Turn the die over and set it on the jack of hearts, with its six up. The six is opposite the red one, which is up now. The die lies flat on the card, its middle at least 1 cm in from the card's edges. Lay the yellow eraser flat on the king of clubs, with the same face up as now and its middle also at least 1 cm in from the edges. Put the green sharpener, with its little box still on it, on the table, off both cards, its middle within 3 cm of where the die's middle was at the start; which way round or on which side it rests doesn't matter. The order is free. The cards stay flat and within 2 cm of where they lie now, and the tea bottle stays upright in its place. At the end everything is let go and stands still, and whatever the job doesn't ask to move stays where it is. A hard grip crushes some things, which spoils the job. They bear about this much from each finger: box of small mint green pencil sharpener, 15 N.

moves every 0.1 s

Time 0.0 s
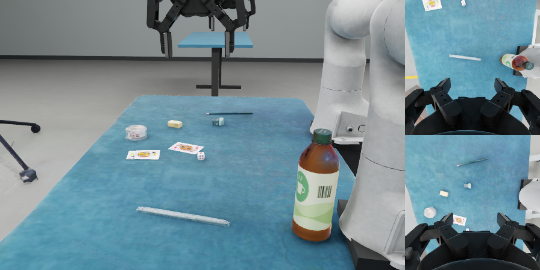C521 R516523514501600500599499483085e633437495 L497522389503600501599497486085e612436371

R495505501500497500471
R491510502500495500471
R483520504500488500471
R477530506500481499486
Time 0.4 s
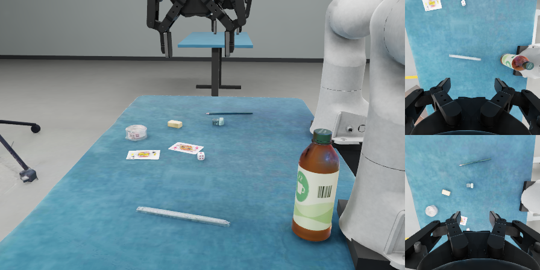C521 R514524514499600500599501489056e631436496 L497522389503600501599497486085e612436371

R473539507500476498500
R471543508500473497500
R471545508500471497500
R472544509501470497500
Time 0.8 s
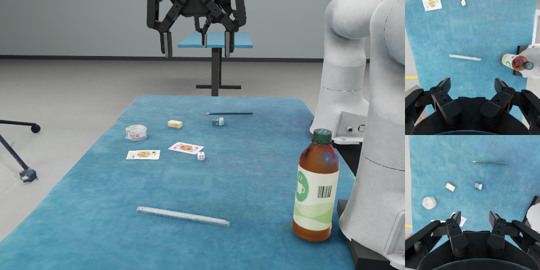C521 R507534516499600499599501515056e620432499 L497522389503600501599497486085e612436371

R472542509501470498500
R471540509501470498500
R471539509502470498500
R470539509502470498500
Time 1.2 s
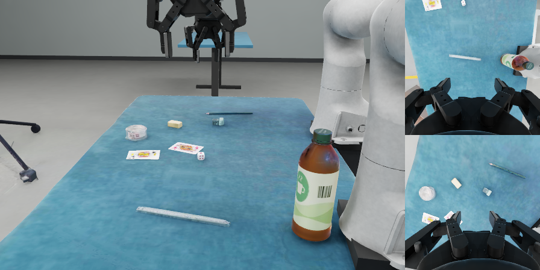C521 R500544517499600499590502543056e607430503 L497522389503600501599497486085e612436371

R470540509502469498500
R471541510502469498500
R471542510502470498500
R472542510502470498500
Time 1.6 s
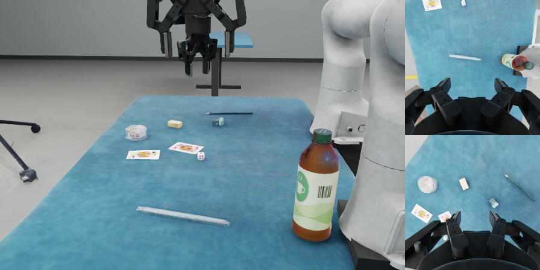C521 R493555519499600500573501568056e593429504 L497522389503600501599497486085e612436371

R472543508501471498500
R472543507501471498500
R472544506500476499500
R472544506500480499500
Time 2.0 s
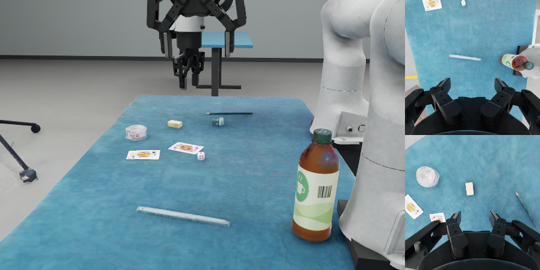C521 R487564521499600501554500584056e580431504 L497522389503600501599497486085e612436371

R472546506500487499500
R473544506500492499500
R476539505500496499500
R480535503500497499500
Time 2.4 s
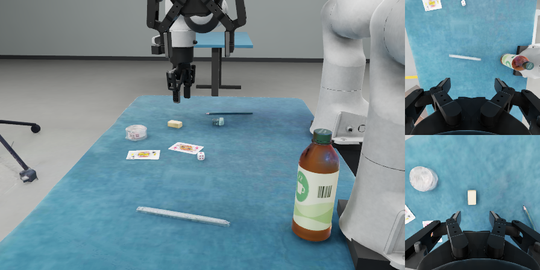C521 R481576523500600501546500589056e566435504 L497522389503600501599497486085e612436371

R483531502
R486526500
R488523501
R490520501
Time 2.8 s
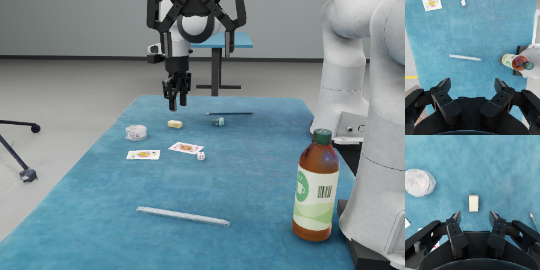C521 R478581523500600501545499589056e559438504 L497522389503600501599497486085e612436371

R491518501
R492517502
R492517502
R492517502
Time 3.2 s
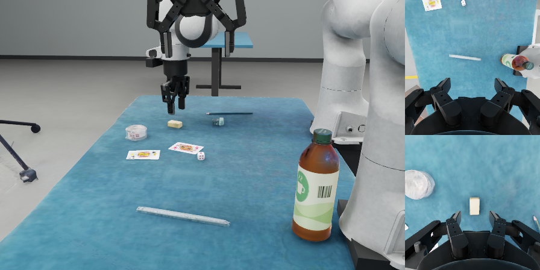C521 R477584523500600501545499589056e556440503 L497522389503600501599497486085e612436371

R493515502
R494513502
R495510502
R496508502
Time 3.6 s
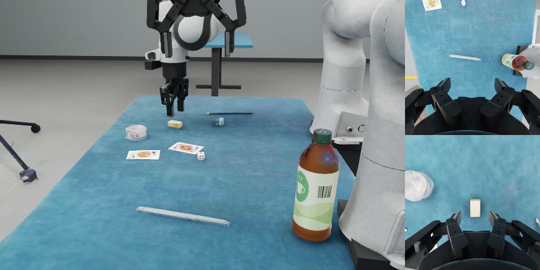C521 R476586523500600501545499589056e554441503 L497522389503600501599497486085e612436371

R496508502
R496508502
R497507502
R498506502
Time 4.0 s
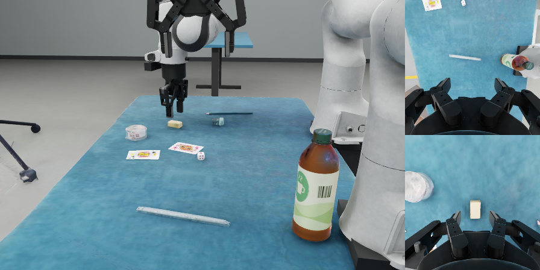C521 R475587523500600501544499590056e553442504 L497522389503600501599497486085e612436371

R498504501
hold
hold
R500498499
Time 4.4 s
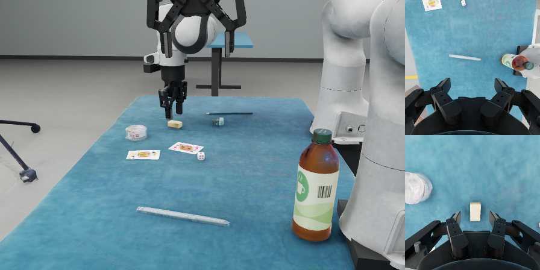C521 R475588524500600501544499590056e552442504 L497522389503600501599497486085e612436371

R501497499
R502498500
R502498500
R502498500
R502498500
R502498500
R502498500
R502498500
R502498500
R502498500
R502498500
R502498500
R502498500
R502498500
R502503500
R502508500500501500500
R501510500
R500512501
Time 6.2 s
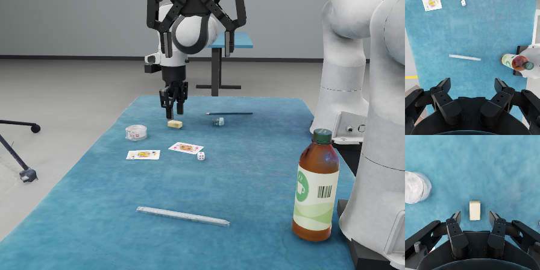C521 R476589524500600500545500589056e552442504 L497522389503600501599497486085e612436371

R499514501500501500500
R497516501
R496517500
R496518500
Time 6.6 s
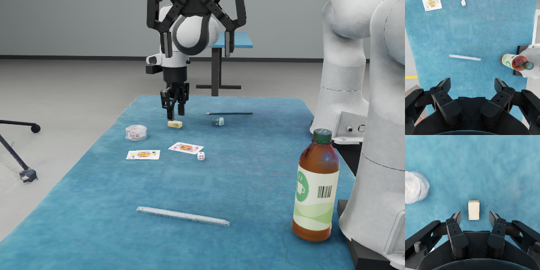C521 R476589524500600500546500589056e552442504 L497522389503600501599497486085e612436371

R495520500
R495518500
R495516500
R495514500
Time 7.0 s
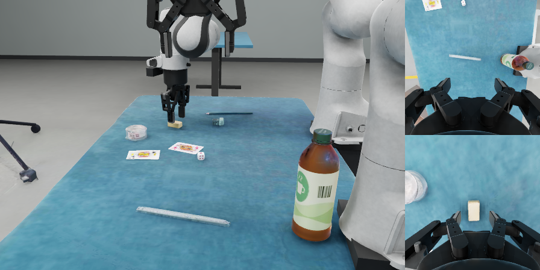C521 R477591524500600500546500589056e550443504 L497522389503600501599497486085e612436371

R494512500
R494512500
R494511500
R494508501
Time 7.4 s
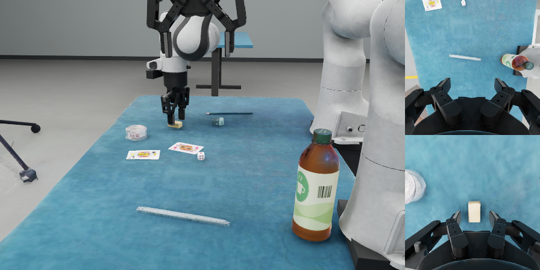C521 R476593523500600500545500589056e549444504 L497522389503600501599497486085e612436371

R494505501
R496501501
R498499501
R500497500
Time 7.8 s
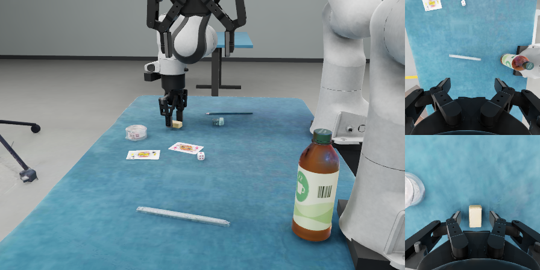C521 R475595524500600500545500589056e547446504 L497522389503600501599497486085e612436371

R501497500
R502498499
R502498499
R502498499
R502498499
R502498499
R502498499
R502498499
R502498499
R502498499
R502498499
R502498499
R502498499
R502498499
R502498500500501500460
R502498500500501500460
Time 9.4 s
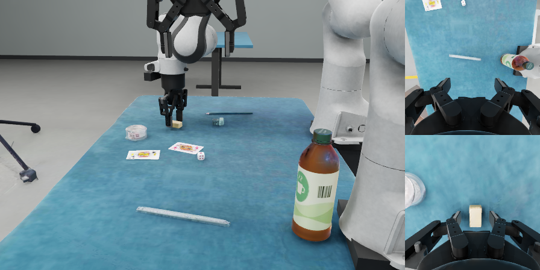C521 R475595524500600500545500589048e547446504 L497522389503600501599497486085e612436371

R502498500500501500460
R501499500500500500460
R501500500500500500474
R500500500500500500478
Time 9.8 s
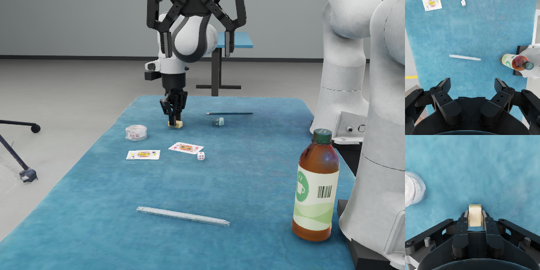C521 R475594524500600500545500589023e548445504 L497522389503600501599497486085e612436371

R500501500500500500478
R499500501500500500478
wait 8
R499494499
R499488498
R495478487500502500490
R492471475500503500490
R489472463501509500490
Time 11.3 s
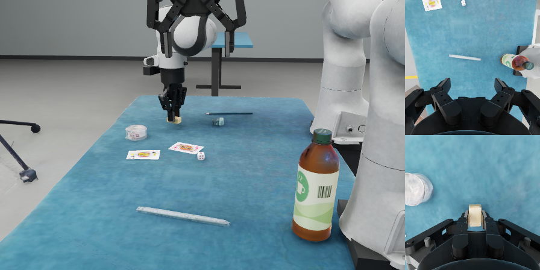C521 R474589521500600499548501588023e551443503 L497522389503600501599497486085e612436371

R487477454502513500490
R489485460502512499490
R489492461503514499490
R488496464503517499490
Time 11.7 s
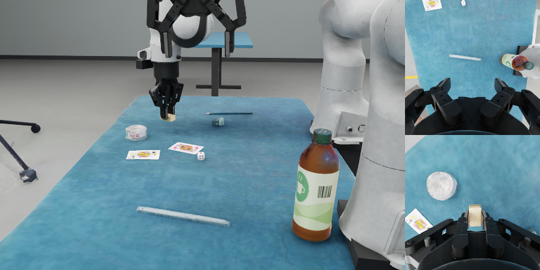C521 R471583506500600497559502581023e555441499 L497522389503600501599497486085e612436371

R489498472503516499490
R488499469503518499490
R486501466504519499490
R487502471504517499490
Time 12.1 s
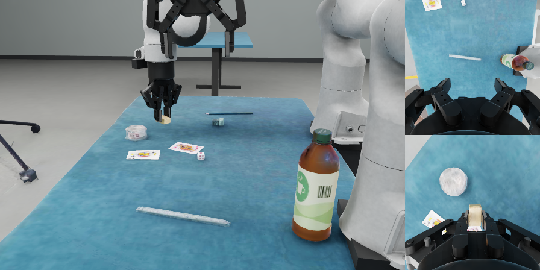C521 R468581495500600497573502568023e555441495 L497522389503600501599497486085e612436371

R485505467504518499490
R483508465504519499490
R484511471504517499490
R482515469504518499490
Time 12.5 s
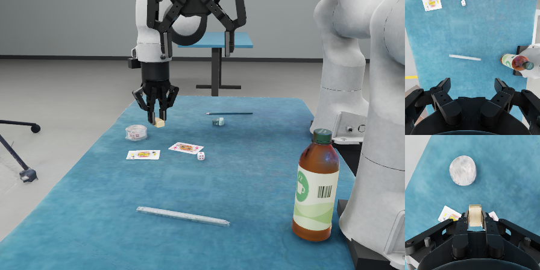C521 R466580484500600497584502554023e554441491 L497522389503600501599497486085e612436371

R480518466504519499490
R482519472504517499490
R481521470504515499490
R482523473503513499490
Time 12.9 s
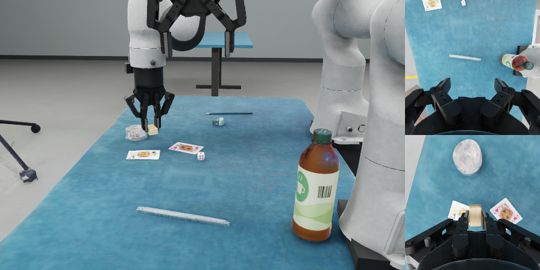C521 R463582474500600498592501539023e552444487 L497522389503600501599497486085e612436371

R483522477503512499490
R485524481503508499490
R487525485503506499490
R489525488502504500490
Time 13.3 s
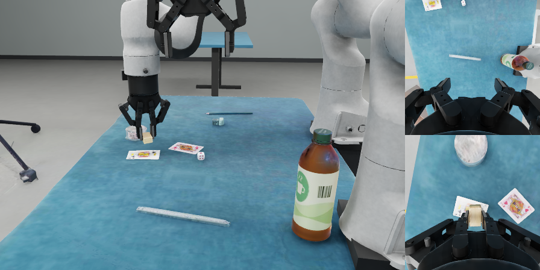C521 R461585468501600498594500533023e548447484 L497522389503600501599497486085e612436371

R490522491502503500490
R491521494502503500490
R491520495502502501490
R492521496502502501490
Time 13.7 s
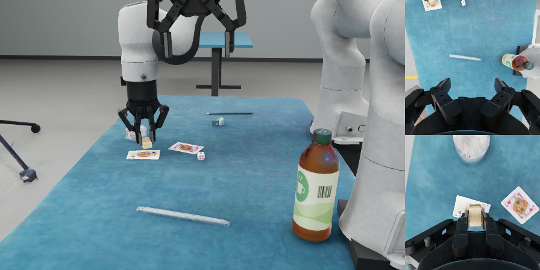C521 R461588468502600499595499532023e546449482 L497522389503600501599497486085e612436371

R492520496502502501490
R492519495502502502490
R491518495501502502490
R492517495501502502490
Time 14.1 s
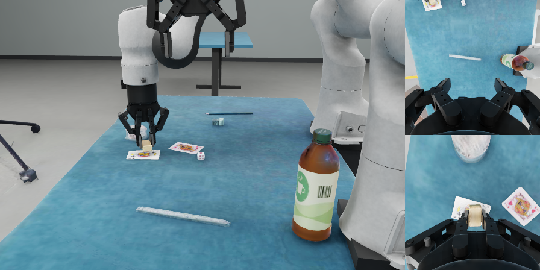C521 R461590468502600499595498532023e545450482 L497522389503600501599497486085e612436371

R492516495
R492515496
R491514496
R491514496
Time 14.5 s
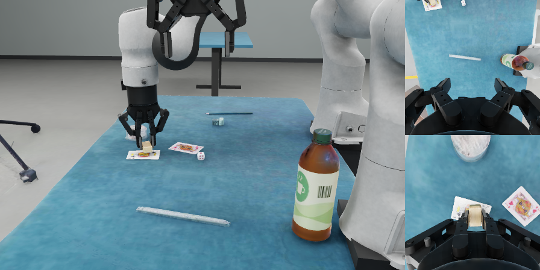C521 R461591467502600499595498532023e545450482 L497522389503600501599497486085e612436371

R491513496
R493512496
R496509497
R498505498
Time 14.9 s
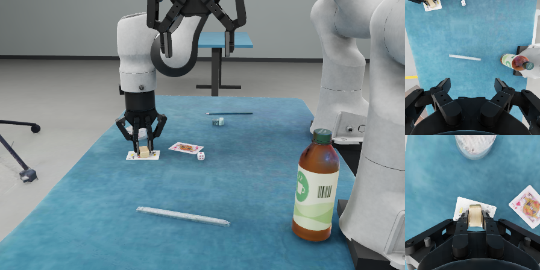C521 R459594466501600500595500531023e543453480 L497522389503600501599497486085e612436371

hold
hold
R501502501
R501502501
R501502501501500500534
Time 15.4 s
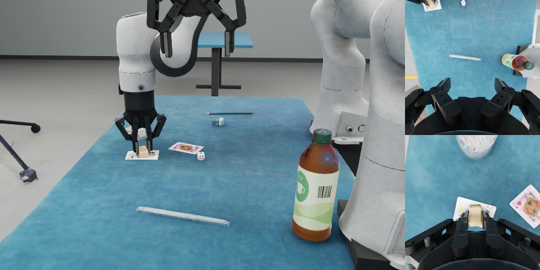C521 R458594466500600500595500531023e543453480 L497522389503600501599497486085e612436371

R501502501501500500534
R501502502501500500534
R500501502500500500526
R499497502500500500514
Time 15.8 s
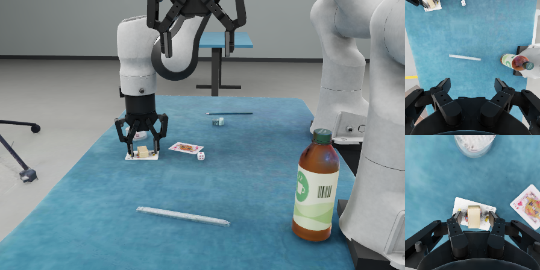C521 R459596466501600501595499530055e542454479 L497522389503600501599497486085e612436371

R498494501
R498493500
R500494500
R502495500
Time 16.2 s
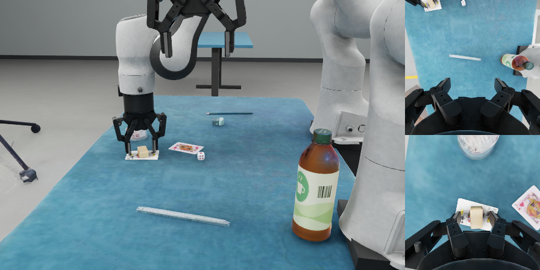C521 R458595466500600501595500530056e542454479 L497522389503600501599497486085e612436371

R504496500
R504497501
R504497501
R504496501
R503496501
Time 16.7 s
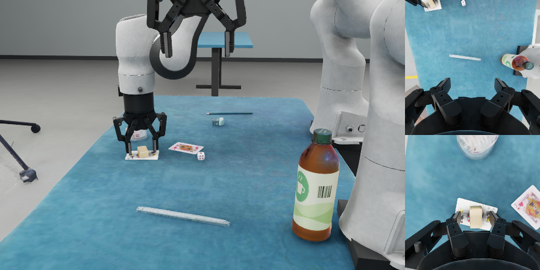C521 R458595466500600501595499530056e542453479 L497522389503600501599497486085e612436371

R503497501
R502492501
R502487501
R509480500
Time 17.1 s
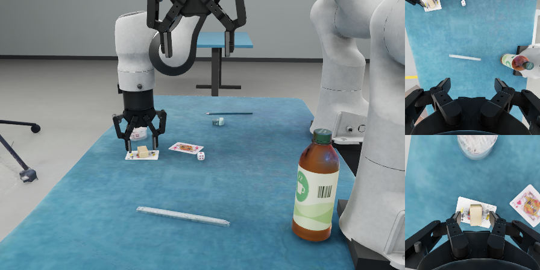C521 R458592466501600500595499530056e544452480 L497522389503600501599497486085e612436371

R516474499502500501500
R526475497507501502500
R533479495512501503500
R539485492518502505500
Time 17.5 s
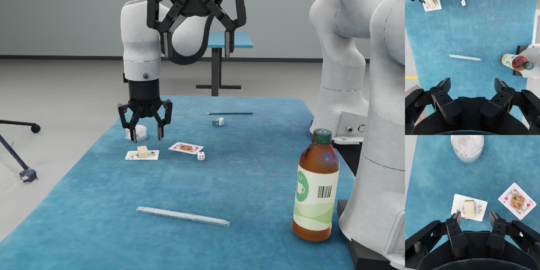C521 R463585466499600507596499529056e550447479 L497522389503600501599497486085e612436371

R541490491522502506500
R541494491524502507500
R539496491525502508500
R537497493525503508500
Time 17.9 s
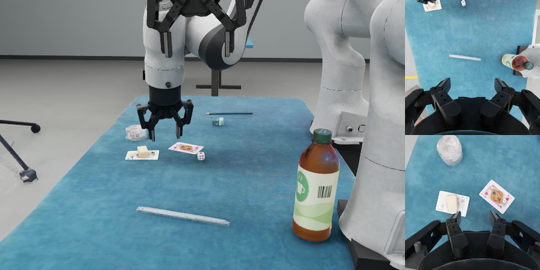C521 R476583463494595531597498525056e560443472 L497522389503600501599497486085e612436371

R535497494525503508500
R533498495525502507500
R530499495526502507500
R518501497518501506500
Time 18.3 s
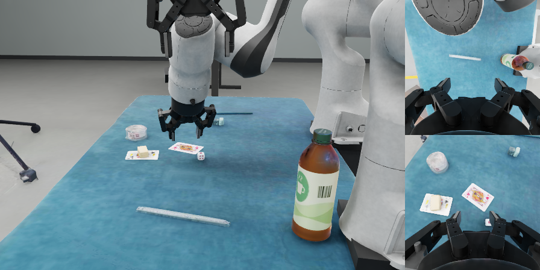C521 R489582461491584554598497520056e566443466 L497522389503600501599497486085e612436371

R513505497516500506500
R508508499514499506500
R507510500514500505500
R503510499511499504500
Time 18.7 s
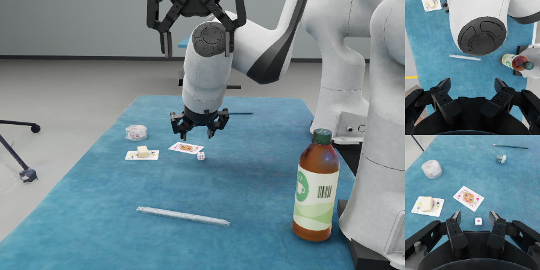C521 R495582460491577563598498518056e569444462 L497522389503600501599497486085e612436371

R500511497509498504500
R497512496507498504500
R496512496506498504500
R496512496505497503500
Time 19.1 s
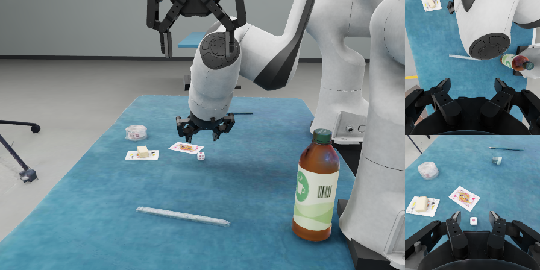C521 R498583460490574567599498517056e570445459 L497522389503600501599497486085e612436371

R497512495505497503500
R498512494505497503500
R498512494505497503500
R496511495504497503500
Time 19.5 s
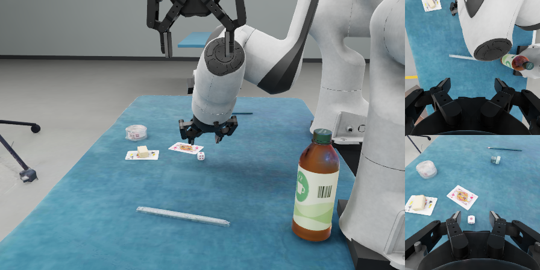C521 R499584460490573568599498517056e570446458 L497522389503600501599497486085e612436371

R494509496504497503500
R493508497503498503500
R492507497503498503500
R492507497503497503500
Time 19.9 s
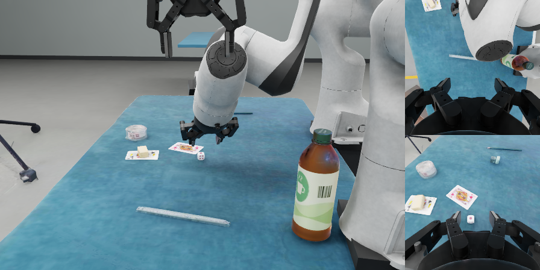C521 R500585459490572568599498517056e570446457 L497522389503600501599497486085e612436371

R492507496503497502500
R494507496502498501500
R496505497
R497502498
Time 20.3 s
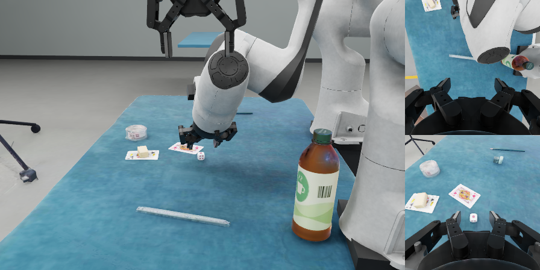C521 R498587459487570570598499519056e569449454 L497522389503600501599497486085e612436371

hold
R500498500
R501498501
R501498501
R501498501
R501498501
R501498501
R501498501
R501498501
R501498501
R501498501
R502498501
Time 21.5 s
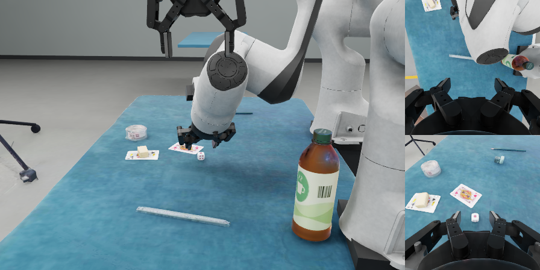C521 R497587458486570570598500519056e569449454 L497522389503600501599497486085e612436371

R502499501
R502499501
R502500501
R502500501
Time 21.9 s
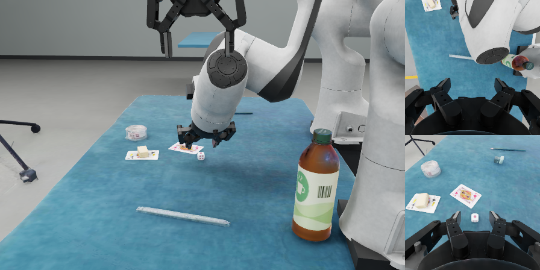C521 R498586458487570570598500519056e569449454 L497522389503600501599497486085e612436371

hold
hold
hold
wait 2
R500506500
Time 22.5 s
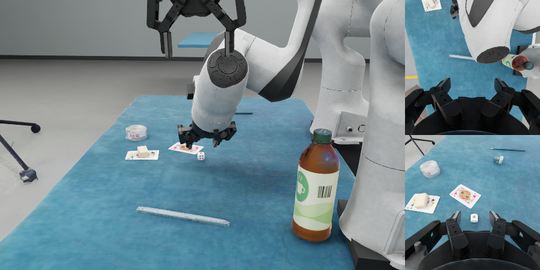C521 R498586459487571570598500519056e569449455 L497522389503600501599497486085e612436371

R499511501
R499512501
R499514501
R498515501
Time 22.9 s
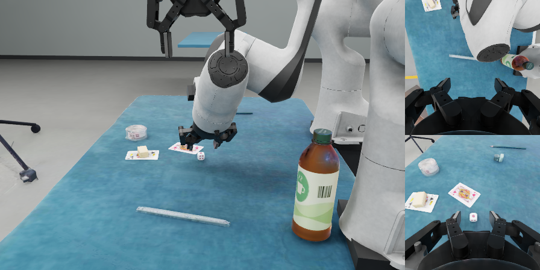C521 R498588459487572569598499519056e569449455 L497522389503600501599497486085e612436371

R498517500
R497517500
R496518501
R496519501
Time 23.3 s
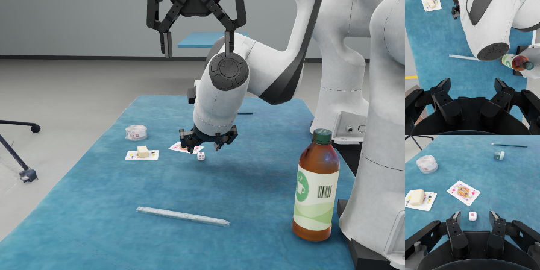C521 R499590459487572568598499520056e568449454 L497522389503600501599497486085e612436371

R496517500
R496514500502501501500
R495512499502502502500
R495510499502502502500
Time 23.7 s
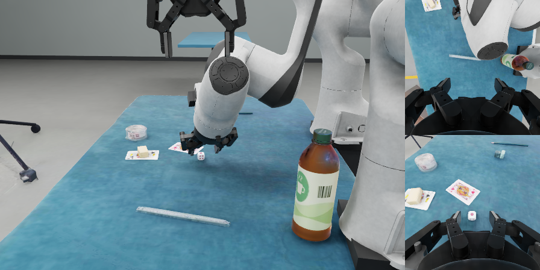C521 R499591459487572568598498520056e568450453 L497522389503600501599497486085e612436371

R495510498502502502500
R495510498502502502500
R495509498
R496508498
R497505498
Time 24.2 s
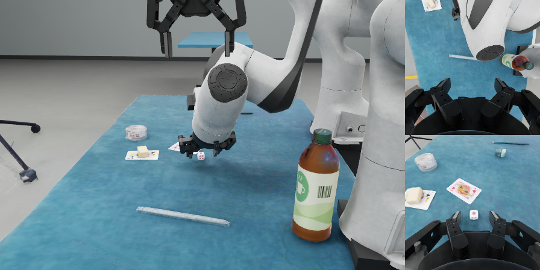C521 R498593459487570570598500519056e567453451 L497522389503600501599497486085e612436371

R499502499
hold
R502497499
R502496500
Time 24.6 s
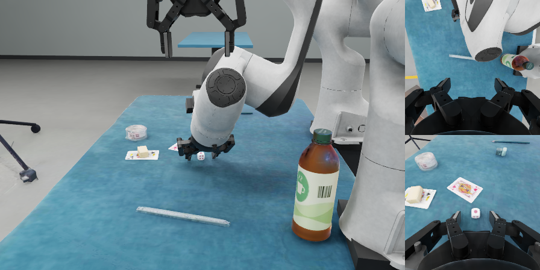C521 R497594459487570570598500518056e566454450 L497522389503600501599497486085e612436371

R502496500
R502496501
R502496501
R502496501
R502496501
R502496501
R502496501
R502497501
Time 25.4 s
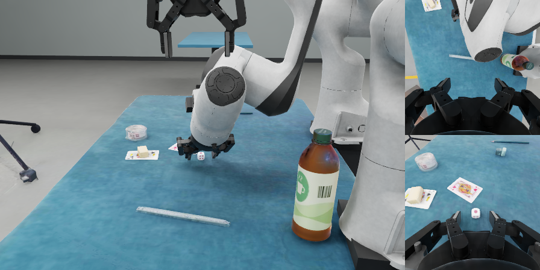C521 R497594459487570570598500518056e567454450 L497522389503600501599497486085e612436371

R503498501
R503499501
R503500502
R502501501
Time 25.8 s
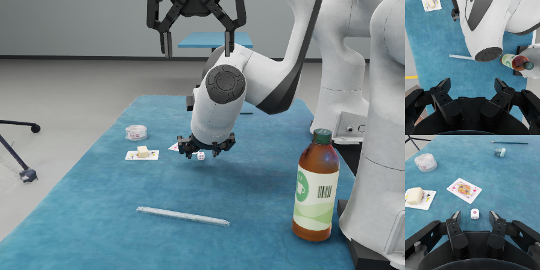C521 R498593459487570570598500518056e567453451 L497522389503600501599497486085e612436371

hold
hold
hold
hold
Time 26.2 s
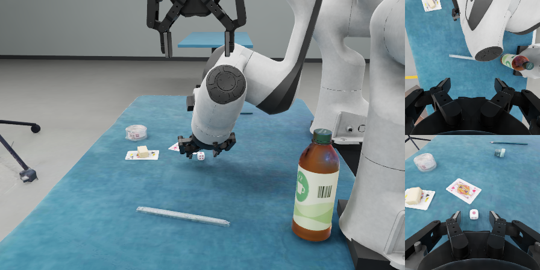C521 R498593459487570570598500518056e567453451 L497522389503600501599497486085e612436371

R499501499500499500460
R499501499500499500460
R499501499500499500460
R499501499500500500460
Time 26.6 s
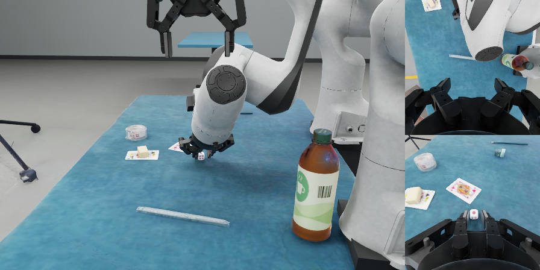C521 R498593459487570570598499518027e567453451 L497522389503600501599497486085e612436371

R499500499500500500473
R499500499500500500484
R499500500500500500484
R499500499500500500484
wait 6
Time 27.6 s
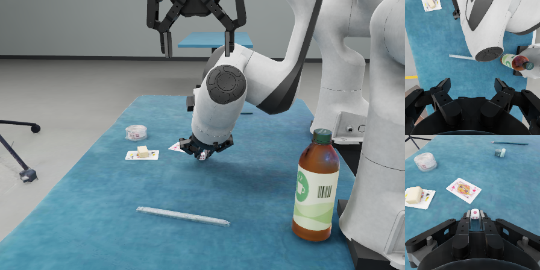C521 R498593459487570570598499518016e567453451 L497522389503600501599497486085e612436371

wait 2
R500499501
R500497501
R500491501498500500490
R500485501496500500490
R500481502489500498490
R501479504483500497490
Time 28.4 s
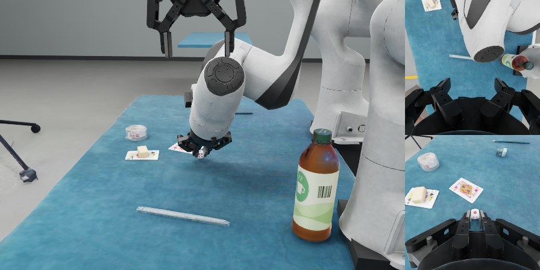C521 R496591457487574566598500519016e567450454 L497522389503600501599497486085e612436371

R504483507477500496490
R507487509473501495490
R510491510472501494490
R511494509472501494490
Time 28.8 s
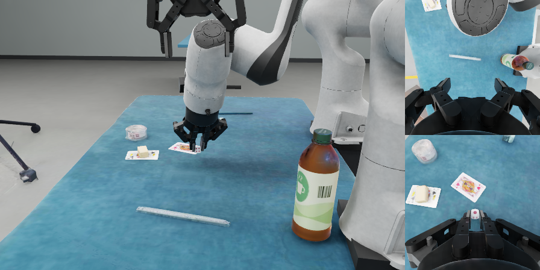C521 R495588458491587549598500519016e567443465 L497522389503600501599497486085e612436371

R512496507472500495490
R512497504472500495490
R512498502472500495490
R511498502473500496490
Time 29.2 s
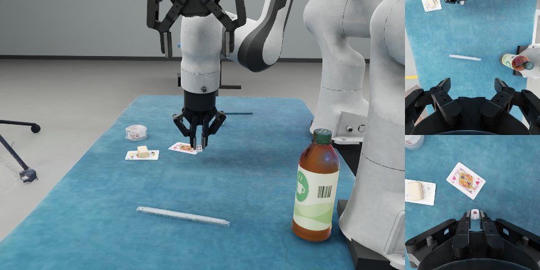C521 R496587459497598521598499519016e566438477 L497522389503600501599497486085e612436371

R510498503474500496490
R509498503474500496490
R508498504475500496490
R507498504475499497490
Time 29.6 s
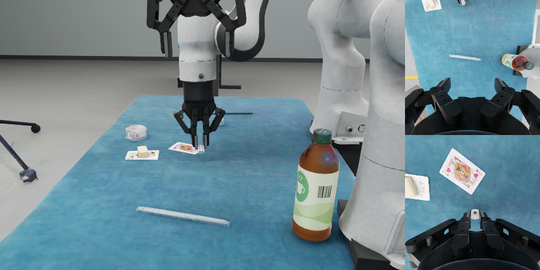C521 R497587460503599488598499519016e565437485 L497522389503600501599497486085e612436371

R506499504476499497490
R507499504476499496490
R506499502475500495490
R503500500474500494490
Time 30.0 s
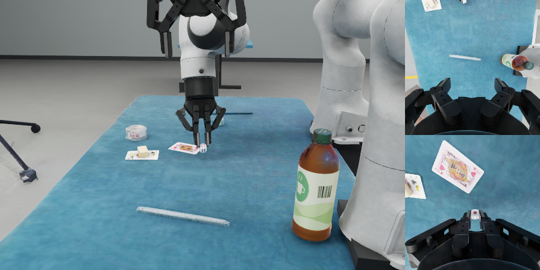C521 R498587461507594466598500519016e563437490 L497522389503600501599497486085e612436371

R501503499474500494490
R500507499474500494490
R499514499476500494490
R499519499478500494490
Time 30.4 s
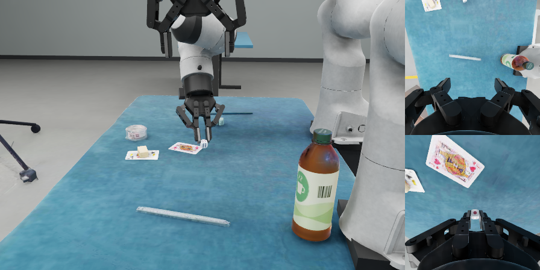C521 R499585461510579439598502519016e559438496 L497522389503600501599497486085e612436371

R499523499484500494490
R499523499490500495490
R500522498495499496490
R500519496498499497490
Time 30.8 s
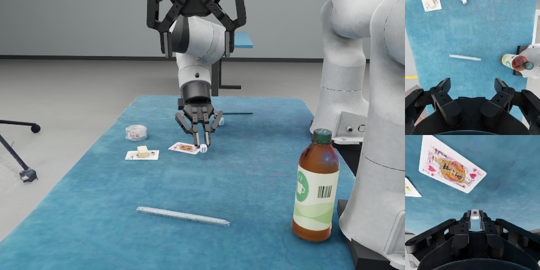C521 R498588462513572432598501519016e552442498 L497522389503600501599497486085e612436371

R501517496
R502515496
R502515497
R503516497
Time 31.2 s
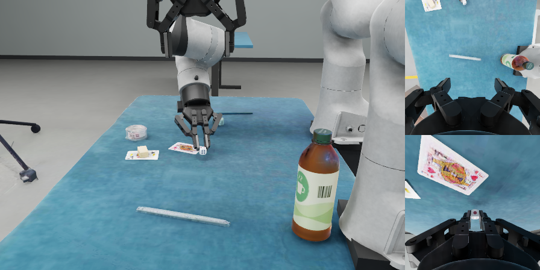C521 R498589462513571431598501520016e551443498 L497522389503600501599497486085e612436371

R502516497
R502516498
R502514498
R502513498
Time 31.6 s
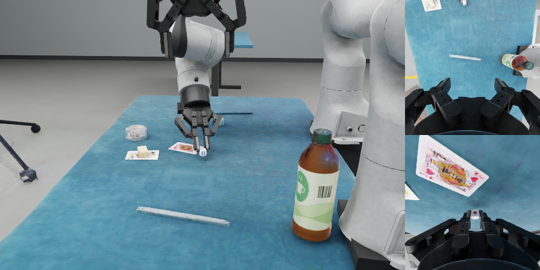C521 R498590462513571431598501520016e550444498 L497522389503600501599497486085e612436371

R502513498
R502512498
R502511498
R502509498
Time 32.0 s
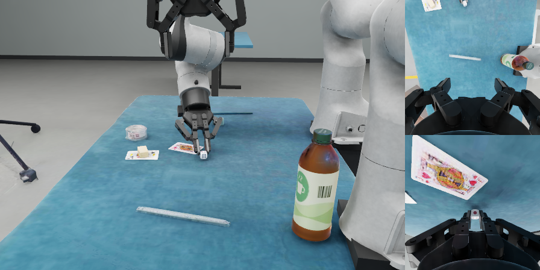C521 R499593461514571431598500520016e548445498 L497522389503600501599497486085e612436371

R501505499
hold
hold
hold
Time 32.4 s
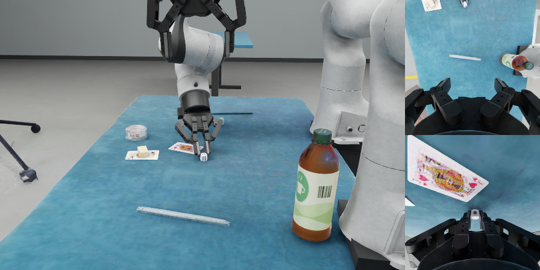C521 R499594461515571431598499520016e547446498 L497522389503600501599497486085e612436371

hold
hold
hold
hold
R500499502500501500536
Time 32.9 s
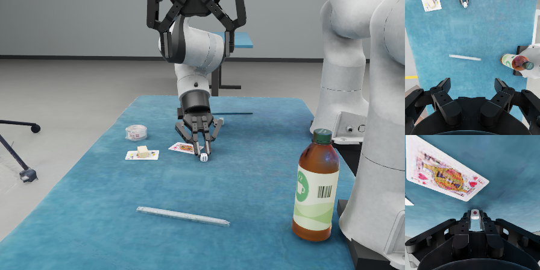C521 R499594461515571431598499520016e547446498 L497522389503600501599497486085e612436371

R500499502500501500536
R500499501500501500536
R501499501500500500528
R501499500500500500516
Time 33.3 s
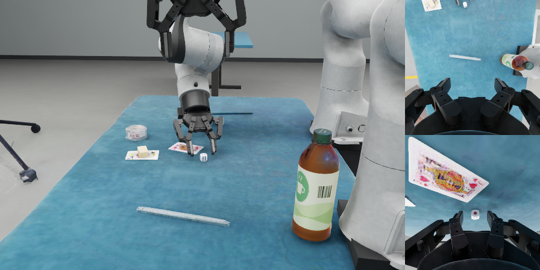C521 R498594461514571431598499519050e547446498 L497522389503600501599497486085e612436371

hold
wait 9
R501498500502500501500
R501497499504500501500
R501493499511500502500
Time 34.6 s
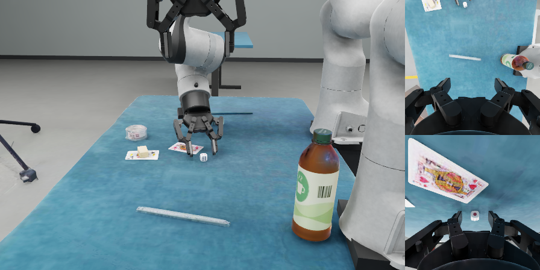C521 R498595462514572432598500520052e547446497 L497522389503600501599497486085e612436371

R501488497517500503500
R502484496522500504500
R504480494525499504500
R505482495526499504500
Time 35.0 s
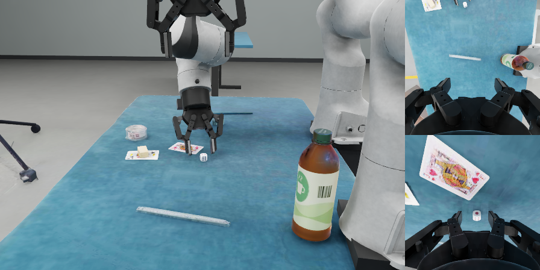C521 R498593461510586449598500519052e554442492 L497522389503600501599497486085e612436371

R505485496526500504500
R505490498526500504500
R505493499526500505500
R504495500526500505500
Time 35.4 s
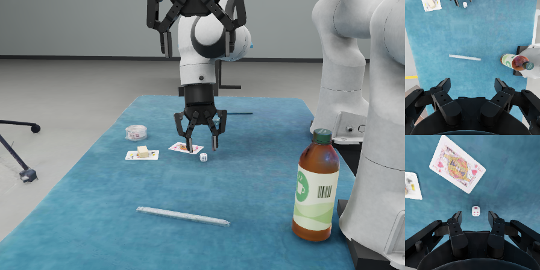C521 R498591459506597475598499520052e561439486 L497522389503600501599497486085e612436371

R503496500525501505500
R502496500525501505500
R501496500525501506500
R501496500525501506500
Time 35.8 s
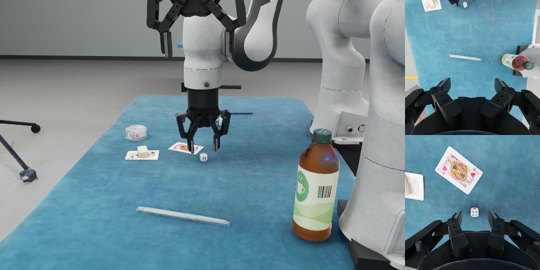C521 R499590459502600499598498520052e564438481 L497522389503600501599497486085e612436371

R501497499525501506500
R500499500525501505500
R496500501526501505500
R491503502528501506500
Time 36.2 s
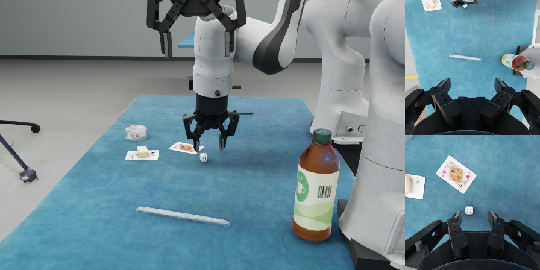C521 R503588457496597525598499520052e569438474 L497522389503600501599497486085e612436371

R487506503529501506500
R485510503530501507500
R484512503531500508500
R483513503531500508500
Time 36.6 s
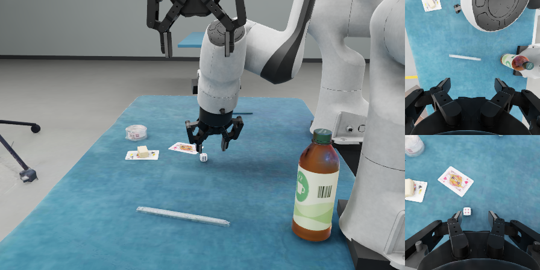C521 R504589457493587549598497519052e571442464 L497522389503600501599497486085e612436371

R483513503530499508500
R482512503525499508500
R482511503519499507500
R482510504513499506500
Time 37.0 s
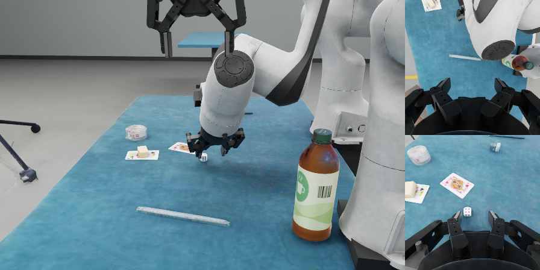C521 R503592456490575565598497519052e571449453 L497522389503600501599497486085e612436371

R484507505508499505500
R486505505506499504500
R487503504505499503500
R488502504504500503500
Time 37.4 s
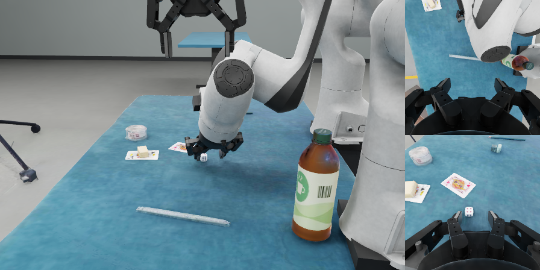C521 R503593456489573567598497519052e571452450 L497522389503600501599497486085e612436371

R488502504504500503500
R488502504504500503500
R489502504504500503500
R489502504504500503500
R490502504504500503500
R492503503503500502500
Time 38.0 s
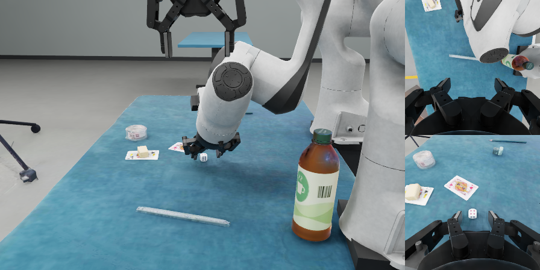C521 R500593457487571569598499519052e570453449 L497522389503600501599497486085e612436371

R496503501
R499502500
hold
R501498499
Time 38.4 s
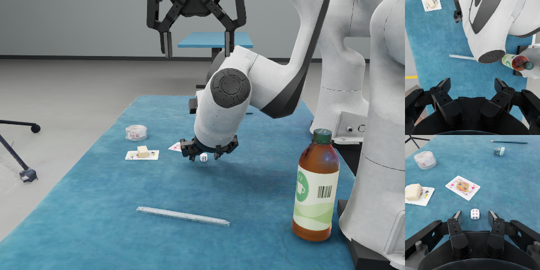C521 R499594457487570570598500519052e569454448 L497522389503600501599497486085e612436371

R501498499
R501498500
R502498500
R502498500
R502498500
R502498500
R502498500
R502498500
R502498500
R502498500
R502498500
R502498500
R502498501
R502499501
R502500501
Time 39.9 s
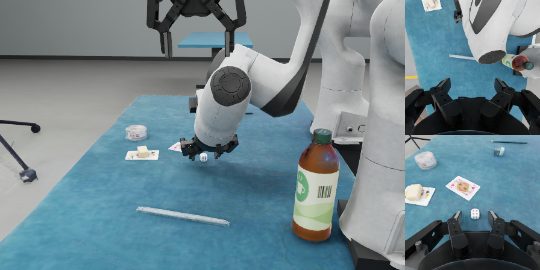C521 R499594457487570570598500519052e569454449 L497522389503600501599497486085e612436371

hold
hold
hold
hold
hold
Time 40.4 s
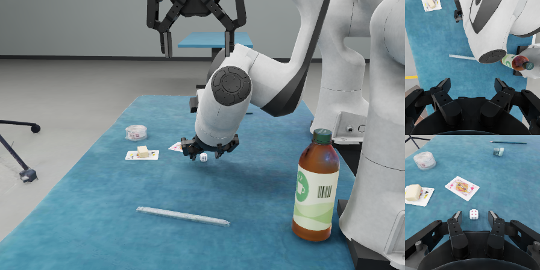C521 R500594457487570570598500519052e569453449 L497522389503600501599497486085e612436371

R499500499500499500460
R499500499500500500460
R499500499500500500460
R499500500500500500463
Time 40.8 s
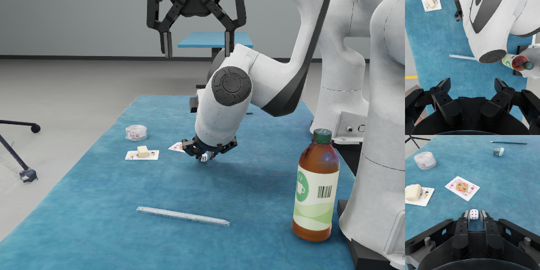C521 R500594457487570570598500519020e569453449 L497522389503600501599497486085e612436371

R499500500500500500477
R499500500500500500484
R499500500500500500484
R499500500500500500484
R499500500
R499500500
R499500500
R499501500
R499500500
R499501500
R499500500
R499500500
R499498500
R499495500
R499489500498500500490
R499482500496500499490
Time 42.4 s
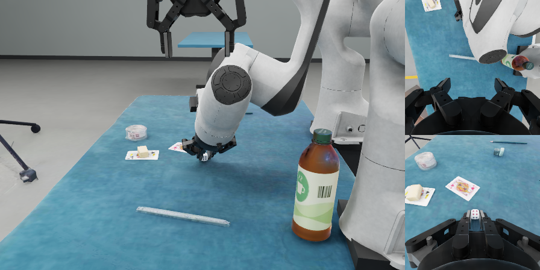C521 R499593457487571569598500519016e570452450 L497522389503600501599497486085e612436371

R499478503489501498490
R500476507483501496490
R500480512476502494490
R501485516473502493490
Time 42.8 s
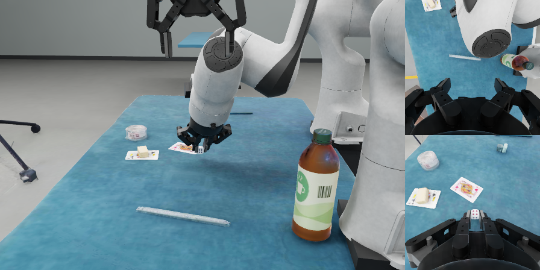C521 R497588457488578561598501518016e570447457 L497522389503600501599497486085e612436371

R502490519471503493490
R503494519470504493490
R503497517470504494490
R501498516471503495490
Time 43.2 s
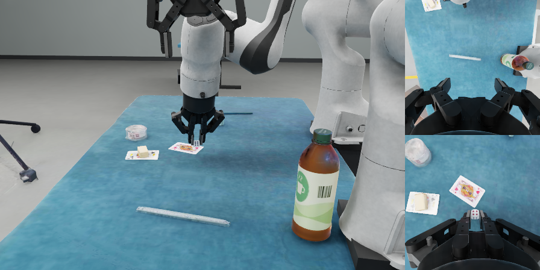C521 R494586463495594533599500514016e568439473 L497522389503600501599497486085e612436371

R501498514471503496490
R500498513472503496490
R499498513472502497490
R497497514472502497490
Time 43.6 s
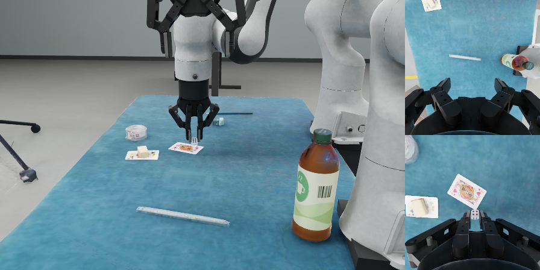C521 R493586468500600508599499511016e566437482 L497522389503600501599497486085e612436371

R496497515473502498490
R494498516473503499490
R494498515473503499490
R494498513473502498490
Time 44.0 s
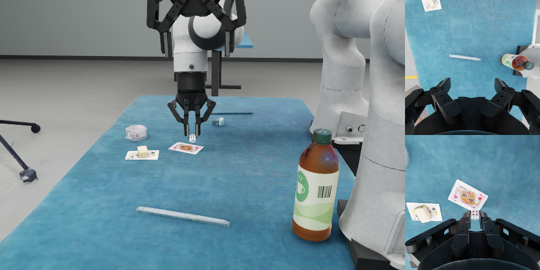C521 R491586474502597477600500508016e563437490 L497522389503600501599497486085e612436371

R491498510472502498490
R488500509472502498490
R487505508472503499490
R486511507472503499490
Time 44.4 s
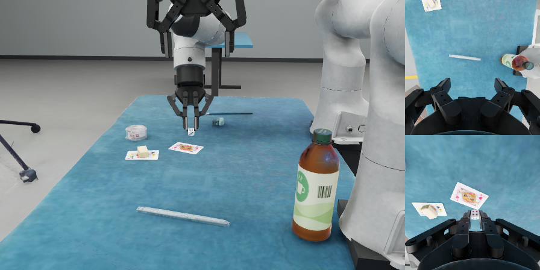C521 R490583478503589454600500506016e562437496 L497522389503600501599497486085e612436371

R487518505474503499490
R488522503475502499490
R489524500482501499490
R489523498488501499490
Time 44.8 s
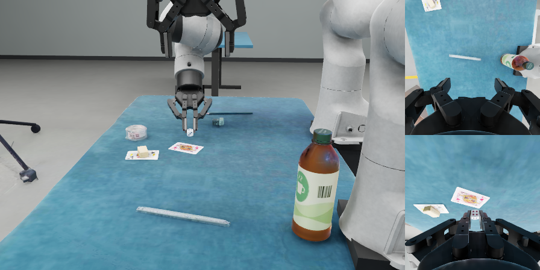C521 R489585482503574433600499504016e553442502 L497522389503600501599497486085e612436371

R489521495493501500490
R490518492495501501490
R491515491496500501490
R492515493497500501490
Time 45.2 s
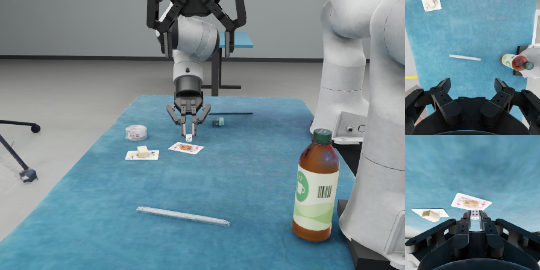C521 R489589481504573431600498504016e549445502 L497522389503600501599497486085e612436371

R493514495497501501490
R493515496497501501490
R493514496497501501490
R493514496497501501490
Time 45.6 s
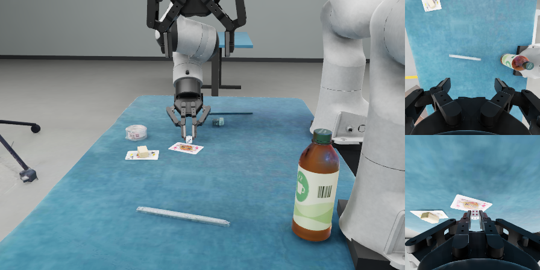C521 R489590481504572431600498504016e548445502 L497522389503600501599497486085e612436371

R492513496497501502490
R492511496497501502490
R493510496497501501490
R493510496497501501490
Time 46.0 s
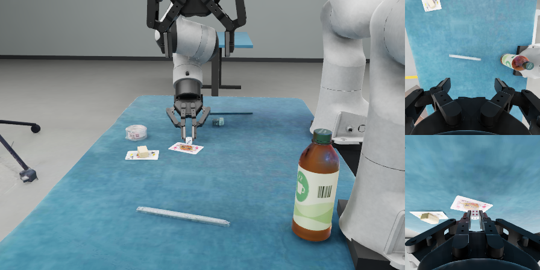C521 R488591481504572431600498504016e547446502 L497522389503600501599497486085e612436371

R493510496497501501490
R494509497
R496507498
R498504499
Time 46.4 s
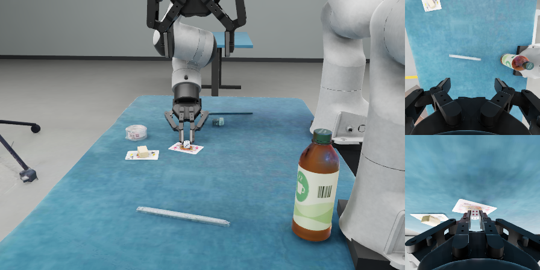C521 R487593480503571429600499503016e544448502 L497522389503600501599497486085e612436371

hold
hold
hold
hold
R501499501501500500536
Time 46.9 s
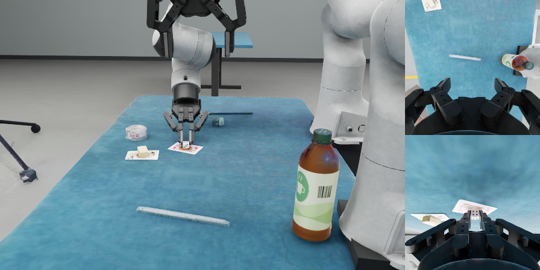C521 R487593480503570429600499503016e544448502 L497522389503600501599497486085e612436371

R501499501501500500536
R501499501501500500536
R501499501501500500528
R501499501501500500516
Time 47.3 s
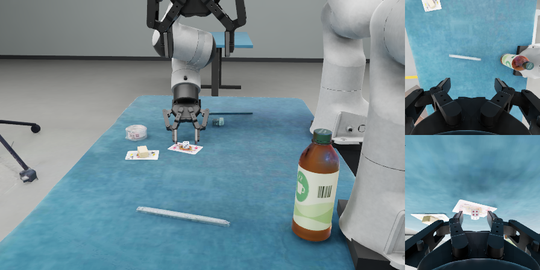C521 R486593480503570429600499503050e544448502 L497522389503600501599497486085e612436371

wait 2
R501499500
R502498499
R502498499
R502498499
R502498499
R502498499
R502498499
R501498500
R501491500
R501484500
R505479506
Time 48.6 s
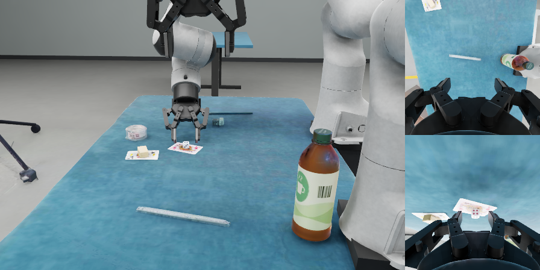C521 R486592480502570429600500503052e545447502 L497522389503600501599497486085e612436371

R509475512501499500500
R514478519504495499500
R516481523505491499500
R517485525508486499500
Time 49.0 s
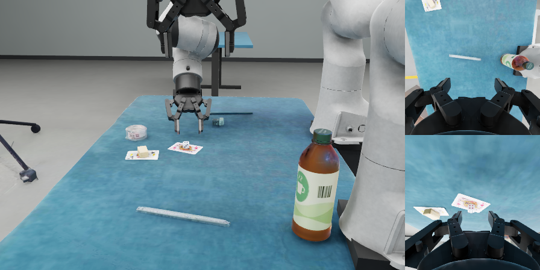C521 R489587485506574433599501510052e550444503 L497522389503600501599497486085e612436371

R517488524510482499500
R518490523511480500500
R517492523512479501500
R517494523512478502500
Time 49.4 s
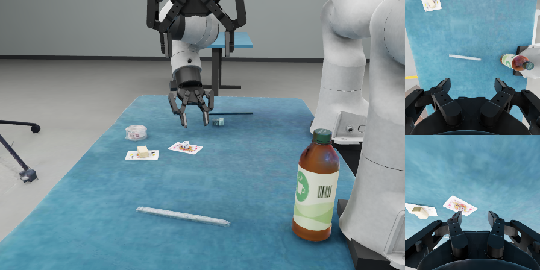C521 R494585492518581444595501531052e554441503 L497522389503600501599497486085e612436371

R517495525512478503500
R517496526512477504500
R518496527512477505500
R518497527511476507500
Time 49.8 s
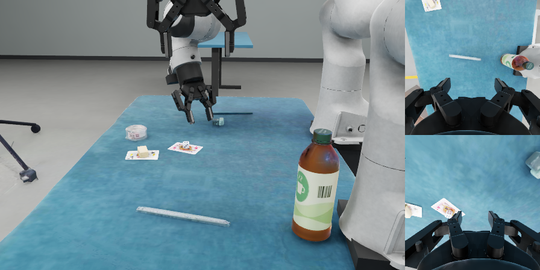C521 R497584499525588460585499552052e557439502 L497522389503600501599497486085e612436371

R518497527511476508500
R519497527510476508500
R519496527510476508500
R519496527509476509500
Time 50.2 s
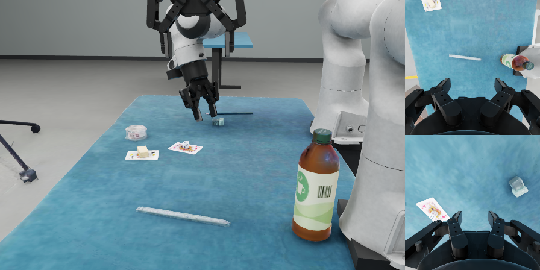C521 R501584506525594476571499571052e562436502 L497522389503600501599497486085e612436371

R519496527508476509500
R519497527507476510500
R519497527507476510500
R519498526506476511500
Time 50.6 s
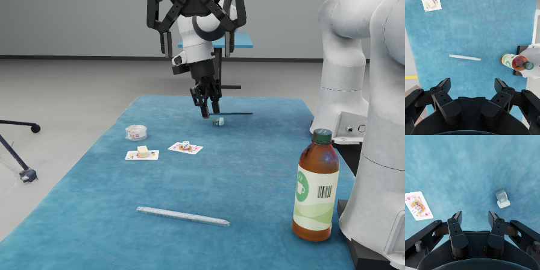C521 R505584513519598489551500586052e568434503 L497522389503600501599497486085e612436371

R519498526506476511500
R519498526505476511500
R519498527504476511500
R518498526503479510500
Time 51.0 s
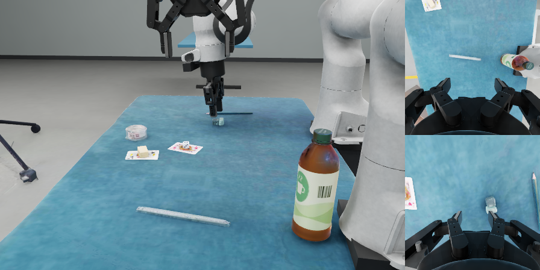C521 R509584519510599497532499595052e573432504 L497522389503600501599497486085e612436371

R517498525502483509500
R514498523502487507500
R510497517501491504500
R508498515501494502500
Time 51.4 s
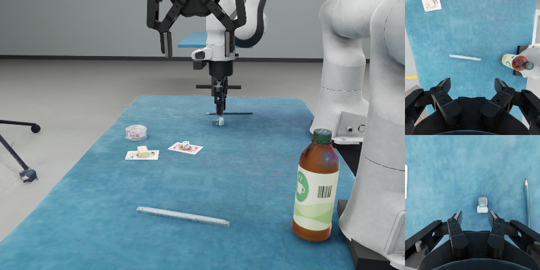C521 R513585524502600500517500599052e577431506 L497522389503600501599497486085e612436371

R507499514501496501500
R507501516501497501500
R508502517
R509502518
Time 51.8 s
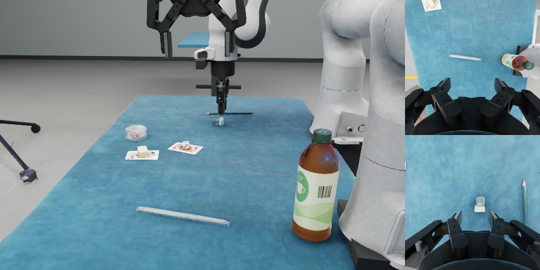C521 R514585525500600500514500599052e578431506 L497522389503600501599497486085e612436371

R508502516500498500500
R506502514
R504501511
R503501510
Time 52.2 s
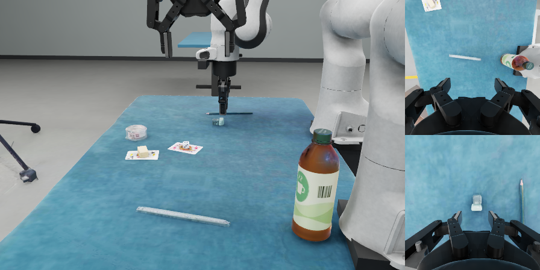C521 R515585527500600500512500599052e578431507 L497522389503600501599497486085e612436371

R503501509
R503501509
R502501508
R502501506
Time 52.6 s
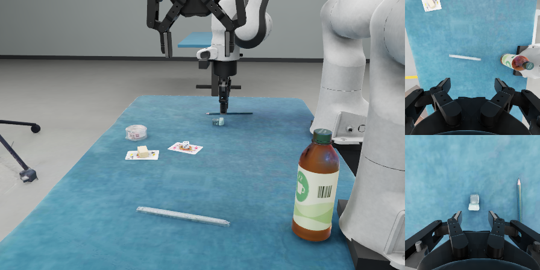C521 R515585529500600500512500599052e578431507 L497522389503600501599497486085e612436371

R500501503
hold
hold
hold
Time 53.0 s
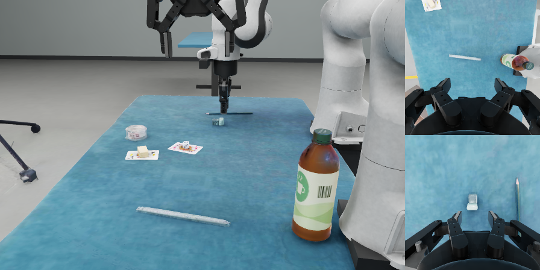C521 R515585529500600500513500599052e578431507 L497522389503600501599497486085e612436371

hold
hold
hold
hold
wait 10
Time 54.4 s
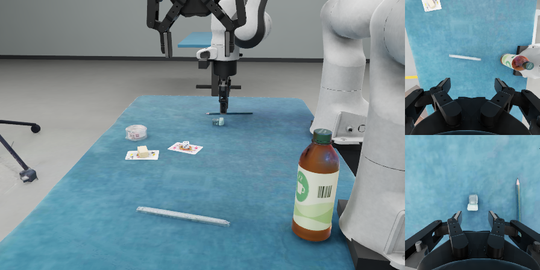C521 R515585529500600500512500599052e578431507 L497522389503600501599497486085e612436371

hold
R500505498
R499509496500502500500
R499513496
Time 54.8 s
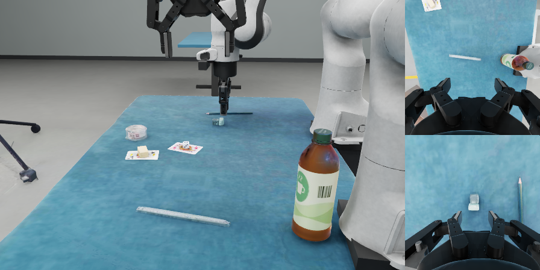C521 R515587528501600499514501599052e576432507 L497522389503600501599497486085e612436371

R498515498
R498514500502501501500
R498510502
R498509503
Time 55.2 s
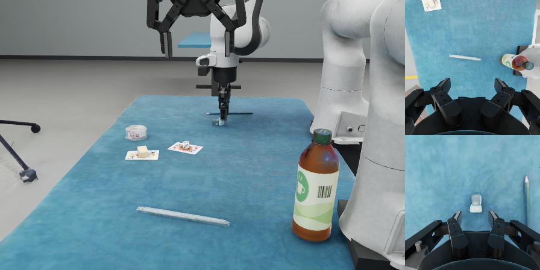C521 R516590527502600500515500599052e571433506 L497522389503600501599497486085e612436371

R498508502
R497507502
R498507503
R498507504
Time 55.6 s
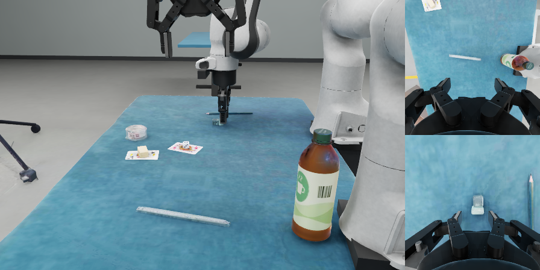C521 R515593526502600500515500599052e568434505 L497522389503600501599497486085e612436371

R499504505
R499502506
R499500507
R499499507
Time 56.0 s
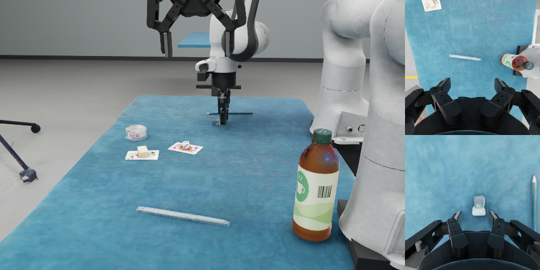C521 R515594526502600500515500599052e566435505 L497522389503600501599497486085e612436371

R499499507
R500499506
R501500504
hold
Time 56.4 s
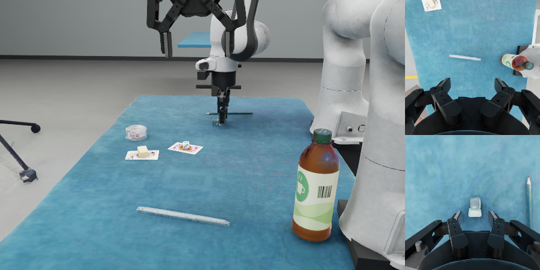C521 R515593528500600501515499599052e566435506 L497522389503600501599497486085e612436371

hold
R502500498
R502500498
R502500499
hold
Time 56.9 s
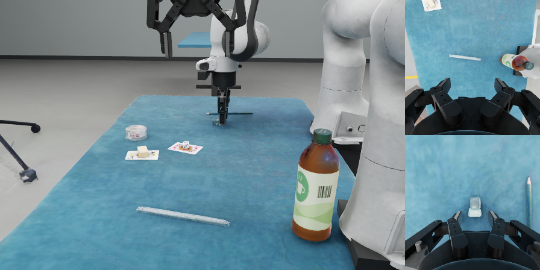C521 R515594528500600501515499599052e566435506 L497522389503600501599497486085e612436371

hold
hold
hold
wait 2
R499499499500500500460
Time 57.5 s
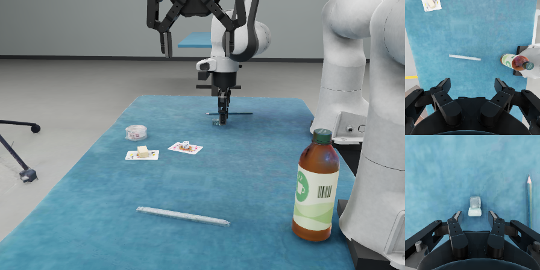C521 R515594528500600501515499599052e566435506 L497522389503600501599497486085e612436371

R499499499499500500460
R499499499499500500460
R499499499500500500463
R500499500500500500476
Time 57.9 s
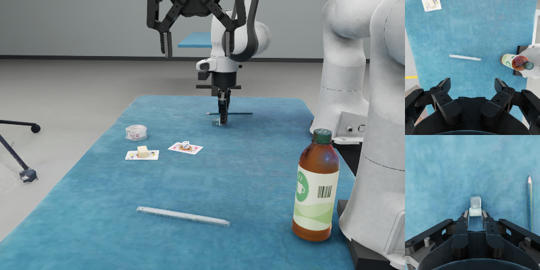C521 R515594528500600501515499599024e566435506 L497522389503600501599497486085e612436371

R500499500500500500476
R500499500500500500476
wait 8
R500492500
R500486500
R497477486
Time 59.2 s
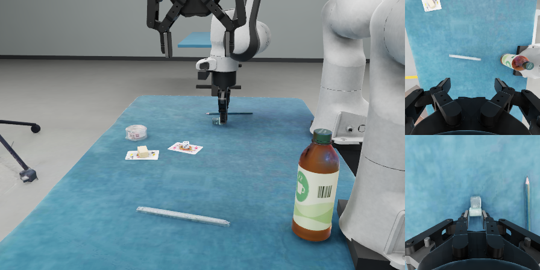C521 R515593529501600502514498599024e567434506 L497522389503600501599497486085e612436371

R495470471
R492471455
R493475447
R495481447
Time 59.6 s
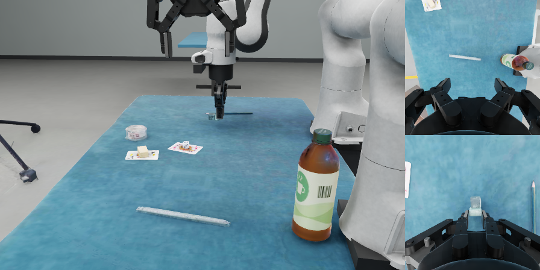C521 R511586518500600502515498599024e575432504 L497522389503600501599497486085e612436371

R496487448
R496491449
R495494451
R494495451
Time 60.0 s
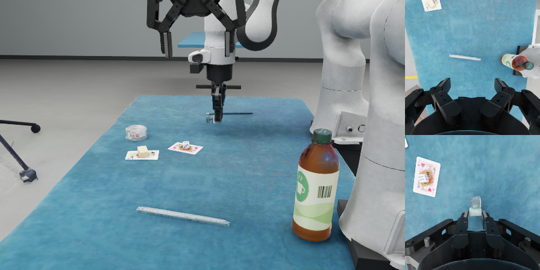C521 R510584503499600501514499599024e578431502 L497522389503600501599497486085e612436371

R493496451
R491496451
R490497451
R489500450
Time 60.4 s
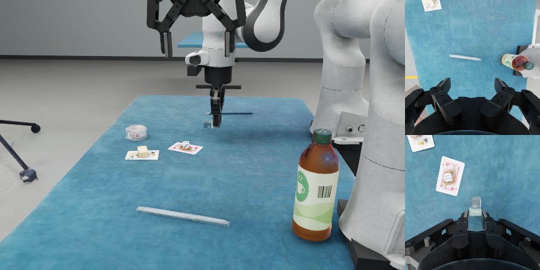C521 R508583489499600501514499599024e578431498 L497522389503600501599497486085e612436371

R489502451
R488506450
R488511450499502498490
R489514456499502497490
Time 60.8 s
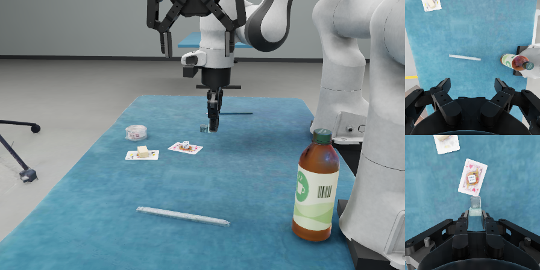C521 R506581476497600501513500599024e577431495 L497522389503600501599497486085e612436371

R489518458499503497490
R490519462500503497490
R490518466500503497490
R492520471500502497490
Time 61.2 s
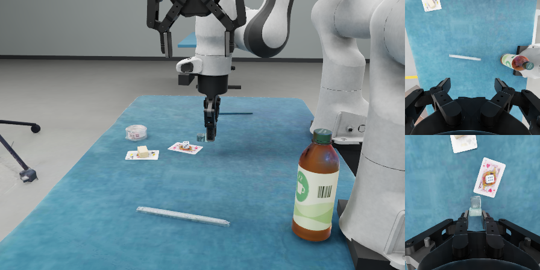C521 R504584466498600501513499599024e572433491 L497522389503600501599497486085e612436371

R493521476500502498490
R494521481500502498490
R494518485
R494518488
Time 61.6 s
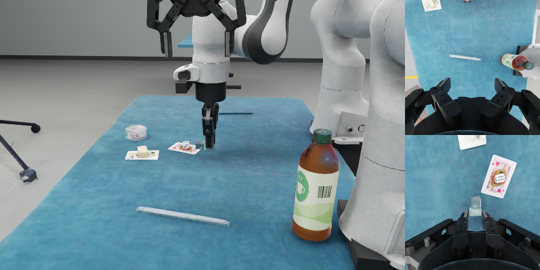C521 R503588462500600501513499599024e568435488 L497522389503600501599497486085e612436371

R495517490
R496518492
R497517492
R497516492
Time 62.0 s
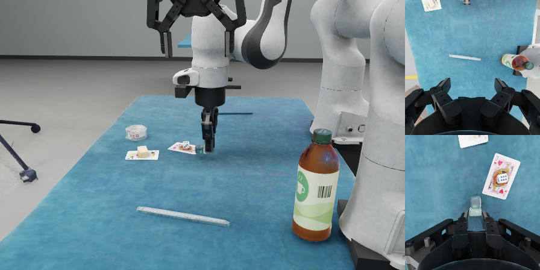C521 R503590462500600501513499599024e565436487 L497522389503600501599497486085e612436371

R496514492
R496513492
R496511492
R496511492
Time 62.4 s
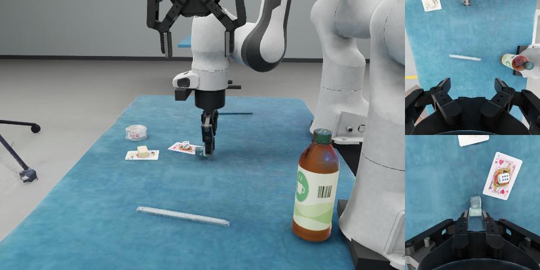C521 R503591462500600502513498599024e564437486 L497522389503600501599497486085e612436371

R496510492
R496509492
R497509492
R497509492
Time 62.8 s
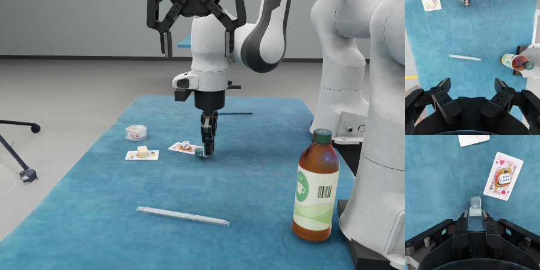C521 R502592461500600501514499599024e563438486 L497522389503600501599497486085e612436371

R497508493
R498507495
R499504498
hold
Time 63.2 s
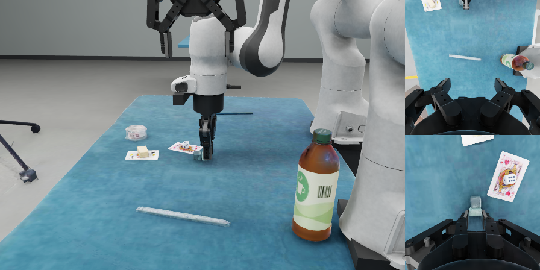C521 R502594460500600501515499599024e561439485 L497522389503600501599497486085e612436371

hold
hold
hold
R501501500500500500524
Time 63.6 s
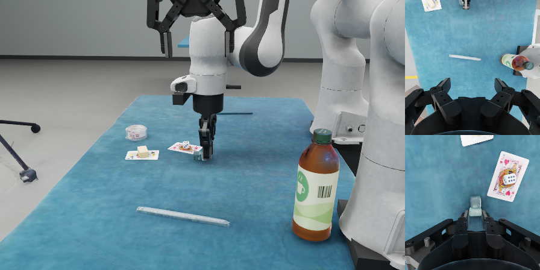C521 R502594460500600501515499599024e561439485 L497522389503600501599497486085e612436371

R501501500500500500524
R501501500500500500524
R501500500500500500518
R500498500499500500506
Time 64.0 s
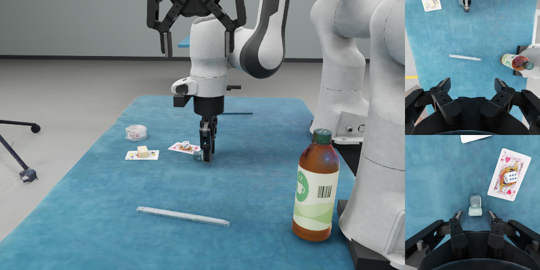C521 R502595460501600501516499599048e560439484 L497522389503600501599497486085e612436371

R499496500
R498495501
R498495501
R498496502
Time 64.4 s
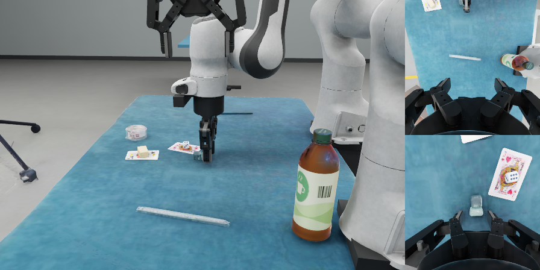C521 R502595459500600500516499599048e560439484 L497522389503600501599497486085e612436371

R499496502
R500496503
R500496503
R501497502
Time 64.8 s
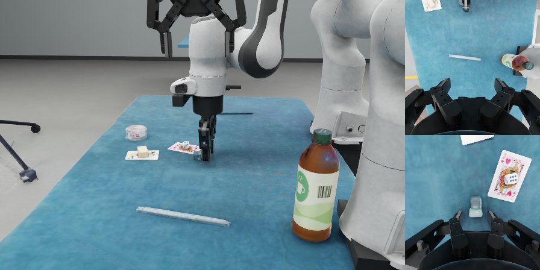C521 R502595460500600500516500599048e560439485 L497522389503600501599497486085e612436371

R501497501
R502493500
R502490500
R503482500
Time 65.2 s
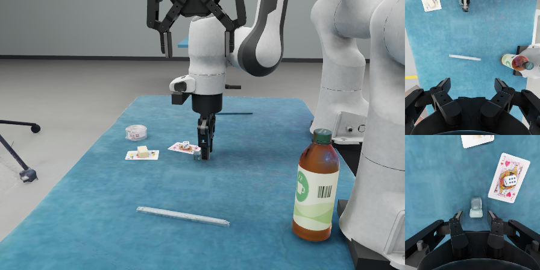C521 R501593459500600500515500599048e561438485 L497522389503600501599497486085e612436371

R504475501
R505466502
R505458502
R506458503
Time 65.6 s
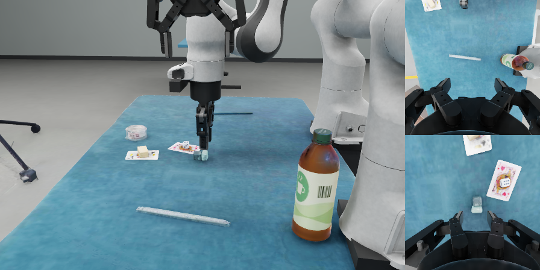C521 R500584459500600500515500599048e568435488 L497522389503600501599497486085e612436371

R507460503
R508469504
R509478504
R508489504
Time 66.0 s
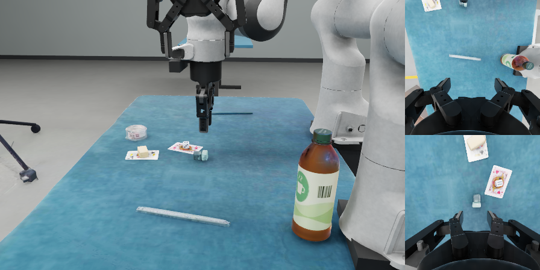C521 R500574459499600499515501599048e577432492 L497522389503600501599497486085e612436371

R507497504
R507502504
R506503503
R505503503
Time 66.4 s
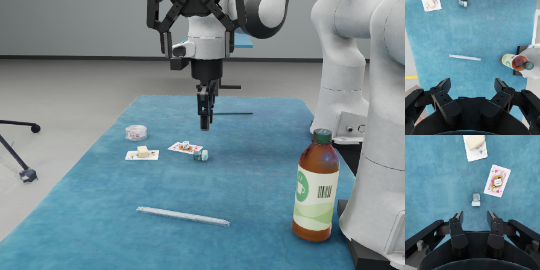C521 R501573459500600500515501599048e579431492 L497522389503600501599497486085e612436371

R505502503
R504502502
R503501502
hold
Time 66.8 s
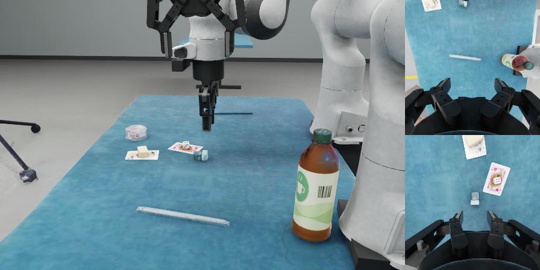C521 R502574460500600500515500599048e579431493 L497522389503600501599497486085e612436371

hold
hold
hold
hold
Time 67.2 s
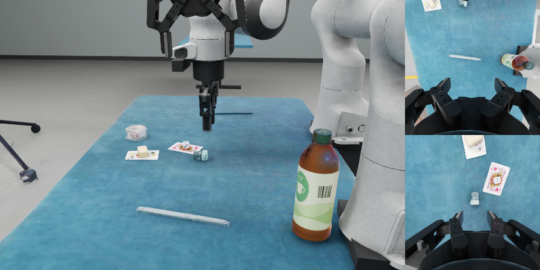C521 R502574460501600500515500599048e579431493 L497522389503600501599497486085e612436371

hold
hold
hold
hold
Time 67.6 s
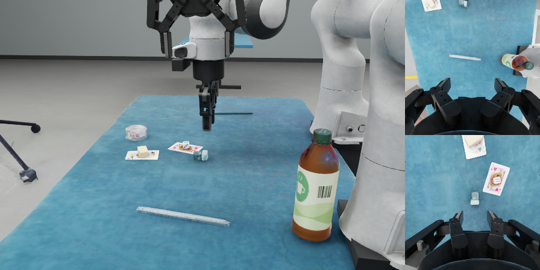C521 R502574460500600500515500599048e579431493 L497522389503600501599497486085e612436371

hold
hold
hold
hold
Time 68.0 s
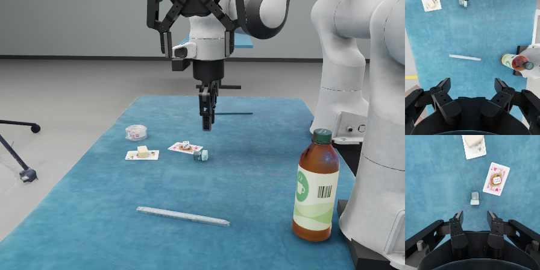C521 R502574460500600500515500599048e579431493 L497522389503600501599497486085e612436371

done
